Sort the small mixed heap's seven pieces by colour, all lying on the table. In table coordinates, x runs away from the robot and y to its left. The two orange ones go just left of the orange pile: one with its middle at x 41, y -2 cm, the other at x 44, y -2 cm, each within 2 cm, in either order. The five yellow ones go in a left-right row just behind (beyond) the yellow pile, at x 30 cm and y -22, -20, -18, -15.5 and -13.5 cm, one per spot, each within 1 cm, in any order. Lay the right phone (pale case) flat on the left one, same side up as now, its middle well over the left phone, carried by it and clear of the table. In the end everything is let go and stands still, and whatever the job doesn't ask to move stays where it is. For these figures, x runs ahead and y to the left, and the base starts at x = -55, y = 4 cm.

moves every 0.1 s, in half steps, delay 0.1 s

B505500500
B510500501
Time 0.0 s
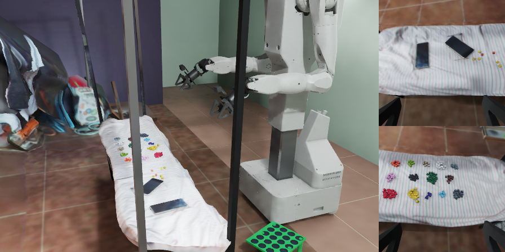C520 R481636788422560482468486594089e627608829 L528637648429562466467514593089e668608708 E500558

B515500501
B518500501
B519500501
B520500502
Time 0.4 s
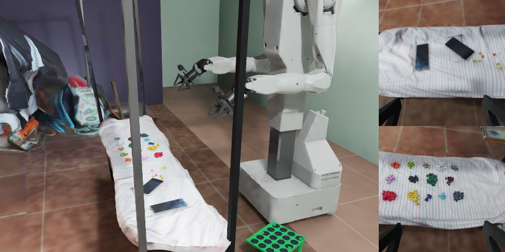C520 R478636787422560482468486594090e624608828 L526637647429562466467514593089e665608707 E500558

B520500502
B520500502
B520500502
B520500502
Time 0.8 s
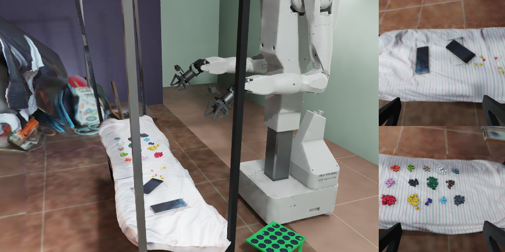C520 R473636785422560482468486594090e619608827 L521637645429562465466514593089e660608705 E500558

B520500502
B519500502
B519500502
B519501502
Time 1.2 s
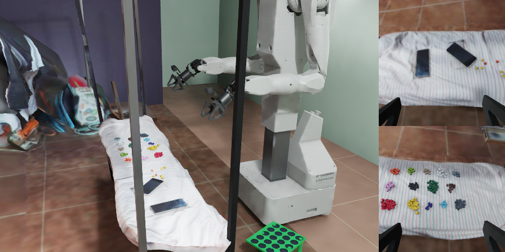C520 R468636783422560482467486593090e614608825 L517637643430562465466514593089e656608704 E500558

B520501501
B520501502
B520501502
B520501502
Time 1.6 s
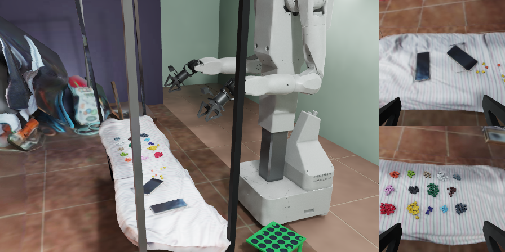C520 R463636780422560482467486593090e609608823 L513637641430562465466514593089e651608702 E500558

B520501502
B520501502
B520501501
B520501501
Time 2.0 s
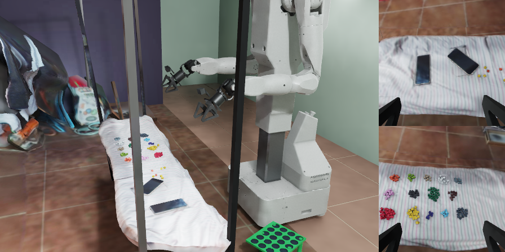C520 R459636778422560481467486593090e604608821 L508637639430562465465514593089e647608700 E500558

B520501502
B520501502
B520501502
B520501502
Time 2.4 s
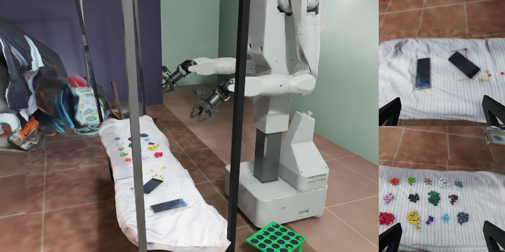C520 R454636776422560481466486593090e599608819 L504637637430562464465514593089e642608699 E500558

B519501502
B519501502
B519501502
B520501502
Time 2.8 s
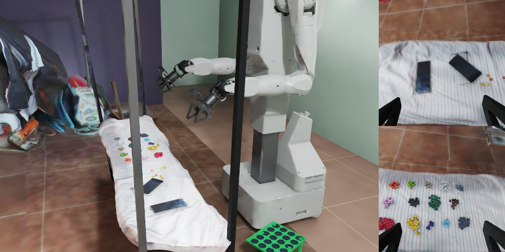C520 R449636774422560481466486593090e594608818 L500637635430562464465514593089e638608697 E500558

B520501502
B520501502
B520501501
B520501501
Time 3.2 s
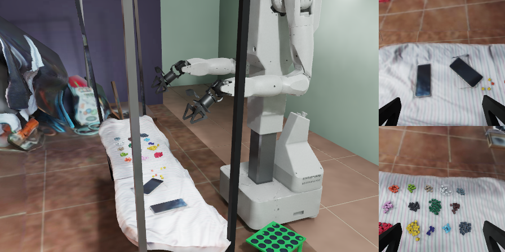C520 R444636771422560480466486593090e590608816 L495637632430562464465514592089e633608695 E500558

B520501502
B520501502
B520501502
B520501502
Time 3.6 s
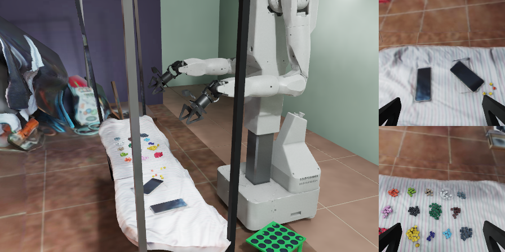C520 R440636769423560480465486593090e585608814 L491637630430562464464514592089e629608694 E500558

B520501502
B520501502
B520500502
B519500502
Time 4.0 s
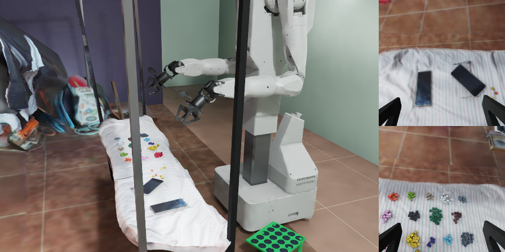C520 R435636766423560480465486593090e580608812 L487637628430562463464514592089e624608692 E500558

B519501502
B519501502
B520501502
B520501501
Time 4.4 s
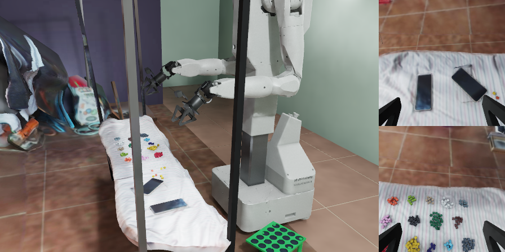C520 R430636764423560480465486592090e575608810 L482637626430562463464514592089e620608690 E500558

B520501502
B520501502
B520501502
B520501502
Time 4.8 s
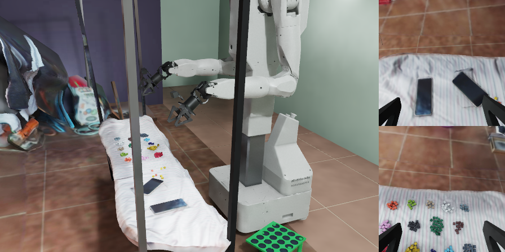C520 R425636762423560479464486592090e570608808 L478637624431562463463514592089e615608688 E500558

B520501502
B520501501
B520501501
B520501502
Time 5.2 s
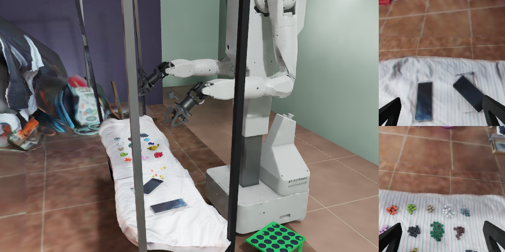C520 R420636759423560479464486592090e565608806 L474637621431562463463514592089e610608687 E500558

B520501502
B520501502
B520501502
B519501502
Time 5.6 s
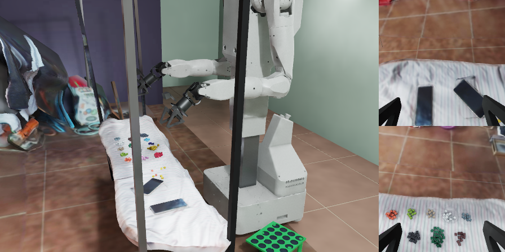C520 R416636757423560479464486592090e560608804 L469637619431562463463514592089e606608685 E500558

B519501502
B519501502
B520501502
B520501502
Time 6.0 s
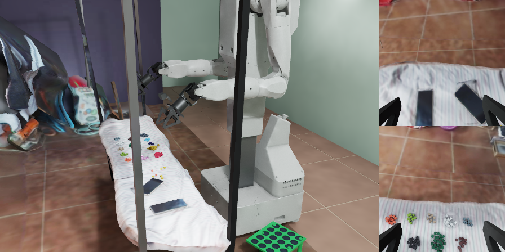C520 R411636754423560479463486592090e555608802 L465637617431562462462514592089e602608683 E500558

B520501502
B520501502
B520501501
B520501501
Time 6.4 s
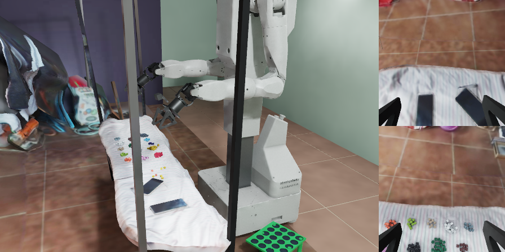C520 R406636752423560478463486592090e550608800 L461637614431562462462514591089e597608681 E500558

B520501502
B520501502
B520500502
B520500502
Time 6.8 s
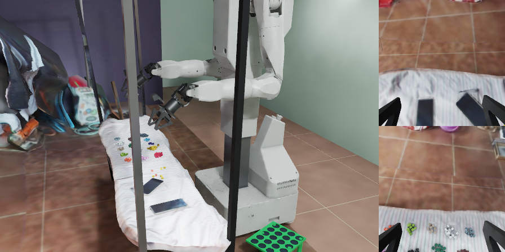C520 R402636749423560478463486592090e546608798 L457637612431562462462514591089e593608679 E500558

B520501502
B520501502
B520501502
B520501501
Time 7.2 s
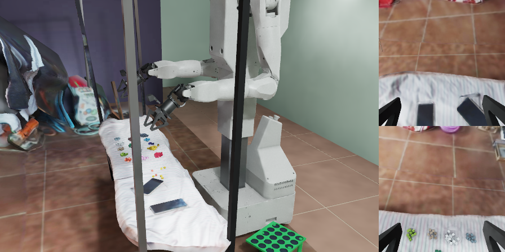C520 R397636747423560478463486592090e541608796 L452637610431562462461514591089e588608677 E500558

B519501501
B519501502
B519501502
B520501502
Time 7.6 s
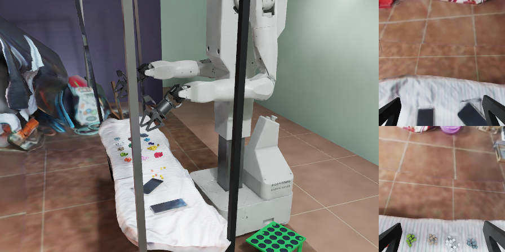C520 R392636745423560478462486592090e536608794 L448637608431562461461514591089e584608676 E500558

B520501502
B520501502
B520501502
B520501502
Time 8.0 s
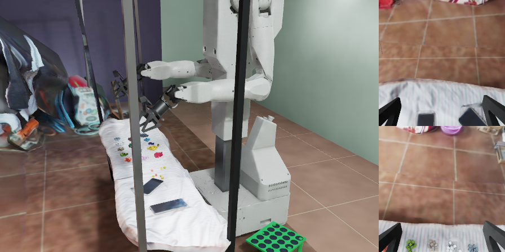C520 R388636742423560477462486591090e531608792 L444637605432562461461514591089e579608674 E500558

B520501502
B520501501
B520501501
B515501501
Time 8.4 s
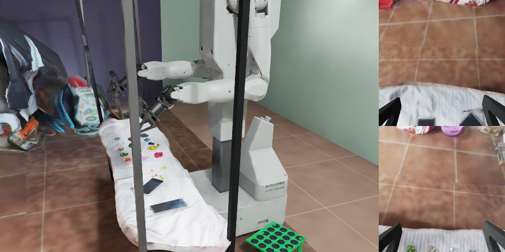C520 R383636739423560477462486591090e526608790 L440637603432562461461514591089e575608672 E500558

B510501501
B505500501
hold
hold
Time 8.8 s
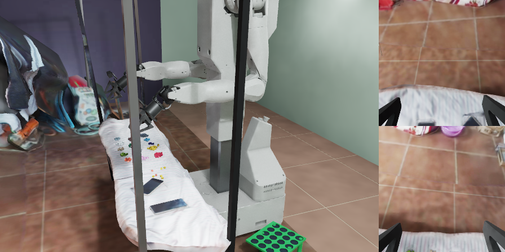C520 R380636738423560477462486591090e524608789 L437637602432562461461514591089e572608671 E500558

R500514500e500514500 L500514500e500514500
R500528500e500528500 L500528500e500528500
R500540500e500540500 L500540500e500540500
R500544500e500544500 L500544500e500544500
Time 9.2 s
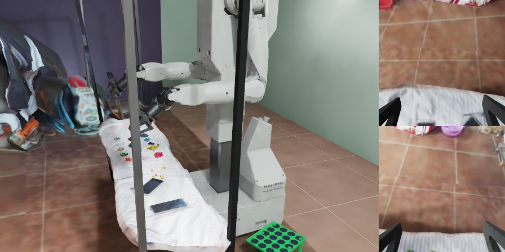C520 R380638738423560477462486591090e524610789 L437639602432562461461514591089e572611671 E500558

R500544500e500544500 L500544500e500544500
R500544500e500544500 L500544500e500544500
R500544500e500544500 L500544500e500544500
R500546500e500544500 L500544500e500544500
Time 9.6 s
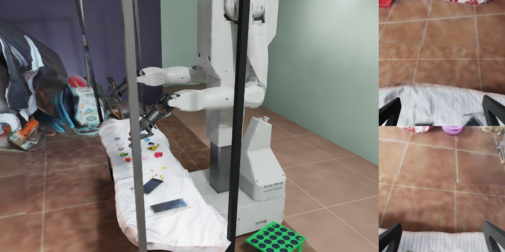C520 R380645738423560477462486591090e524617789 L437646602432562461461514591089e572617671 E500558

R500544500e500544500 L500544500e500544500
R500544500e500544500 L500544500e500544500
R500534500e500532500 L500532500e500532500
R500522500e500520500 L500522500e500520500
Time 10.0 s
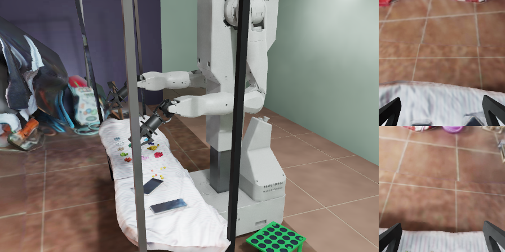C520 R380652738423560477462486591090e524624789 L437653602432562461461514591089e572624671 E500558

R500512500e500512500 L500512500e500512500
R500506500e500512500 L500510500e500512500
R500508500e500512500 L500512500e500512500
R500510500e500512500 L500512500e500512500
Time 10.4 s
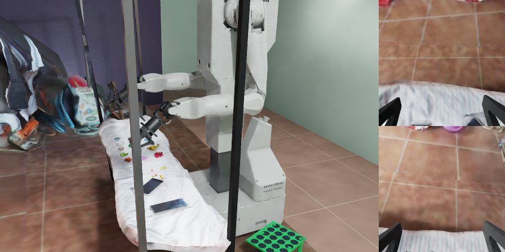C520 R380654738423560477462486591090e524626789 L437655602432561461461514591089e572626671 E500558

R500508500e500510500 L500508500e500510500
R500508500e500510500 L500510500e500510500
R500508500e500512500 L500510500e500512500
R500508500e499514502 L501512498e500514500
R500510500e499514502 L502512501e500514500
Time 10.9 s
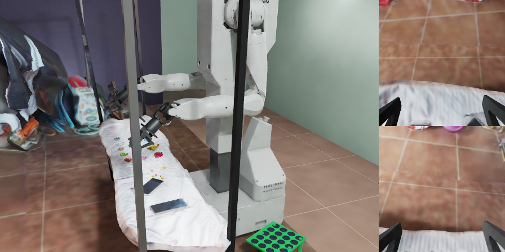C520 R380655738423560477462486591090e524627789 L437656602432561461461514591089e572627671 E500558

R499508502e500510500 L500510500e500510500
R500508500e500512500 L500508500e501510498
R500508500e500512500 L500510500e501512498
R500506500e500510500 L500510500e500510500
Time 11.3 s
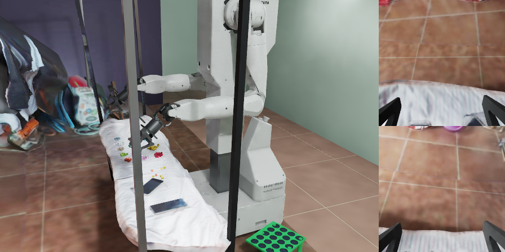C520 R380657738423560477462486591090e524628789 L437657602432562461461514591089e572628671 E500558

Re500506500 L500504500e500506500
Re500504500 Le500504500
Re500504500 Le500504500
Re500504500 Le500504500
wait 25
R504508502499500497460 L504510506503498497500
R510512502498498495460 L505514513506496492500
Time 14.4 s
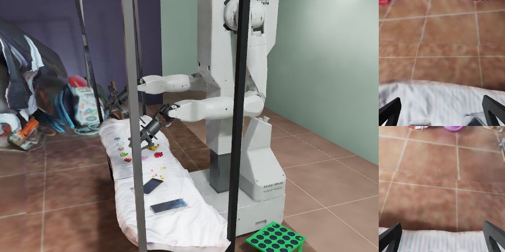C520 R380657738423560477462486591082e524628789 L437658602432562461461514591089e572629671 E500558

R522522505497498492460 L511526526513492486500
R534530508495498487477 L513534540517490481500
R549544512495496481492 L516544559523486477500
R557550513496494479500 L519552567525484476500
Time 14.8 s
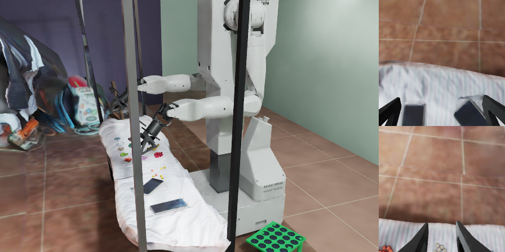C520 R385660739428565474459491591030e526628790 L442664607444574463457511589089e570629675 E500558

R567558515497494477500 L521562578527480477500
R573560522498494475500 L527570585530478471500e540476359
R577562524498494473500 L546584580529474462500e529488386
R577562524501494472500 L568610576530464454500e503494451
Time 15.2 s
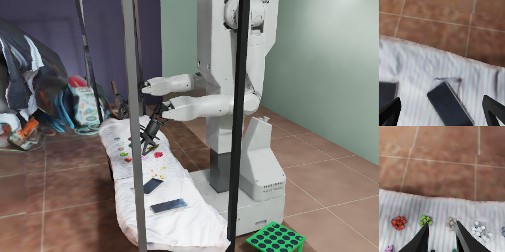C520 R398672740441575469454502589030e532626794 L441671621452582470449502586089e568627678 E500558

R575562523504496471500 L567632602534460456500e483498515
R574562520505494472500 L560642621535458463500
R567558517509494473500e496486555 L542634605528460475500e463498578
R562556518514494473500 L529626584520458483500
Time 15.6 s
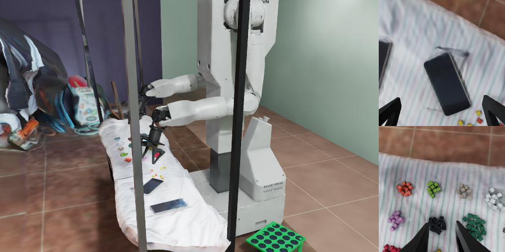C520 R413684743458585468453509588030e535625800 L450689629475593474432502573089e567627677 E500558

R548546525516492477500 L510596548509470493500
R540544539522492474500e380438655 L497560507499474502500
R538544538527490472500e352426648 L492536483496474505500
R537544535530490469500e333418633 L491528485494478504500
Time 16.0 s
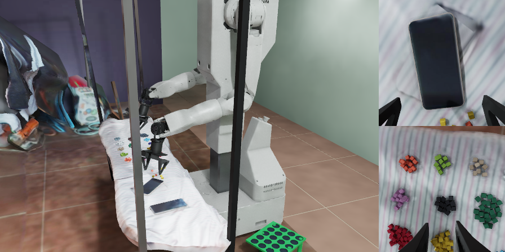C520 R422691743470591471451511586030e527621816 L453708638484596475417501556089e561626686 E500558

R533544540534490471500e327418611 L493522495494484504500
R525542550538492473500e327416590 L495518502496488505500
R512534555539494475500e339422567 L496512500498492504500
R499526554536494481500e357430546 L499508497
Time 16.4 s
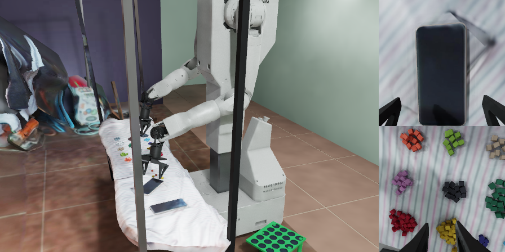C520 R428696742484596479447509584030e510614827 L453712636485594470411501546089e558626687 E500558

R484514548529496488500e388444529 L497502497
R478504536520498493500e415456516 L497498497
R475496524510500498500e451472508
R476490511 Le494496508
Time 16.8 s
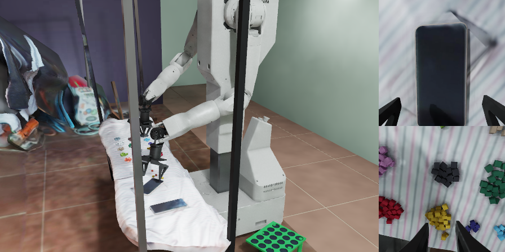C520 R430700747493599493445502584030e493606832 L452713636485594470411500546089e557626687 E500558

R485494505 Le494496508
L498500504
R503502503 L500500506
hold
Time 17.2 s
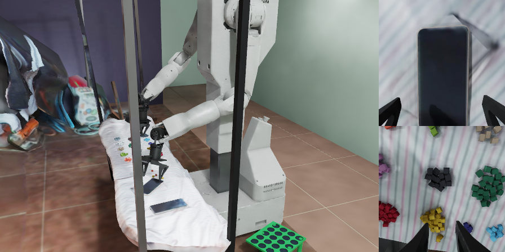C520 R427699747492599493446501584030e491605832 L452713635485594469411501545089e557626688 E500558

hold
hold
hold
hold
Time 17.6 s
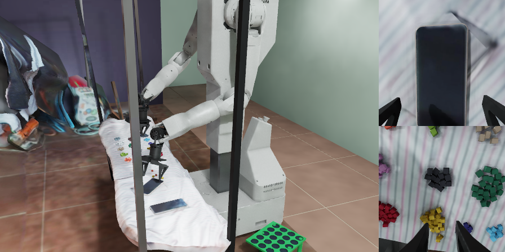C520 R427699747492599493446501584030e491605832 L452713636485594469411500545089e556626688 E500558

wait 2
L500506496
L501514492
L501528483
L498536475
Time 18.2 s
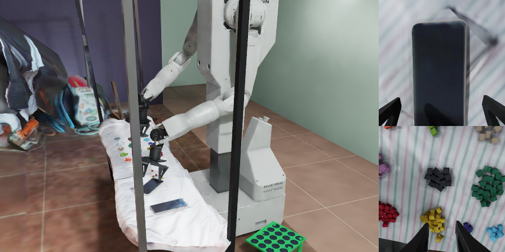C520 R427699747492599493446501584030e491605832 L452715637484594471411499545089e556626688 E500558

L498530475
L497520477496500498500
L495512485
L498510490
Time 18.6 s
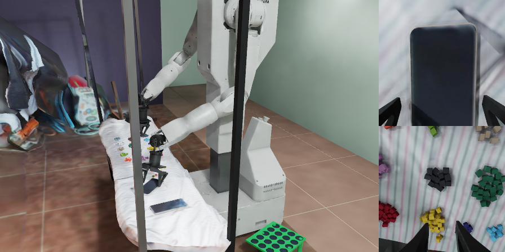C520 R427699747492599493446501584030e491605832 L451721633485594470411500545089e553625685 E500558

L499506493
L499504493
L498502495
L498500495
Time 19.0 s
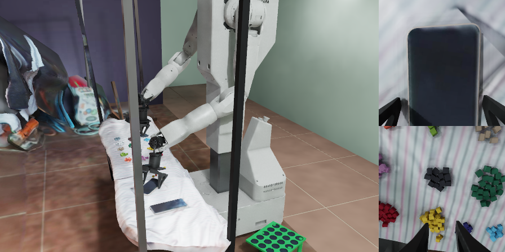C520 R427699748492599493446501584030e491605832 L451723633485594470411500545089e551625684 E500558

L498498495498502499474
L500498496498502499474
L500498494498500499487
L500498494498500499489
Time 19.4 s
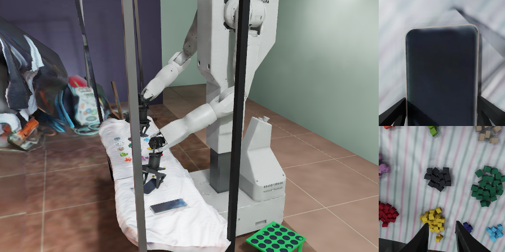C520 R427699748492599493446501584030e491605832 L451723633485594470411500546075e551625683 E500558

L502498496500500500489
L502498496500500500489
L502498496
L502498496
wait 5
L501486498
L502472496
L515458474500502500490
L522446453499506502490
L536452426499516502490
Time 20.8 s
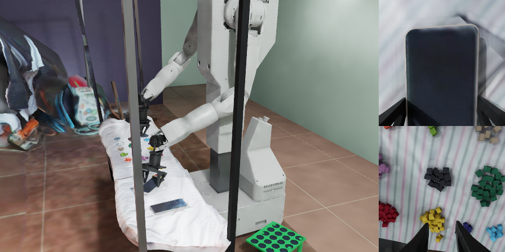C520 R427699748492599493446501584030e491605832 L453719630485594471412501548075e554626682 E500558

L547466409497524501490
L550478402497534501490
L553484401497538501490
L551488404497544501490
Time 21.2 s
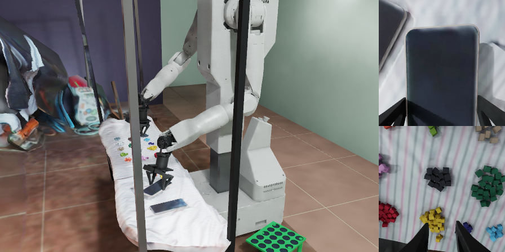C520 R427699748492599493446501584030e491605832 L462715614480594474422500562075e566626669 E500558

L553488396497550501490e577464350
L553494394497552501490e571450339
L558502388498554499490e564438329
L557512396498552499490e547436342
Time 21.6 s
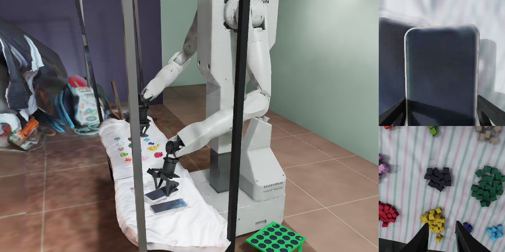C520 R427699748492599493446501584030e491605832 L468715603473594480438499579075e576623651 E500558

L552518403496548498490e532436357
L543518418496536498490e518448390
L531514437496524498490e504462424
L515506454496510498490e496478459
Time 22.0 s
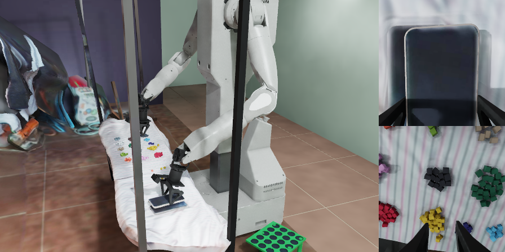C520 R427699748492599493446501584030e491605832 L475720593469594487458499591075e581616634 E500558

L494498478
L483498508
L484500517
L488498512
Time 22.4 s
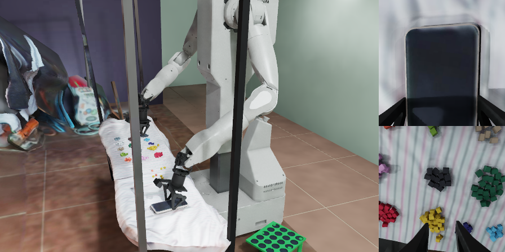C520 R427699748492599493446501584030e491605832 L477721587470594485460502592075e580613629 E500558

L491496507
L491496507
L491494507
L492496503
L495496502
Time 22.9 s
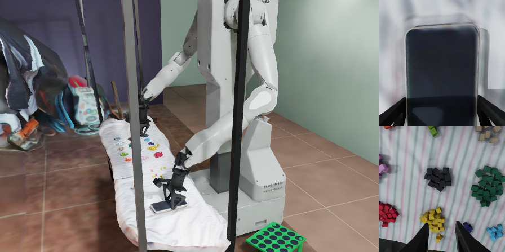C520 R427699748492599493446501584030e491605832 L476721588470594486461502592075e580614629 E500558

L495496502
L499496502
L499498502
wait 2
R503498488500494500494 L500496500500500500516
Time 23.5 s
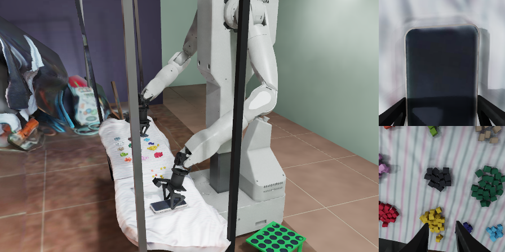C520 R427699748492599493446501584030e490605832 L476721589469594486461501592075e580614629 E500558

R508498477500488500494 L500496500500500500516
R518500451500474500500e454480491 L500498500500500500512
R517494429497464503500e433474483
R515488402494448504500e413470465 L502488501
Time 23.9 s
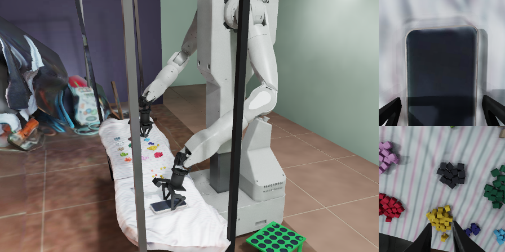C520 R433702743495600493436502577023e487604831 L475721588469594486461501592089e580614629 E500558

R509484387494440504500 L502476501
R515486367494428504500e389466425 L505450498e530480476
R528490353494416504500e376460402 L515432495e545472467
R544494330493398501500e361450372 L530418480
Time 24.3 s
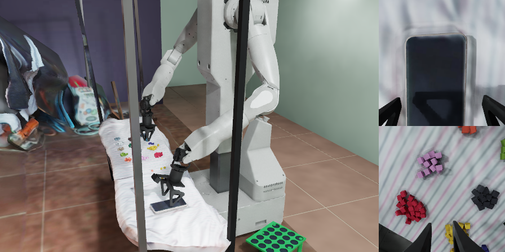C520 R437702729496599489416503554023e475600825 L474714590468594487460499592089e583612627 E500558

R551496313492382503500e352442342 L539414475
R555496299492366503500e349436312 L544418479
R558496286492350503500e357434283 L546422483
R565500275493338506500e371438256 L543430486e554444449
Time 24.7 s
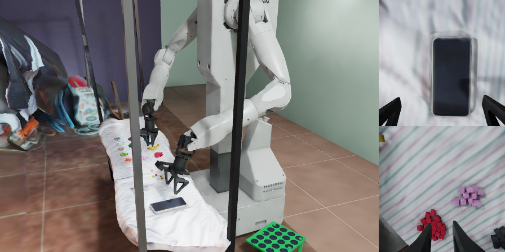C520 R444704711502599484403506523023e463598812 L480697584468594486460500592089e594606621 E500558

R569502271495330507500e391442234 L536436487e545440445
R572508270497328507500e421450221 L525448487
R571510272499330508500e454460213 L512456488
R566518293500338511500e486474227 L509478499e507466468
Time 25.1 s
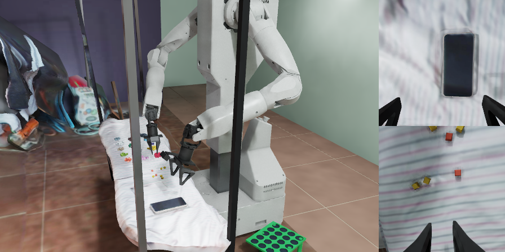C520 R453706688510597479403504474023e454595791 L485685580468594485460501592089e601597613 E500558

R565528315503344512500e514484241 L507492514e504464465
R558532342506360511500e535496269 L506492502
R553536364506374511500e552506296 L498484484
R542534390507400509500e559514334 L493488495e493476475
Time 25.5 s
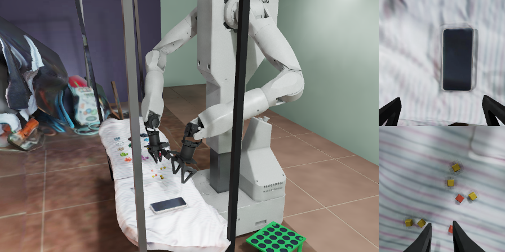C520 R459710669517597481426500433023e454595769 L487684582470594487460500592089e602593608 E500558

R534532415508426508500e565522371 L497496501e493470471
R528526440506454507500e561526413 L499494497
R528522464504478502500e553528453 L497486488
R531516487502494496500 L499496502
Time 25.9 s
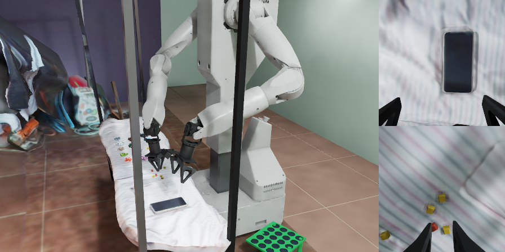C520 R461714657517598491455499411023e461598751 L486683581469594486460501592089e602590605 E500558

R516514503 L505504509e494472473
R498508504 L504502506e491468470
R498500495e527520509 L498490490
R501498492e533526510 L492486483
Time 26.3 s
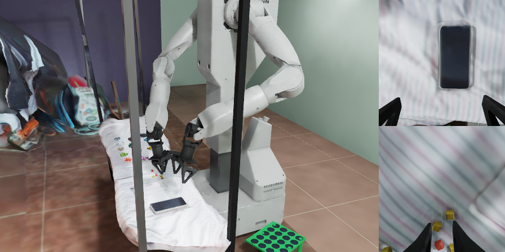C520 R464717657518598492456501410023e466601750 L487684583470595487461500592089e601587603 E500558

R516508498 L500500504
R521516511 L509508510e494480482
R508504501 L508506508e495482485
R502496494 L500496496
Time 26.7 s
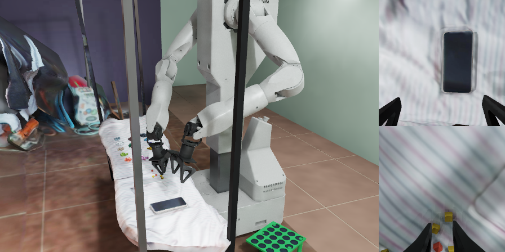C520 R465719658519598492456502410023e470604751 L487685583470594487461500592089e600586601 E500558

R499490491 L492488488
R497492492
R499492493 L506504507
R501494494 L505502504
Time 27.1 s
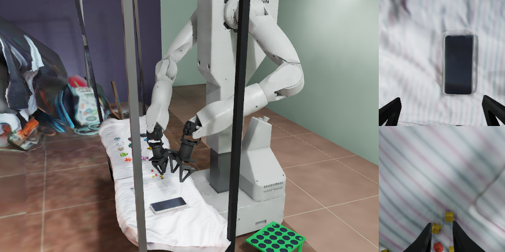C520 R465718658519598492456501410023e470604751 L485683581469594486461501592089e600585600 E500558

R502496496
R503498497
R500498500
R500498500
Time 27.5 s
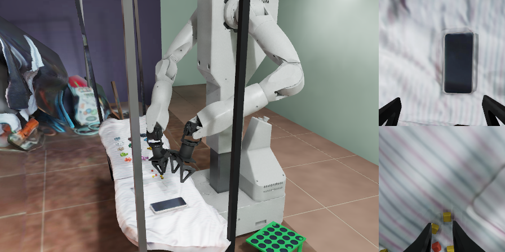C520 R465718657519598492456501410023e470604750 L486683582469594486460501592089e600585600 E500558

hold
R497504497500498500500
R495510491
R499516491498494499500
R508518491498492499500e536514483
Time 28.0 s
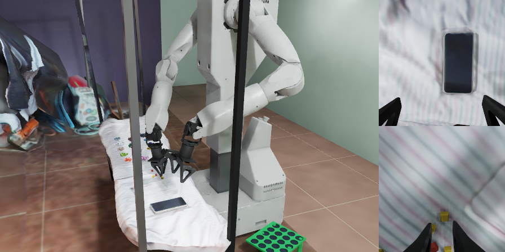C520 R464719656519598492457501410023e471605748 L486683582469594486460501592089e600585600 E500558

R509516495500494500500e536516487
R521520502501496498500
R521518507
R509510504
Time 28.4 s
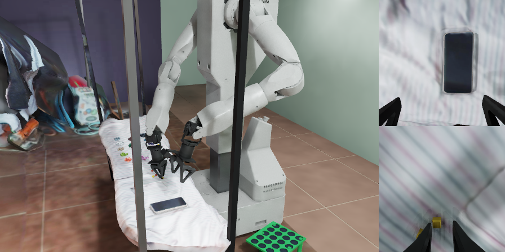C520 R464722655519598492461500408023e476606745 L486683582469594486460501592089e600585600 E500558

R502506501
R502504501
R502502501498502499477
R503500499498500499477e510506502
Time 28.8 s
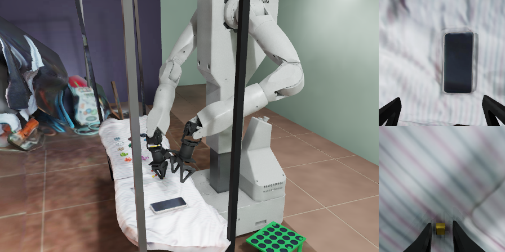C520 R464723655519598492461500408016e477607745 L486683582469594486460501592089e600585600 E500558

R501500503500500500492e510504502
R508504508501500498494
R509506508503500499494
R503500503501502498494
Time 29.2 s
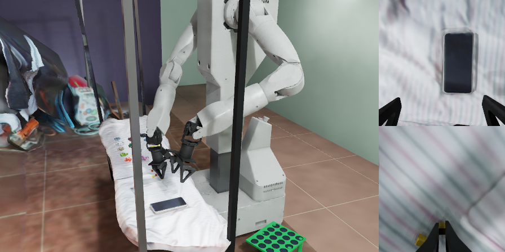C520 R464723654518598491462499408008e478607745 L486683582469594486460501592089e600585600 E500558

hold
hold
hold
hold
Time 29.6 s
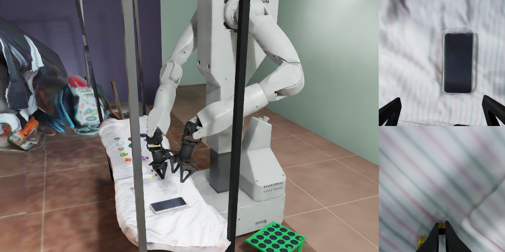C520 R465723654519598491461499408008e478607745 L486683582469594486460501592089e600585600 E500558

hold
R499488502
R497476503
R486462527
R474456550
R455464581501508503494
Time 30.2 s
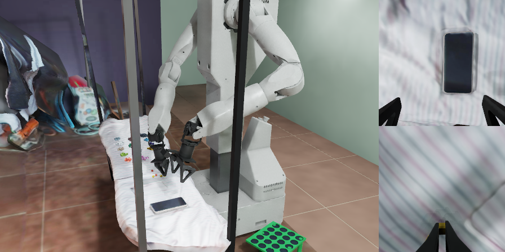C520 R468718656521597491462500407008e475608751 L486683582469594486460501592089e600585600 E500558

R452480573503510503494
R457484580502512501494
R475486554500510500494
R477484564500514500494
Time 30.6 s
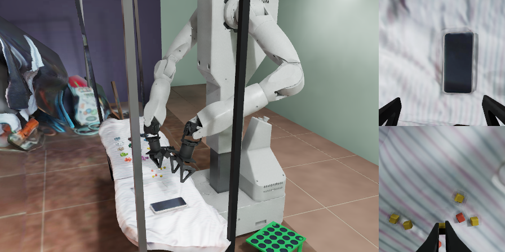C520 R459714670519598491456500410008e468607767 L486683582469594486460501592089e600585600 E500558

R478492556502514501494
R475492579501518498494
R475496563502516501494
R470496587502524501494e508500584
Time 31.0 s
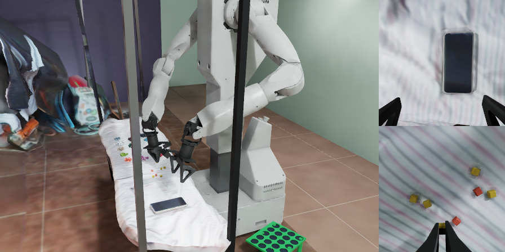C520 R456712680518598489447501415007e466606780 L486683582469594486460501592089e600585600 E500558

R458496608502534501494e515498604
R463500628501540498494
R458512650505544498494
R456514649504542500494
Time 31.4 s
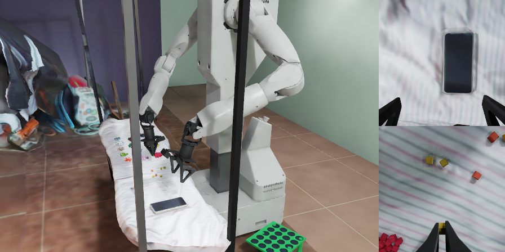C520 R448710699515598485428500431007e468606798 L486683582469594486460501592089e600585600 E500558

R459512637503540499494
R463514623503536499494
R467520614504532500494
R476526592502524501494
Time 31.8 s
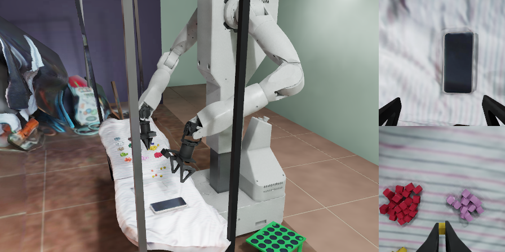C520 R438713724511598482412502453007e472603817 L486683582469594486460501592089e600585600 E500558

R482530573502518501494
R491532546500510500494
R494528525499506502494
R496520509
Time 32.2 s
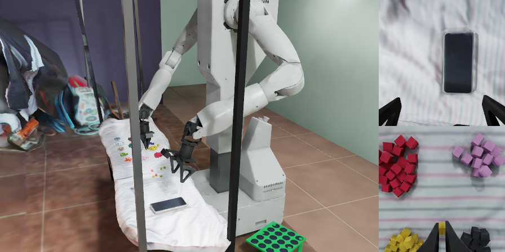C520 R435719737508598482407501464007e476603822 L486683582469594486460501592089e600585600 E500558

R499514497
R502508490
R502506490496500500494
R501504494
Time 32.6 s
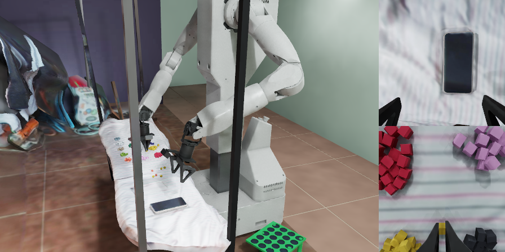C520 R435722738508598482407501464007e477604822 L486683582469594486460501592089e600585600 E500558

R500504500
hold
R501498494e508504497
R501498494e508504497
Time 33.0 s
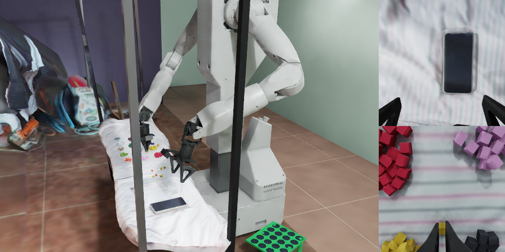C520 R434723738508598481406500465007e477604821 L486683582469594486460501592089e600585600 E500558

R504500495
R503500499
R496498498
R496496498
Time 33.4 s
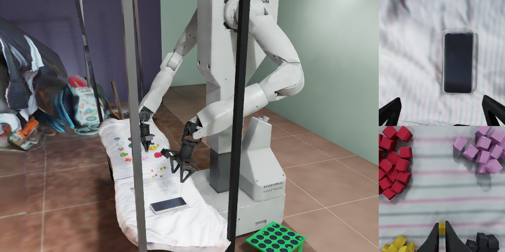C520 R435723737508598480406500465007e478604821 L486683582469594486460501592089e600585600 E500558

R498496499
hold
hold
hold
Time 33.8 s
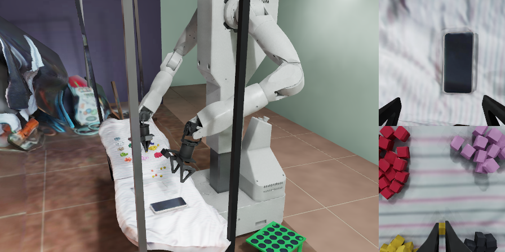C520 R435723737508598480406500465007e478605821 L486683582469594486460501592089e600585600 E500558

hold
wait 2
R500498500500502500514
R500496500500502500512
R501486498500500500509
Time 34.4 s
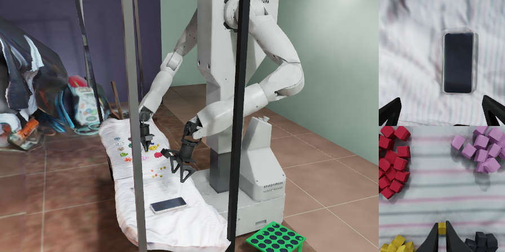C520 R435723737508598480406500465013e478605821 L486683582469594486460501592089e600585600 E500558

R501476498
R504456480
R504444469
R514446430502502501506
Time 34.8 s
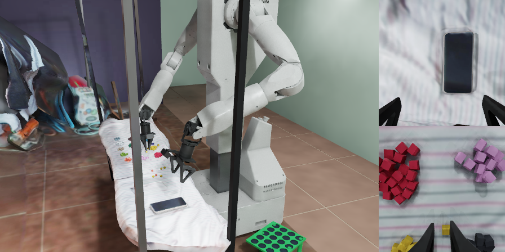C520 R437718734509598480406501465018e478604822 L486683582469594486460501592089e600585600 E500558

R520450398500502500506
R526460368497502501500
R538468353498504499500
R541480357501506498500
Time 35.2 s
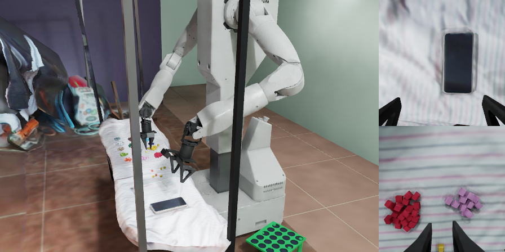C520 R441711717508598482405501468023e476607814 L486683582469594486460501592089e600585600 E500558

R540484360501508498500
R534490364501510498500
R534494364501510498500e528532384
R529500375500512500500e535528387
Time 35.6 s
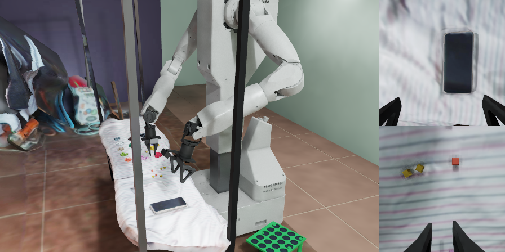C520 R449709691508598483404504473023e478613794 L486683582469594486460501592089e600585600 E500558

R530506382500512500500e536522389
R532514409501510498500
R531518433501510498500
R515518459501508498500
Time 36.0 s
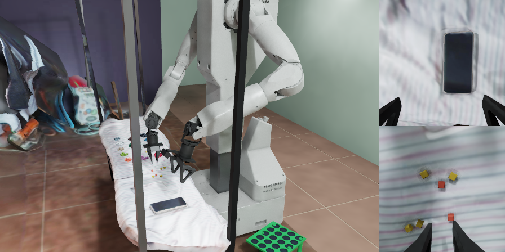C520 R454711671507598483402503480023e484617776 L486683582469594486460501592089e600585600 E500558

R506520476503506499500
R501516487500506500500
R498512490
R503508493497502501500
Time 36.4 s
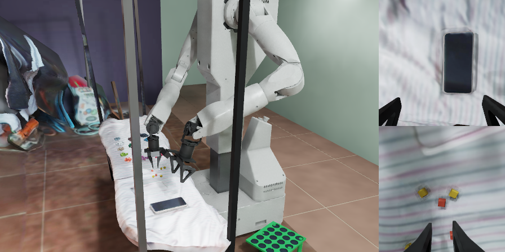C520 R454715667506598483401503485023e487618769 L486683582469594486460501592089e600585600 E500558

R504508495e519504491
R505508498e518504493
R507508499
R506504496
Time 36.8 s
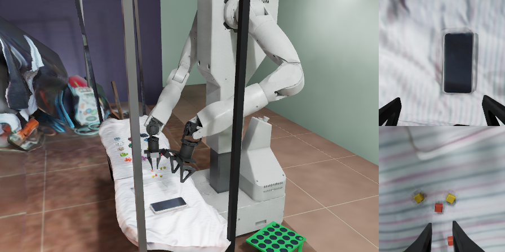C520 R454716666505598482401502486023e490619767 L486683582469594486460501592089e600585600 E500558

R502502496499502502500
hold
hold
hold
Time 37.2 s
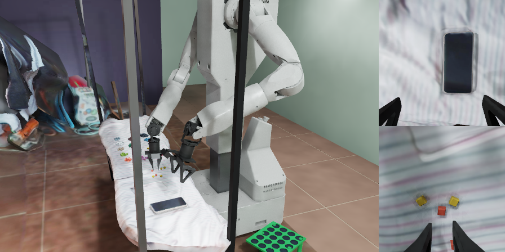C520 R455717665504598482401502486023e491619766 L486683582469594486460501592089e600585600 E500558

hold
hold
R501506498498502499500
R503514499498506499500
R507522499497508501500
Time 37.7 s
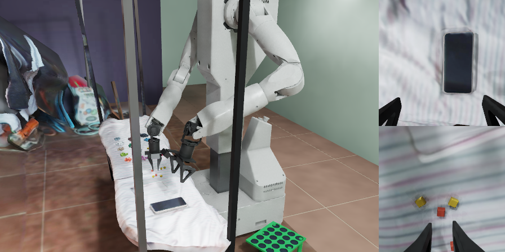C520 R454718665504598481401501487023e491619766 L486683582469594486460501592089e600585600 E500558

R515526495498510499500
R517520496499508497500
R510512496500506500500
R503506497
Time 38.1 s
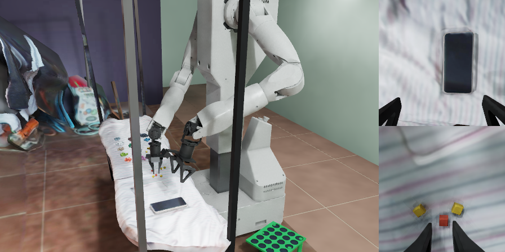C520 R456722665502598480400501493023e495620764 L486683582469594486460501592089e600585600 E500558

R501506498
R502506501498502499500
R500504500e517502496
R502502501499502502477e514502497
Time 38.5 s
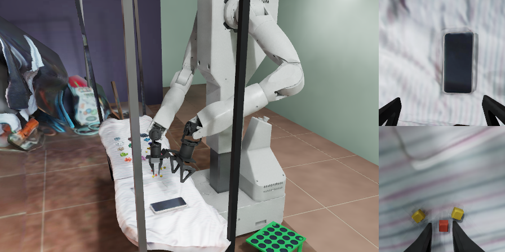C520 R455723664501598479400500495023e496621762 L486683582469594486460501592089e600585600 E500558

R511502500500500500477
R513502501501498498492
R506500502501500498494
R503500503501500498494
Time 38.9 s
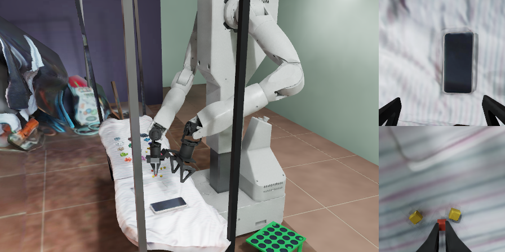C520 R455723664500598479400499495007e497621762 L486683582469594486460501592089e600585600 E500558

R504500502500500500494
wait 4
R501490503
R499478502
R484460513
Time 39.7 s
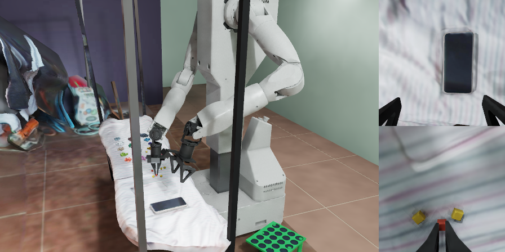C520 R456723663501598479400500495007e497621763 L486683582469594486460501592089e600585600 E500558

R460448527
R425452553502500501494
R402462572
R379470581503500503494
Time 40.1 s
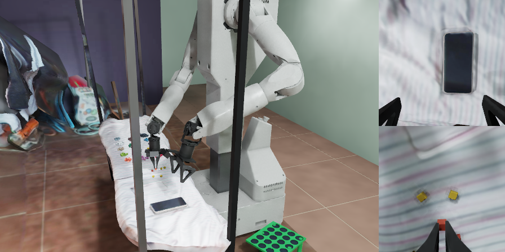C520 R452715669504598479400503494007e493621771 L486683582469594486460501592089e600585600 E500558

R374474581504500502494
R380482577e449476528
R381488576502500501494e455476520
R396502571
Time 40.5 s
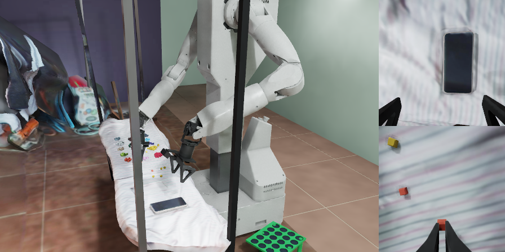C520 R431712684505598480400504494007e483617778 L486683582469594486460501592089e600585600 E500558

R408512568504498502494
R424518550
R438522534
R461520516498502504494
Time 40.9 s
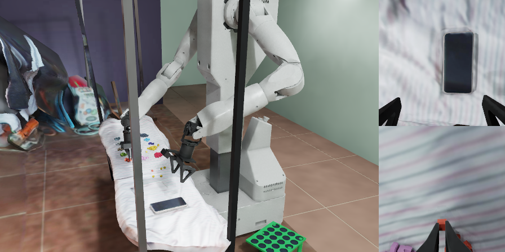C520 R416717697506598483400505492007e477614779 L486683582469594486460501592089e600585600 E500558

R480518500496504505494
R492510488494502504494
R497508488
R499506493498500504494
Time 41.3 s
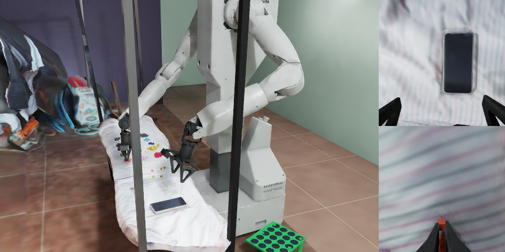C520 R412721699503598480400502494007e476613776 L486683582469594486460501592089e600585600 E500558

R495502496
R497500497
R494498493497502501494
R493496495
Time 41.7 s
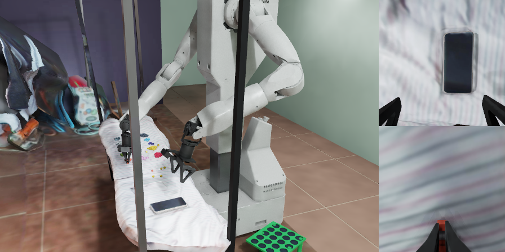C520 R412723699502598480400501494007e477613775 L486683582469594486460501592089e600585600 E500558

R495494496
R497494497
R497496497
R497496497
R497494497
R497494497
R496496498
R498496499
R499496497
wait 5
R500498500500500500514
R498496499500500500512
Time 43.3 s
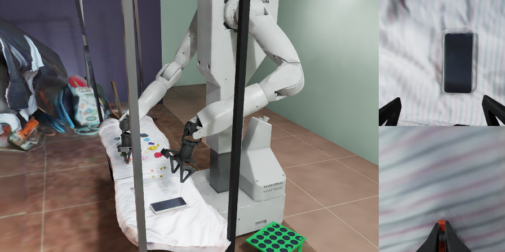C520 R412723698502598479400501495008e477614775 L486683582469594486460501592089e600585600 E500558

R500486500500500500509
R500476500
R511458489
R518448493
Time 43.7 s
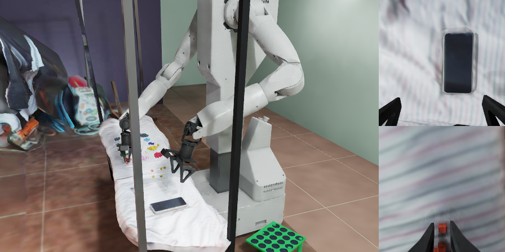C520 R412719695501598478400500495018e477614776 L486683582469594486460501592089e600585600 E500558

R546450468503488499512
R569458445504476500512
R585470423503458497506
R590472406502444496500
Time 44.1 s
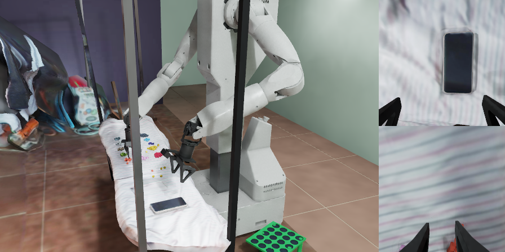C520 R423712689505598482401502484029e477613779 L486683582469594486460501592089e600585600 E500558

R579476401501432498500
R570480402501426498500
R554490419501424498500
R549500432499424497500
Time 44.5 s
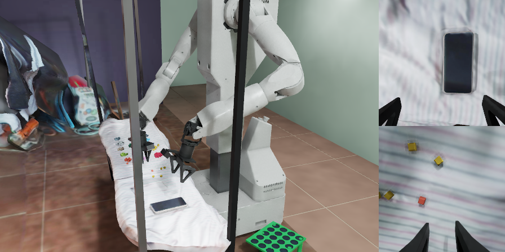C520 R442710671516598488422505438029e473611768 L486683582469594486460501592089e600585600 E500558

R534508451502430496500
R523512466502434496500
R513512475501448498500
R507510483500460500500
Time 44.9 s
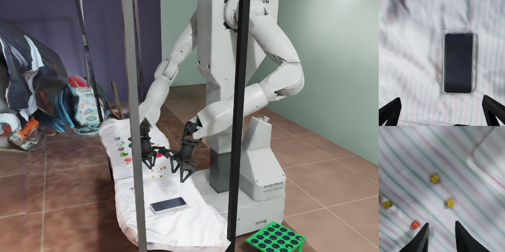C520 R450713663523597498462507408029e472607753 L486683582469594486460501592089e600585600 E500558

R503512493497480501500
R502512496
R498510504
R499510508499502502500
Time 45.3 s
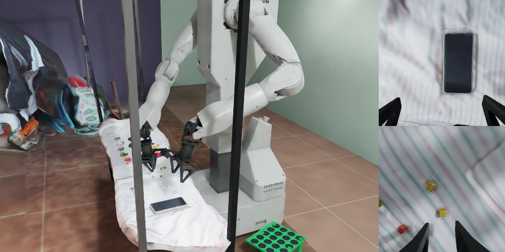C520 R451715660523597499475505403029e473605747 L486683582469594486460501592089e600585600 E500558

R501506503
R505506504
R502508505
R499508506
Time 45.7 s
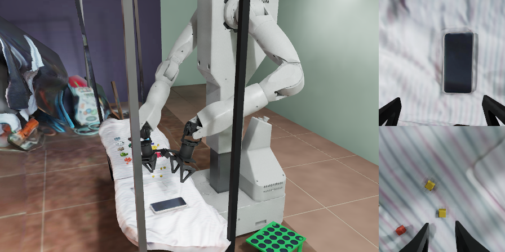C520 R451716660522598498474504404029e473606747 L486683582469594486460501592089e600585600 E500558

R503504503
R504500502
hold
R503502503
R503502503
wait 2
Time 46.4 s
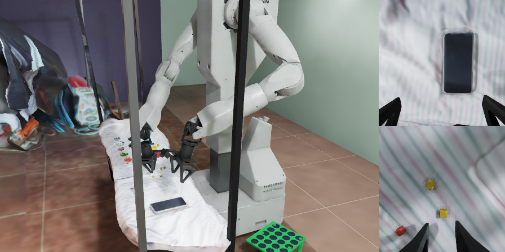C520 R451717661522598498473504404029e474606747 L486683582469594486460501592089e600585600 E500558

hold
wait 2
R500506500497500501500
R498514499
R504520502497502501500
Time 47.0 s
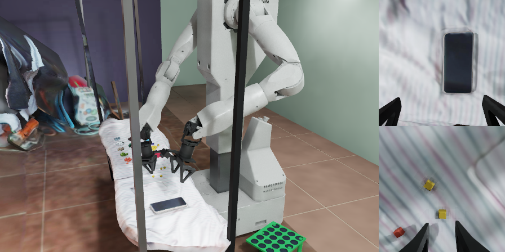C520 R451718660521598497474503404029e474606746 L486683582469594486460501592089e600585600 E500558

R509522499
R510516498497502501500
R508512497
R503506499
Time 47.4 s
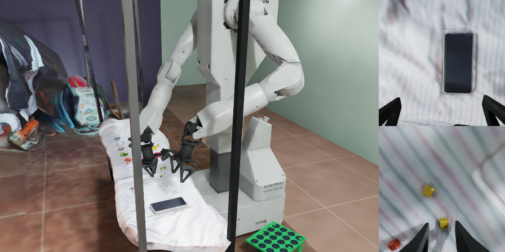C520 R452722660521598495472501404029e477607745 L486683582469594486460501592089e600585600 E500558

R501504498
R501502498497502501500
R501502498
R501500503500500500472
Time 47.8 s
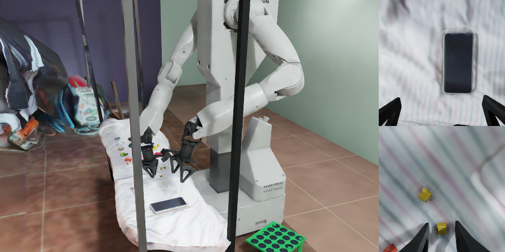C520 R453723660520598494472500404029e478607744 L486683582469594486460501592089e600585600 E500558

R498498504500500500472
R496498505500502500487
R496498505502502501494
R496500505502500501494
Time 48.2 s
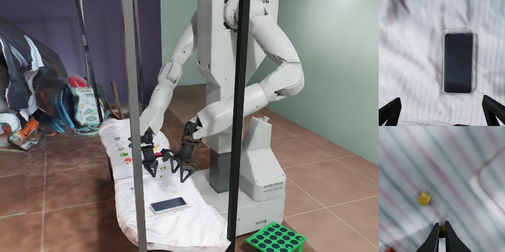C520 R453723659520598494472500404007e478607744 L486683582469594486460501592089e600585600 E500558

R497500503500500500494
hold
hold
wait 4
R499484502
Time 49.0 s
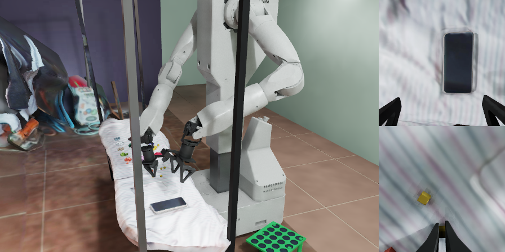C520 R453724659520598494472500404007e477607744 L486683582469594486460501592089e600585600 E500558

R498472504
R493460532
R483454560500504500494
R474464587500512500494
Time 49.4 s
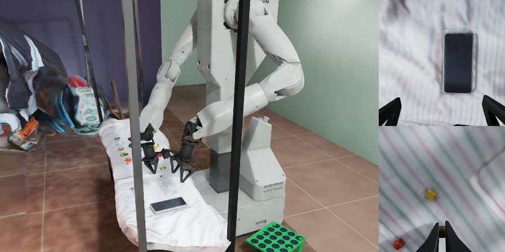C520 R453718661520598494473499404007e474607752 L486683582469594486460501592089e600585600 E500558

R474480587503514499494
R480488598503516497494
R491490572501512498494
R492488575499520497494
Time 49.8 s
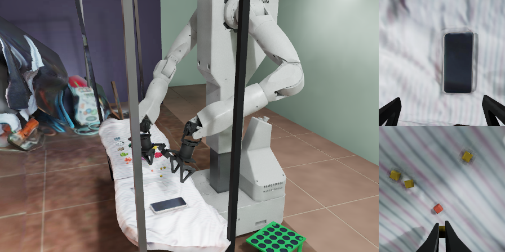C520 R447714677519598493463500407007e468608771 L486683582469594486460501592089e600585600 E500558

R492490560501520498494
R488490580501524498494
R490496565500518500494
R489498589501528498494
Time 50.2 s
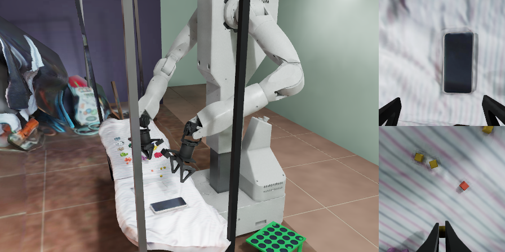C520 R445712690518598490450501413007e468608785 L486683582469594486460501592089e600585600 E500558

R490500565503524499494
R489498587501530498494
R481500611501542498494
R479500637501550498494
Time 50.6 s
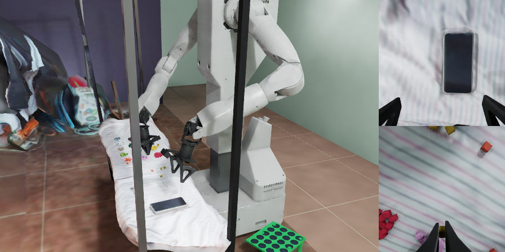C520 R441711703516598486433500426007e470607800 L486683582469594486460501592089e600585600 E500558

R476520659507548499494
R481524651505544498494
R490526615503536497494
R496528585501530498494e541500546
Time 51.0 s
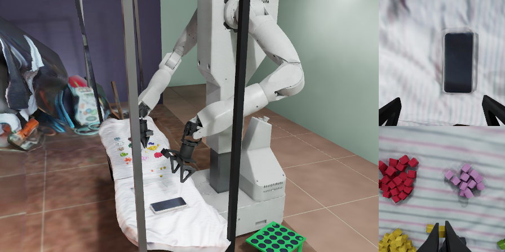C520 R434714732511598484412502453007e476605819 L486683582469594486460501592089e600585600 E500558

R501532553498518499494e533508519
R508534532498510499494
R515530515
R507520499497502501494
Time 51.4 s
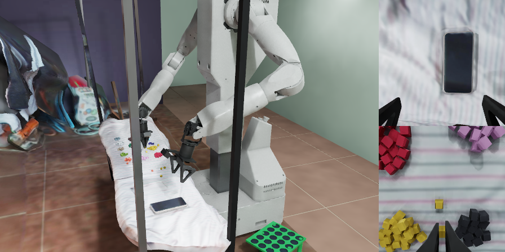C520 R432720743508598483407502464007e482605824 L486683582469594486460501592089e600585600 E500558

R505510487
R506504485
R505502489
R503504493497502501494
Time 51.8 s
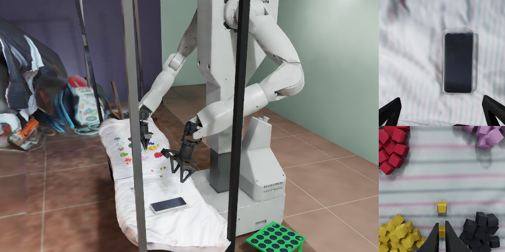C520 R432723743508598482407501464007e483606823 L486683582469594486460501592089e600585600 E500558

R503500493
R508498492
R506498492
R506498492
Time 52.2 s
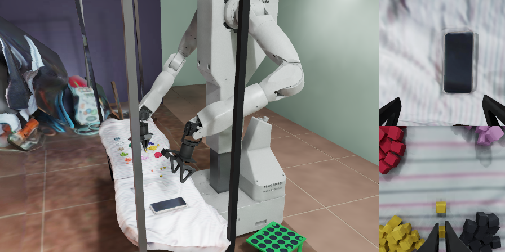C520 R432723743507598482406500465007e483607823 L486683582469594486460501592089e600585600 E500558

R507496490
R506496492
R502498496
hold
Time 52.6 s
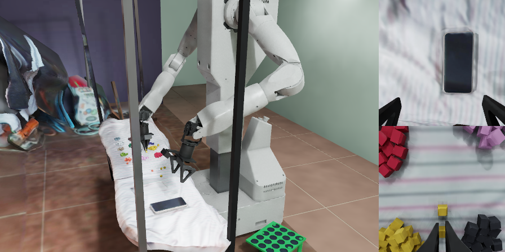C520 R433723743507598481406500465007e483607823 L486683582469594486460501592089e600585600 E500558

hold
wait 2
R500496500500500500514
R500496500500500500512
R500486500500500500509
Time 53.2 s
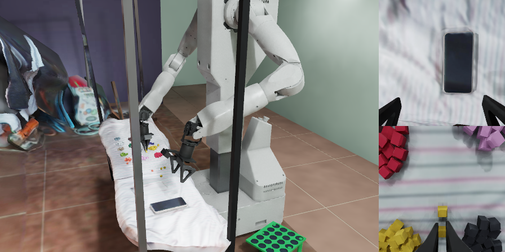C520 R433723742507598481406500465013e483607823 L486683582469594486460501592089e600585600 E500558

R500476500
R506458481
R509448473
R523450436501498498512
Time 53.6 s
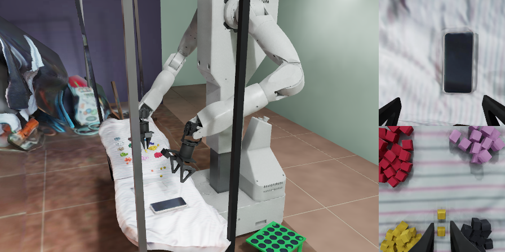C520 R434718739507598480406500465018e483606823 L486683582469594486460501592089e600585600 E500558

R534456406501496498512
R537464381500490500506
R542468361498486499500
R542476361500484500500
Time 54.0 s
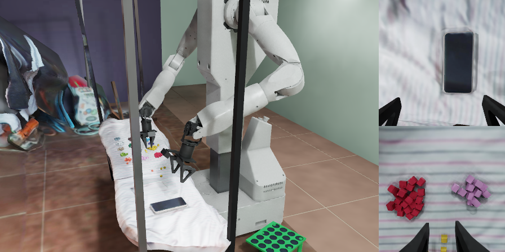C520 R441711722509598482407502462029e481608817 L486683582469594486460501592089e600585600 E500558

R536480365500484500500
R536486370500482500500
R535488371502480501500
R535492371503480499500
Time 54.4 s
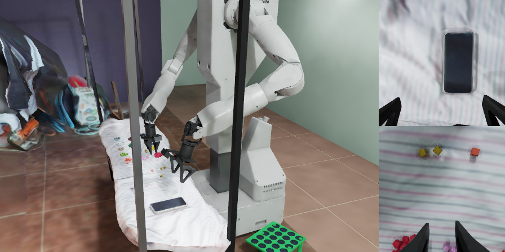C520 R450709697512598485413503451029e479612799 L486683582469594486460501592089e600585600 E500558

R536494370501480498500
R530498383500480500500
R529504397500482500500
R521510426500486500500
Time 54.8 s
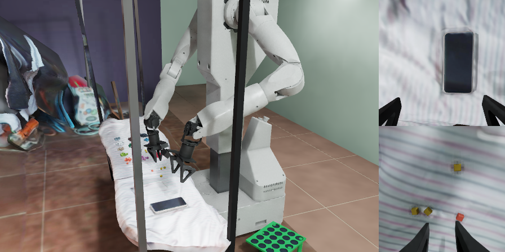C520 R458710674515598488420505440029e477614778 L486683582469594486460501592089e600585600 E500558

R516512446500488500500
R510514467500492500500
R502516479
R501514487
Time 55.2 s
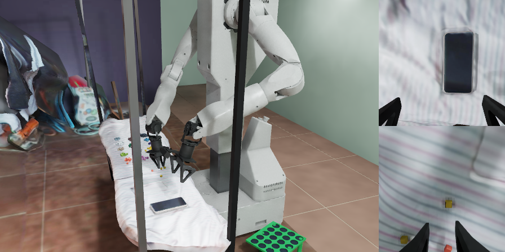C520 R462713664517598488425505434029e479614765 L486683582469594486460501592089e600585600 E500558

R499512493498500504500
R501508494
R503508499
R502508501
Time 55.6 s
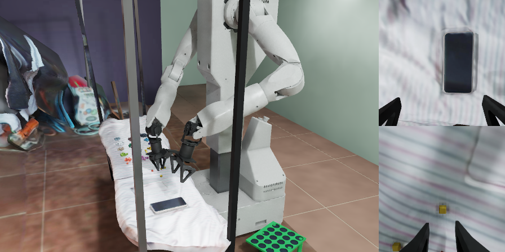C520 R461715662515598487425503434029e480614763 L486683582469594486460501592089e600585600 E500558

R502506501
R503504499
R503504499499500502500
R502504501e511504500
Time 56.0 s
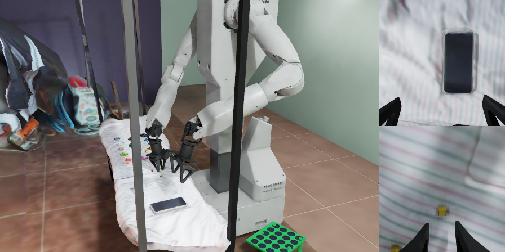C520 R461716662515598487425503434029e481614762 L486683582469594486460501592089e600585600 E500558

R503502503
R507502503
R506500502
hold
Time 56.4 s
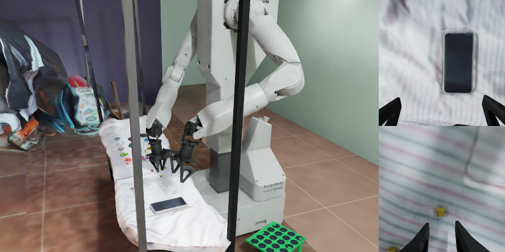C520 R461717662514598486424502435029e482615762 L486683582469594486460501592089e600585600 E500558

hold
hold
R502508501
R504516502498502499500
R507522499
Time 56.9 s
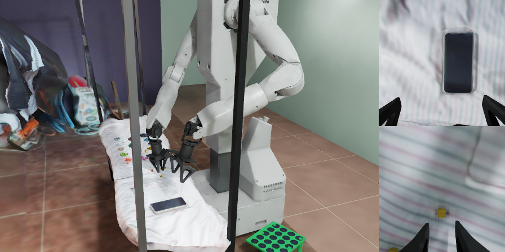C520 R461718662514598487425502434029e482615761 L486683582469594486460501592089e600585600 E500558

R510524498
R506518496497500501500
R503508493
R501506498
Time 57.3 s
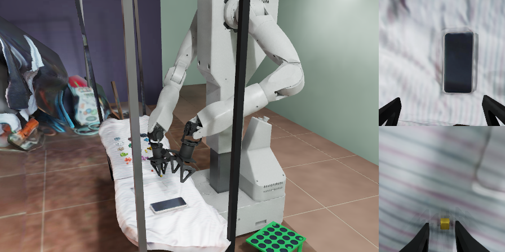C520 R463722662514598486424501435029e485615759 L486683582469594486460501592089e600585600 E500558

R498506499
R501504498498502499500
R501502498
R501500498499502502472
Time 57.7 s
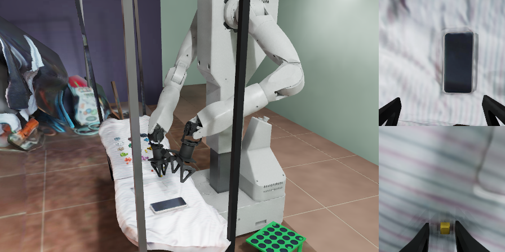C520 R463724661514598485424501435029e485616759 L486683582469594486460501592089e600585600 E500558

R498500499500502500472
R497498497497502501487
R496498498499500502494
R497498501500500500494
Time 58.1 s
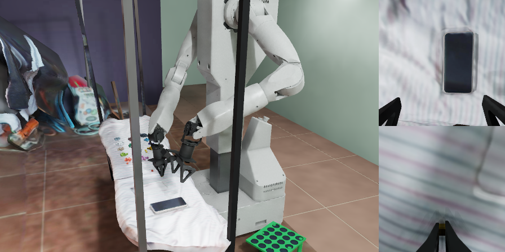C520 R463724661514598485424501435007e486616759 L486683582469594486460501592089e600585600 E500558

R497498501500500500494
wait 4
R499486502
R498476504
R488462528
R477456555
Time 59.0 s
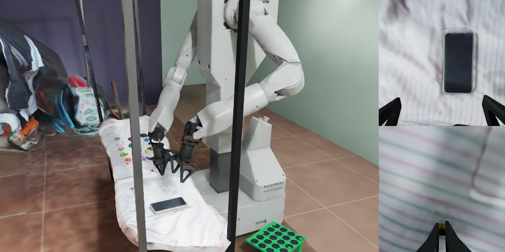C520 R464720660514598483424500435007e485616762 L486683582469594486460501592089e600585600 E500558

R462466595502506501494
R465488583504506502494
R467492597504506500494
R469486609503508497494
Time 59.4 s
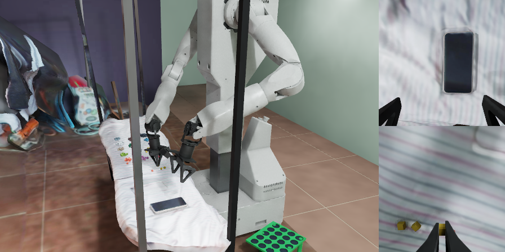C520 R457714674512598484423499436007e480615777 L486683582469594486460501592089e600585600 E500558

R466480620502512496494
R448492643505516498494
R447500651507518499494
R454502644505518498494
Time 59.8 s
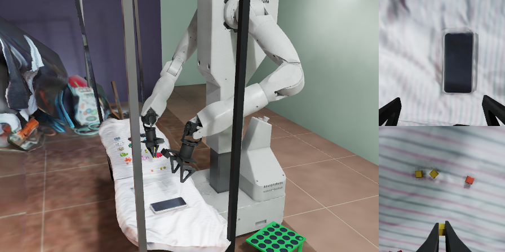C520 R449711695513598483418501443007e478613796 L486683582469594486460501592089e600585600 E500558

R461502633503518497494
R461504633503518499494
R461508633504516500494
R462514631504514500494
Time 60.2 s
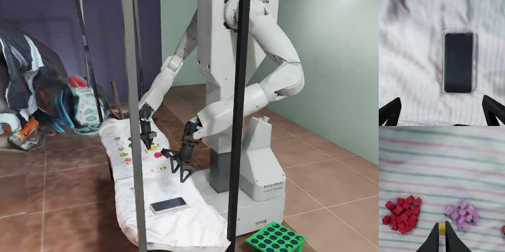C520 R440711720512598482411503454007e479608814 L486683582469594486460501592089e600585600 E500558

R463518623503514499494
R470524600503512499494
R479530585503508499494
R489530552500506500494
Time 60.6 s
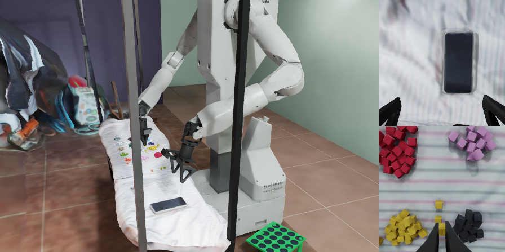C520 R431715742510598483408503462007e481604825 L486683582469594486460501592089e600585600 E500558

R497528527499504502494e520510500
R502524512e518512494
R509520499497502501494
R511514494
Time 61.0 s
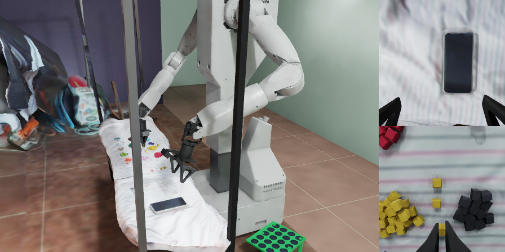C520 R429721748508598482407501464007e483605826 L486683582469594486460501592089e600585600 E500558

R510510498
R505506498
R503504497
hold
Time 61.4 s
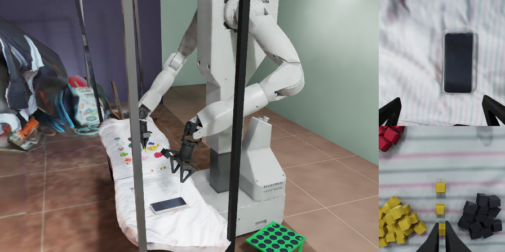C520 R430723748508598481406501465007e484606825 L486683582469594486460501592089e600585600 E500558

R502500496
R502498496
R502498496
R502498496
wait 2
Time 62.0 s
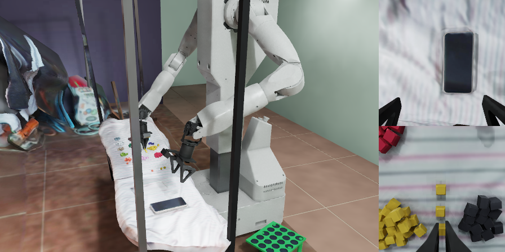C520 R431723747508598481406501465007e484606825 L486683582469594486460501592089e600585600 E500558

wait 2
R500496500500502500514
R500496500499502502512
R501488503499500502509
R504478502
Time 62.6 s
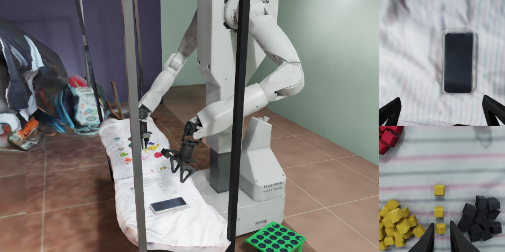C520 R431723747508598480406500465018e484606825 L486683582469594486460501592089e600585600 E500558

R504458486
R505444474
R514444432500500500512
R524454402501500498512
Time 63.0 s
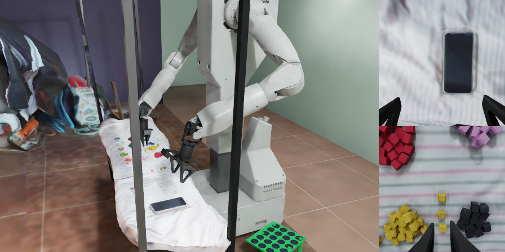C520 R433715743508598481406501465020e484605826 L486683582469594486460501592089e600585600 E500558

R529464375501500498506
R533468355
R534476354498502499500
R533482362501502498500
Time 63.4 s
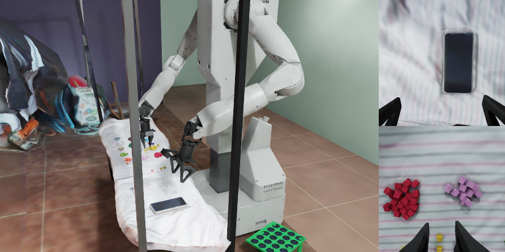C520 R439710721509598483406503466029e482609815 L486683582469594486460501592089e600585600 E500558

R529490365501502498500
R527494364501504498500
R526500378500504500500
R525506391500504500500e519520399
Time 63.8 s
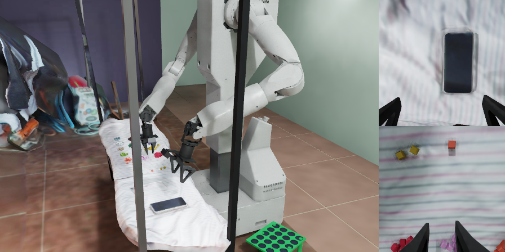C520 R445710696510598484405505469029e482615796 L486683582469594486460501592089e600585600 E500558

R518512421e523516421
R514516441501506498500
R511516463
R505518478
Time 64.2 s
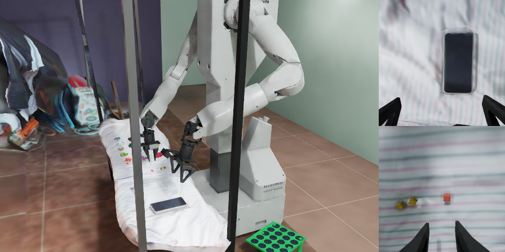C520 R449712680510598484405505471029e485618781 L486683582469594486460501592089e600585600 E500558

R501514487499502502500
R499514491498504504500
R501508492
R505508493
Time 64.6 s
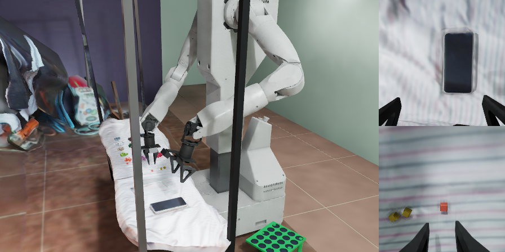C520 R448715678508598484404504473029e487619777 L486683582469594486460501592089e600585600 E500558

R505508498
R503506499498502499500e518504494
R501504498e519506497
R509506499
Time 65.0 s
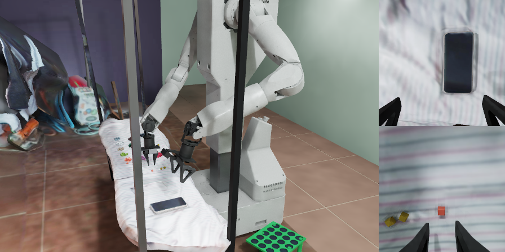C520 R448716677507598483404503474029e488619775 L486683582469594486460501592089e600585600 E500558

R511504500
R504502500
hold
hold
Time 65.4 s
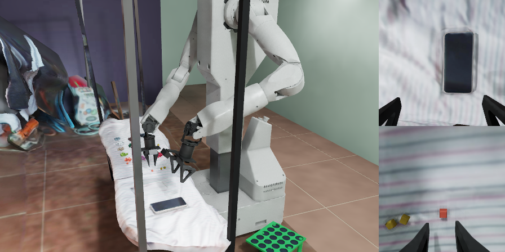C520 R449717677508598483404503474029e490620775 L486683582469594486460501592089e600585600 E500558

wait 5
R500506500499500502500
R498514499
R503520499497500501500
R507522494497498501500
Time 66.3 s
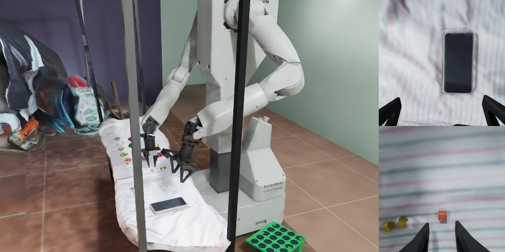C520 R449719677507598482404502473029e490620774 L486683582469594486460501592089e600585600 E500558

R506518496
R503512497497500501500
R502506496
R502506501
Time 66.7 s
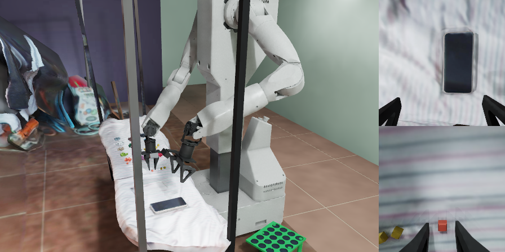C520 R449722676506598480404501472029e491620772 L486683582469594486460501592089e600585600 E500558

R502506501
R500504500
R501500498499502502472
R500498500499502502472
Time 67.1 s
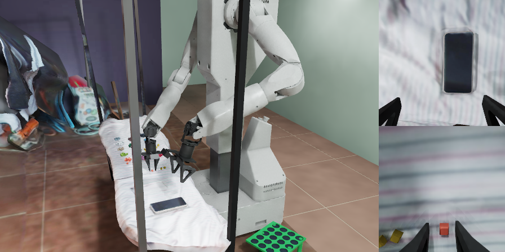C520 R449724676506598480404501472022e492620771 L486683582469594486460501592089e600585600 E500558

R499500502500502500486
R501500503501500498494
R502498501500500500494
R499498502500500500494
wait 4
R499486502
R500474500
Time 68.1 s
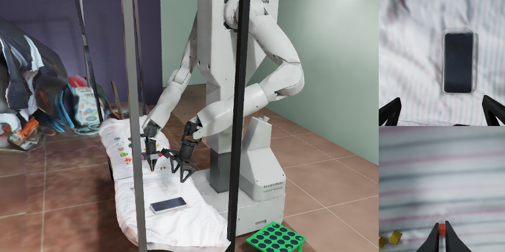C520 R449723676506598480404500473007e492620772 L486683582469594486460501592089e600585600 E500558

R481454514
R463444532
R428452563503500499494
R399464583505500498494
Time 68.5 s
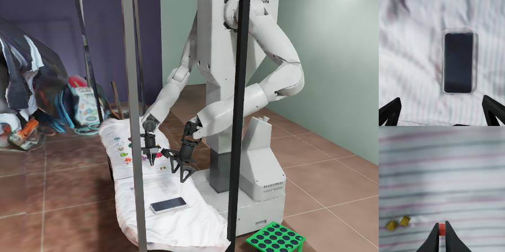C520 R448715678508598479404502472007e489619777 L486683582469594486460501592089e600585600 E500558

R380480588506500501494
R380492584504498500494
R408514568
R432528554503500499494
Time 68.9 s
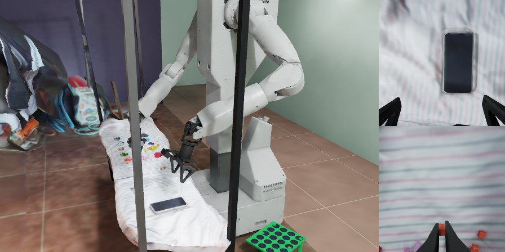C520 R427713694509598483404504471007e479615784 L486683582469594486460501592089e600585600 E500558

R462534527499502502494
R485534511496504505494
R500524496495502502494
R509520493496502500494
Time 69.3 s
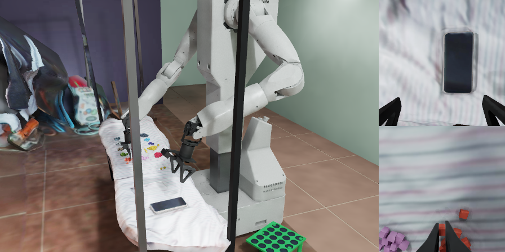C520 R418719701507598482404502472007e477614783 L486683582469594486460501592089e600585600 E500558

R505514493
R504508495
R502504496
R501502494499500502494
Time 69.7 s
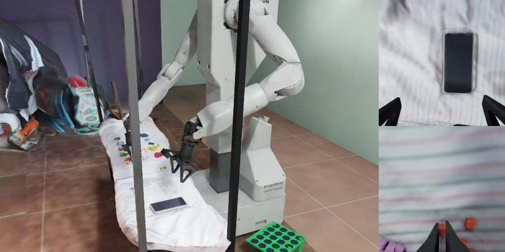C520 R419722701507598481404501473007e478614781 L486683582469594486460501592089e600585600 E500558

R501500494
R502500496
hold
hold
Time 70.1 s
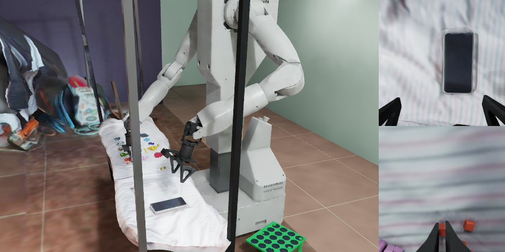C520 R419723700506598481404500473007e478614781 L486683582469594486460501592089e600585600 E500558

R502498496
R502498496
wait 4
R500498500498500499514
R500498500498500499512
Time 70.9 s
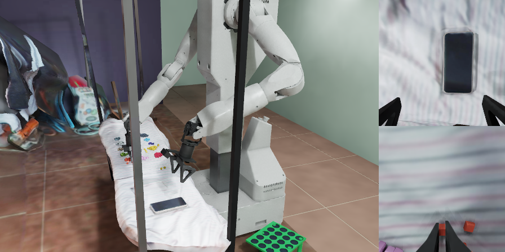C520 R419723700506598480404500473008e478614780 L486683582469594486460501592089e600585600 E500558

R502486501500502500509
R502476501
R513454495500498500500
R520440498
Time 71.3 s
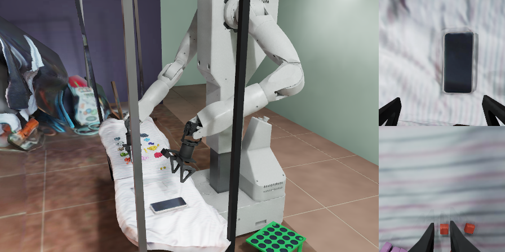C520 R421720698506598480404500473018e479615782 L486683582469594486460501592089e600585600 E500558

R553442483502482501500
R587452470503468499500
R609470459503448497500
R613480450503436497500
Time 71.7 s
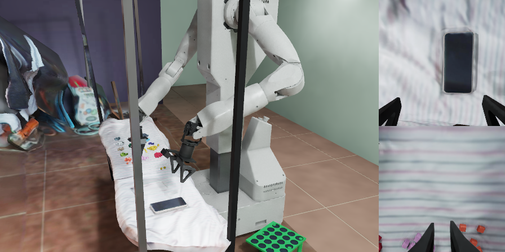C520 R434710694510598483409502458018e478614789 L486683582469594486460501592089e600585600 E500558

R592492458503426497500
R564492456501422498500
R536496461499424497500
R522502468499426497500
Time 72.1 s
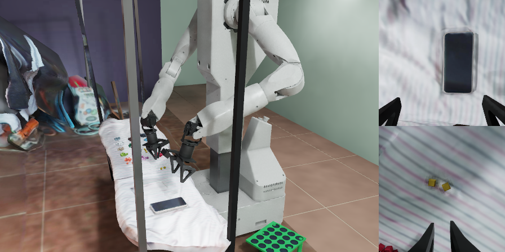C520 R456712687521598494445506417018e476613784 L486683582469594486460501592089e600585600 E500558

R510508481501438498500
R505512487500448500500
R501510492497470501500
R499508493495488502500
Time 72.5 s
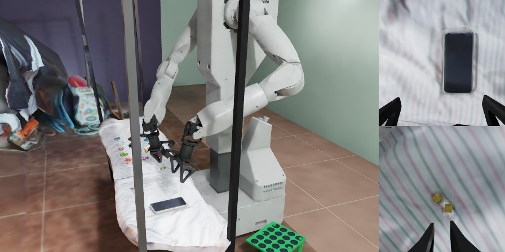C520 R460715684523597503484507401018e472611776 L486683582469594486460501592089e600585600 E500558

R494506498495498502500
R497506503
R498504504
R498504504499502502500
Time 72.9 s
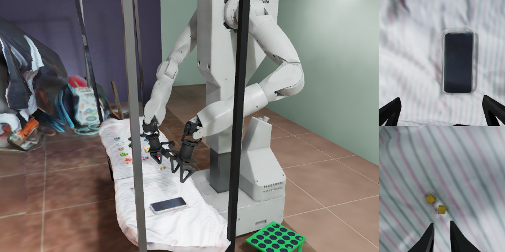C520 R459716682522598500487503401018e472611774 L486683582469594486460501592089e600585600 E500558

R500506504
R500506504
R498502504
R497500503
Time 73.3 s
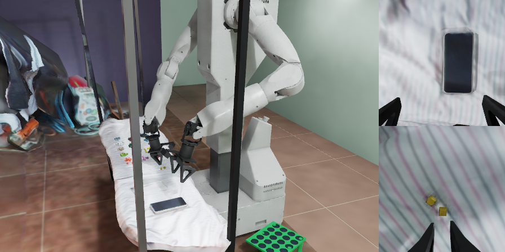C520 R459717683522598500486503401018e472611775 L486683582469594486460501592089e600585600 E500558

hold
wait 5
R500506500498502499500
R500514500
R506520501498506499500
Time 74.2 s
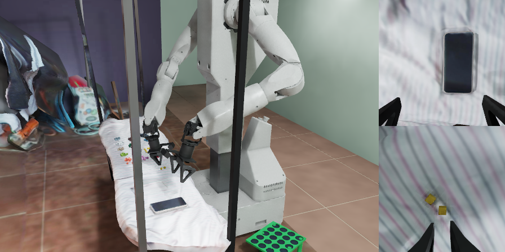C520 R459718683521598499485502401018e473611774 L486683582469594486460501592089e600585600 E500558

R512522498497508501500
R513518499
R509512499500504500500
R503508499
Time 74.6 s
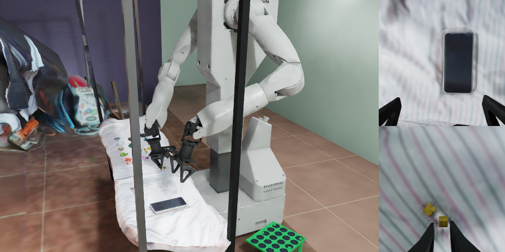C520 R460722683521598497482501402018e475612774 L486683582469594486460501592089e600585600 E500558

R501504498
R503502499
R503502499
R502502501498500499483
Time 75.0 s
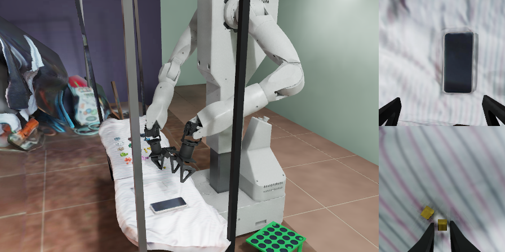C520 R460723682520598497481501402018e475613773 L486683582469594486460501592089e600585600 E500558

R502500501498500499483
R501498503500500500494
R500500504500502500494
R500500504500502500494
R503500503
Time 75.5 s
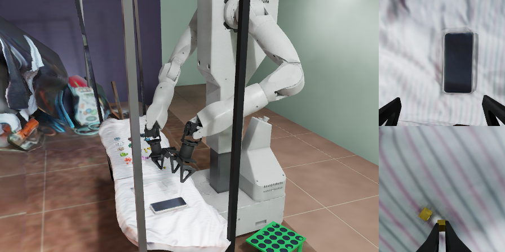C520 R461724682521598496480500402007e475613773 L486683582469594486460501592089e600585600 E500558

hold
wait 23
R499484502
R498474504
R487460525
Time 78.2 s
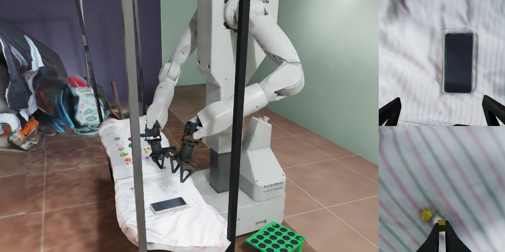C520 R461722682520598495480500402007e475612775 L486683582469594486460501592089e600585600 E500558

R474452546500504500494
R457456582501516498494
R444468611503526499494
R442482632504536500494
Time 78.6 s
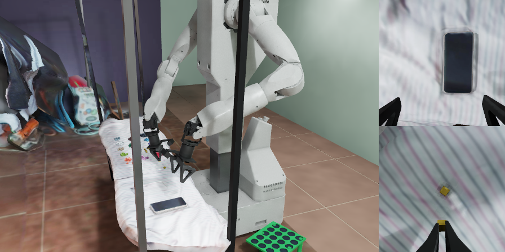C520 R456713691520598493474499404007e472610788 L486683582469594486460501592089e600585600 E500558

R448490637505542498494
R454494633503548497494
R455496626503552497494
R454502624503554497494
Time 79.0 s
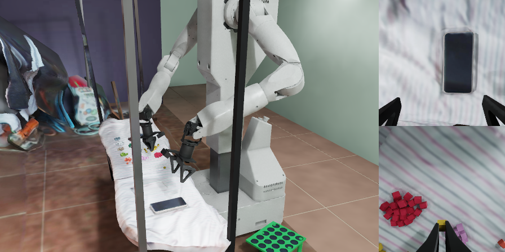C520 R444711717519598489444502417007e473606809 L486683582469594486460501592089e600585600 E500558

R454506624503556499494
R458514619504552500494
R464520615505546498494
R472526590503538499494
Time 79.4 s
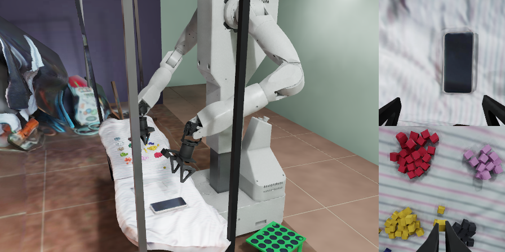C520 R433712740513598484417503445007e478603825 L486683582469594486460501592089e600585600 E500558

R478530571500532500494e531504520
R489532541500520500494
R500534520498512499494
R510528496496506500494
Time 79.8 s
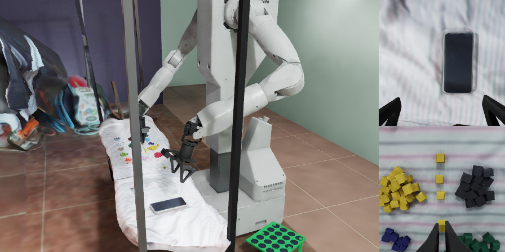C520 R427718755509598484407502463007e483603830 L486683582469594486460501592089e600585600 E500558

R509518484495502502494
R506510485
R500506489
R500504489
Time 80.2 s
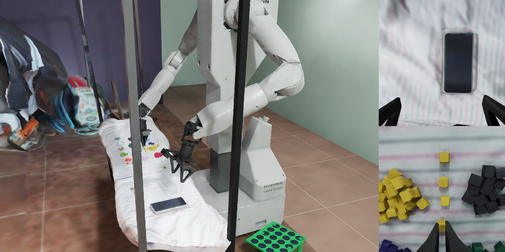C520 R429722755508598482406501465007e484604828 L486683582469594486460501592089e600585600 E500558

R498502488496502500494
R499500487
R501498487
R503498488
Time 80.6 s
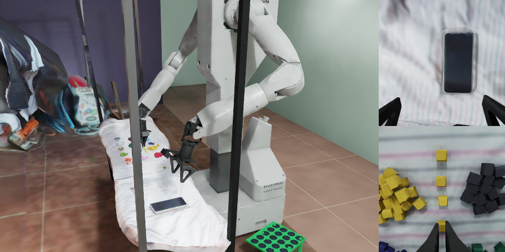C520 R428723755507598481406500465007e484605828 L486683582469594486460501592089e600585600 E500558

R503498488
R503498488
R502498490
R500498496
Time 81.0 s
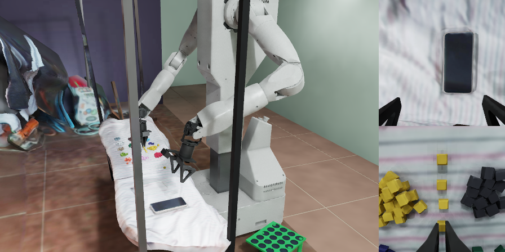C520 R429723754508598481406501465007e485605828 L486683582469594486460501592089e600585600 E500558

hold
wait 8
R501496498500500500514
R500496500500500500512
R503486499500500500509
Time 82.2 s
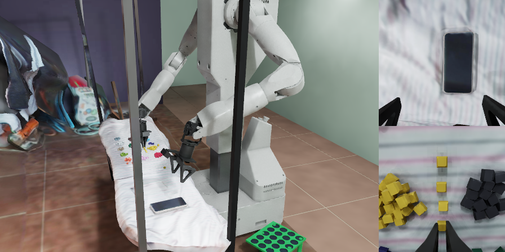C520 R429723754508598480406500465013e485605828 L486683582469594486460501592089e600585600 E500558

R501474498
R510456481
R518446473
R537448438503496499512
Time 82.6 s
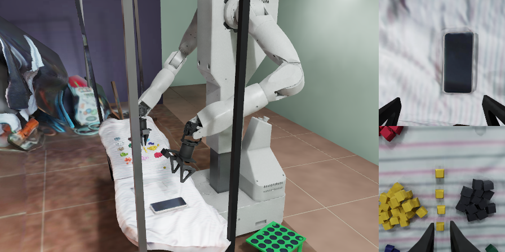C520 R429718750507598480406500466018e484604829 L486683582469594486460501592089e600585600 E500558

R554456410503494499512
R564468386501488498506
R569474368498484499500
R561478367500480500500
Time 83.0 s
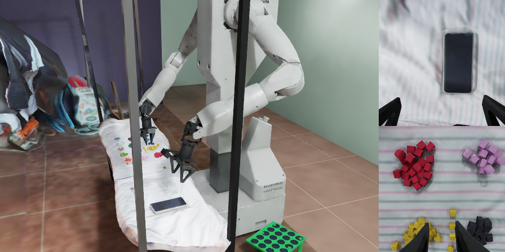C520 R440711735509598483408502461029e484606825 L486683582469594486460501592089e600585600 E500558

R557480370500478500500
R553486370500478500500
R554492373500478500500
R549498384501480498500
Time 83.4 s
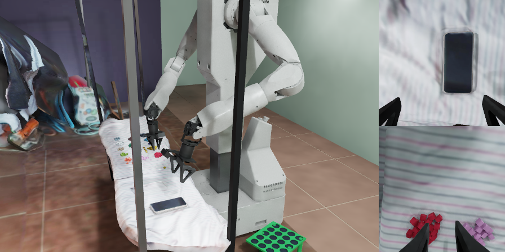C520 R453709710513598486415503448029e482611811 L486683582469594486460501592089e600585600 E500558

R547504394501480498500
R533508418500482500500
R525510437500484500500
R517514460500488500500
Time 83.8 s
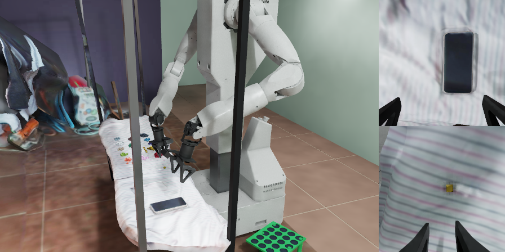C520 R463711691516598488423504437029e482615795 L486683582469594486460501592089e600585600 E500558

R508516475500492500500
R505516487
R503514493499500502500
R501510494
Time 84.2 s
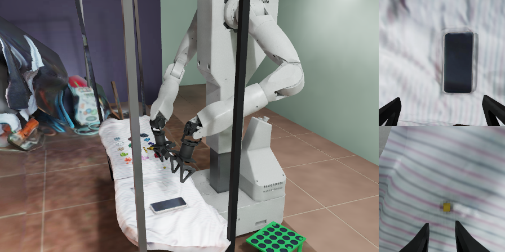C520 R465715687517598488426505433029e482616789 L486683582469594486460501592089e600585600 E500558

R504508495499500502500
R503506497
R504504500499500502500
R504506500
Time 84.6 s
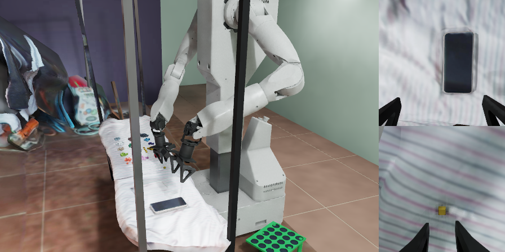C520 R464716686515598487425503434029e483616787 L486683582469594486460501592089e600585600 E500558

R506506502
R504504502
hold
hold
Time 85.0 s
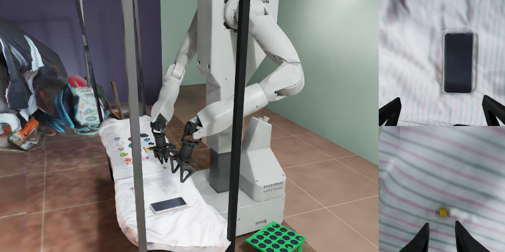C520 R465717686515598487425503434029e483617787 L486683582469594486460501592089e600585600 E500558

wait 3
R503506499
R503514499498500499500
R506520496497498501500
R509522495
R506516496498498499500
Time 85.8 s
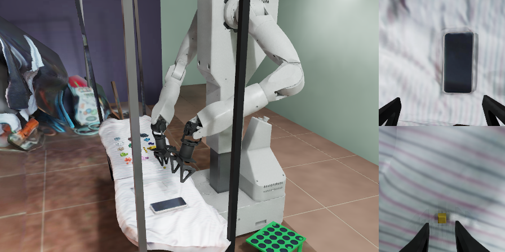C520 R465720686514598486426501433029e484617786 L486683582469594486460501592089e600585600 E500558

R504510495
R503506499
R500506500
R503504499
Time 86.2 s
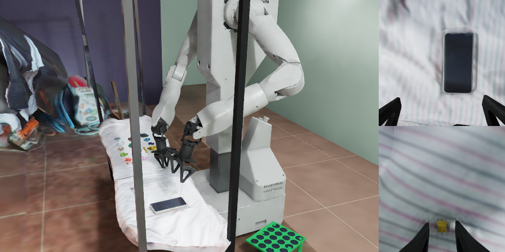C520 R465723685515598485426501433029e485618784 L486683582469594486460501592089e600585600 E500558

R503502499498500499500
R503500499498500499472
R501500503500500500472
R499498502500502500487
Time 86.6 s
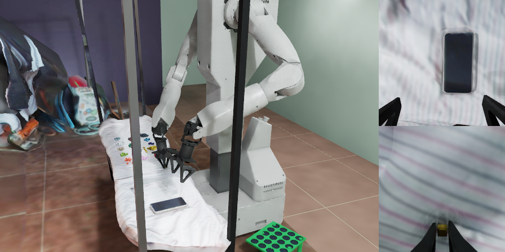C520 R466724685515598485426500432011e486618784 L486683582469594486460501592089e600585600 E500558

R499498502500502500494
R499498502500500500494
R499498502500500500494
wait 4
R499486502
R498474504
R484460528
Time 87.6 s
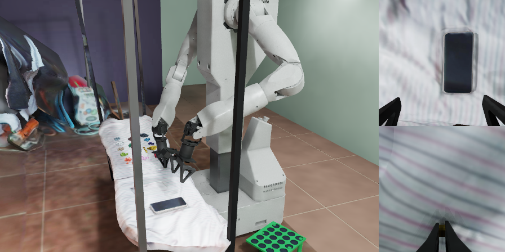C520 R466722684514598484426500432007e485618786 L486683582469594486460501592089e600585600 E500558

R468454554
R445462594504506502494
R431472621504512500494
R430482635505516498494
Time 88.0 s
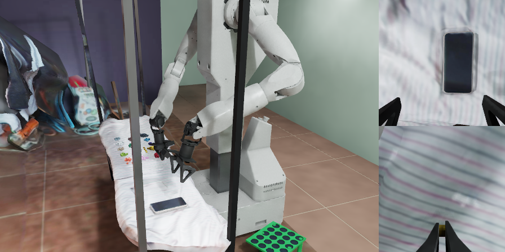C520 R460714694514597483425499434007e482615797 L486683582469594486460501592089e600585600 E500558

R437490638505516498494
R441494634505516498494
R443496628505518498494
R440500627503520497494
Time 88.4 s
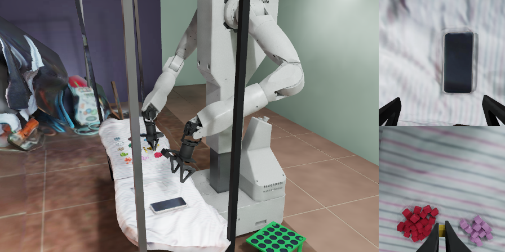C520 R447712719514598484418503443007e480609815 L486683582469594486460501592089e600585600 E500558

R438502626503520497494
R441510625504518500494
R443518624504518500494
R456524603503516499494
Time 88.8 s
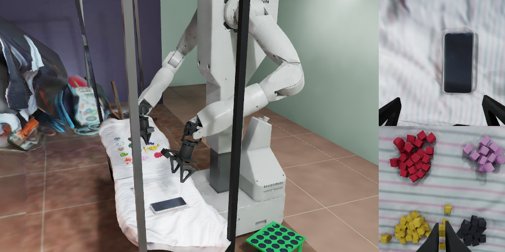C520 R435713742512598483411504455007e481603827 L486683582469594486460501592089e600585600 E500558

R464530585503512499494
R477530553502508501494
R488530528498508504494
R499524508497504503494e518512493
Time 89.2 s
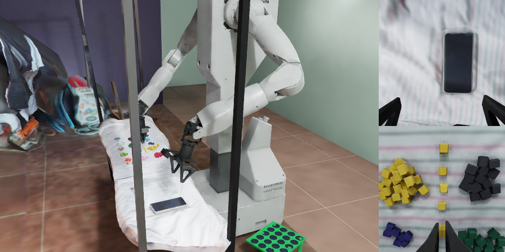C520 R427719758510598484407503463007e482602831 L486683582469594486460501592089e600585600 E500558

R505520498496502500494
R509514493
R507510494
R502506496499502502494
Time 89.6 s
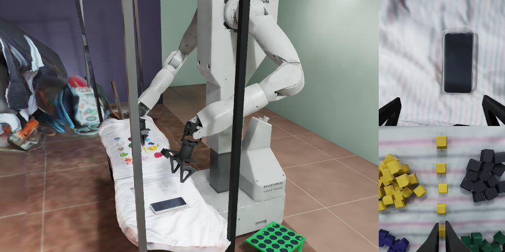C520 R427722758508598481406501465007e484604830 L486683582469594486460501592089e600585600 E500558

R499504497
R503502497
R503500497
R502498496
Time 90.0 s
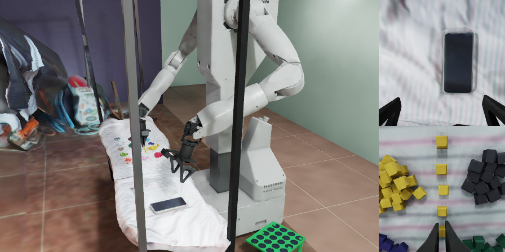C520 R427723758508598481406500465007e485604829 L486683582469594486460501592089e600585600 E500558

hold
hold
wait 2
R499498502500500500514
R500496500500500500512
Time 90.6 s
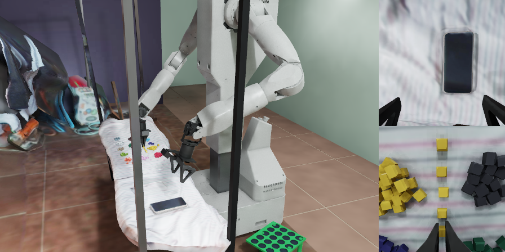C520 R427723757508598481406500465008e485604829 L486683582469594486460501592089e600585600 E500558

R500484500500500500509
R499474502
R496444498
R490422504
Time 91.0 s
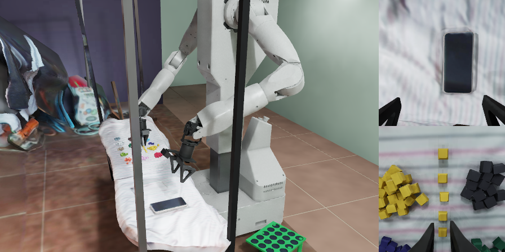C520 R428720756508598480406501465018e485603831 L486683582469594486460501592089e600585600 E500558

R480396491496500500500
R473382482492500499500
R468380469488498497500
R464386461484498496500
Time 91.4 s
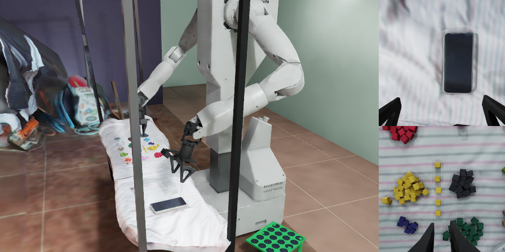C520 R426701752510597477406501465018e482597838 L486683582469594486460501592089e600585600 E500558

R463402460482500497500
R468418467482500497500
R484442482486500496500
R491458492489500495500
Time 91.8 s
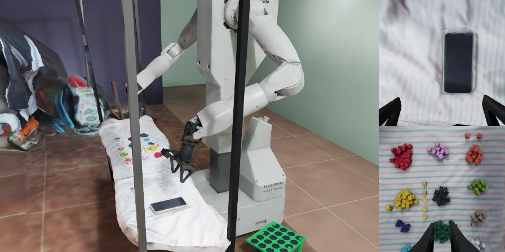C520 R420683744513593465406500466018e479593840 L486683582469594486460501592089e600585600 E500558

R498476499493498497500
R498486504
R500492504
R500494504
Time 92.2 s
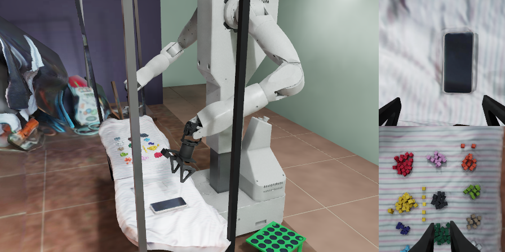C520 R419679743515591461406500465018e478592841 L486683582469594486460501592089e600585600 E500558

R500496504
R500496504
R498496504
R499496502
hold
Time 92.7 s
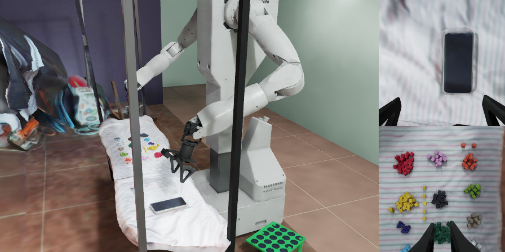C520 R419679744515591461406500465018e478591841 L486683582469594486460501592089e600585600 E500558

hold
hold
hold
hold
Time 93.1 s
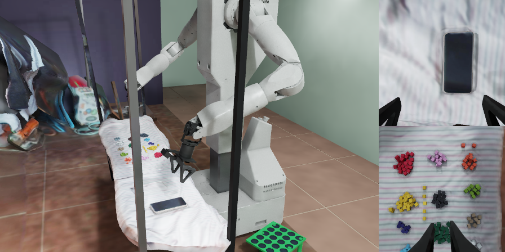C520 R419678744515591461406500465018e478591842 L486683582469594486460501592089e600585600 E500558

hold
hold
hold
hold
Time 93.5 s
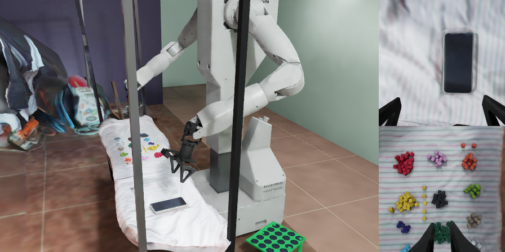C520 R419678744515591461406500465018e478591842 L486683582469594486460501592089e600585600 E500558

hold
hold
hold
hold
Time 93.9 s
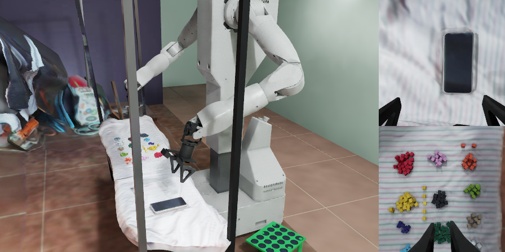C520 R419678744515591461406500465018e478591842 L486683582469594486460501592089e600585600 E500558

done
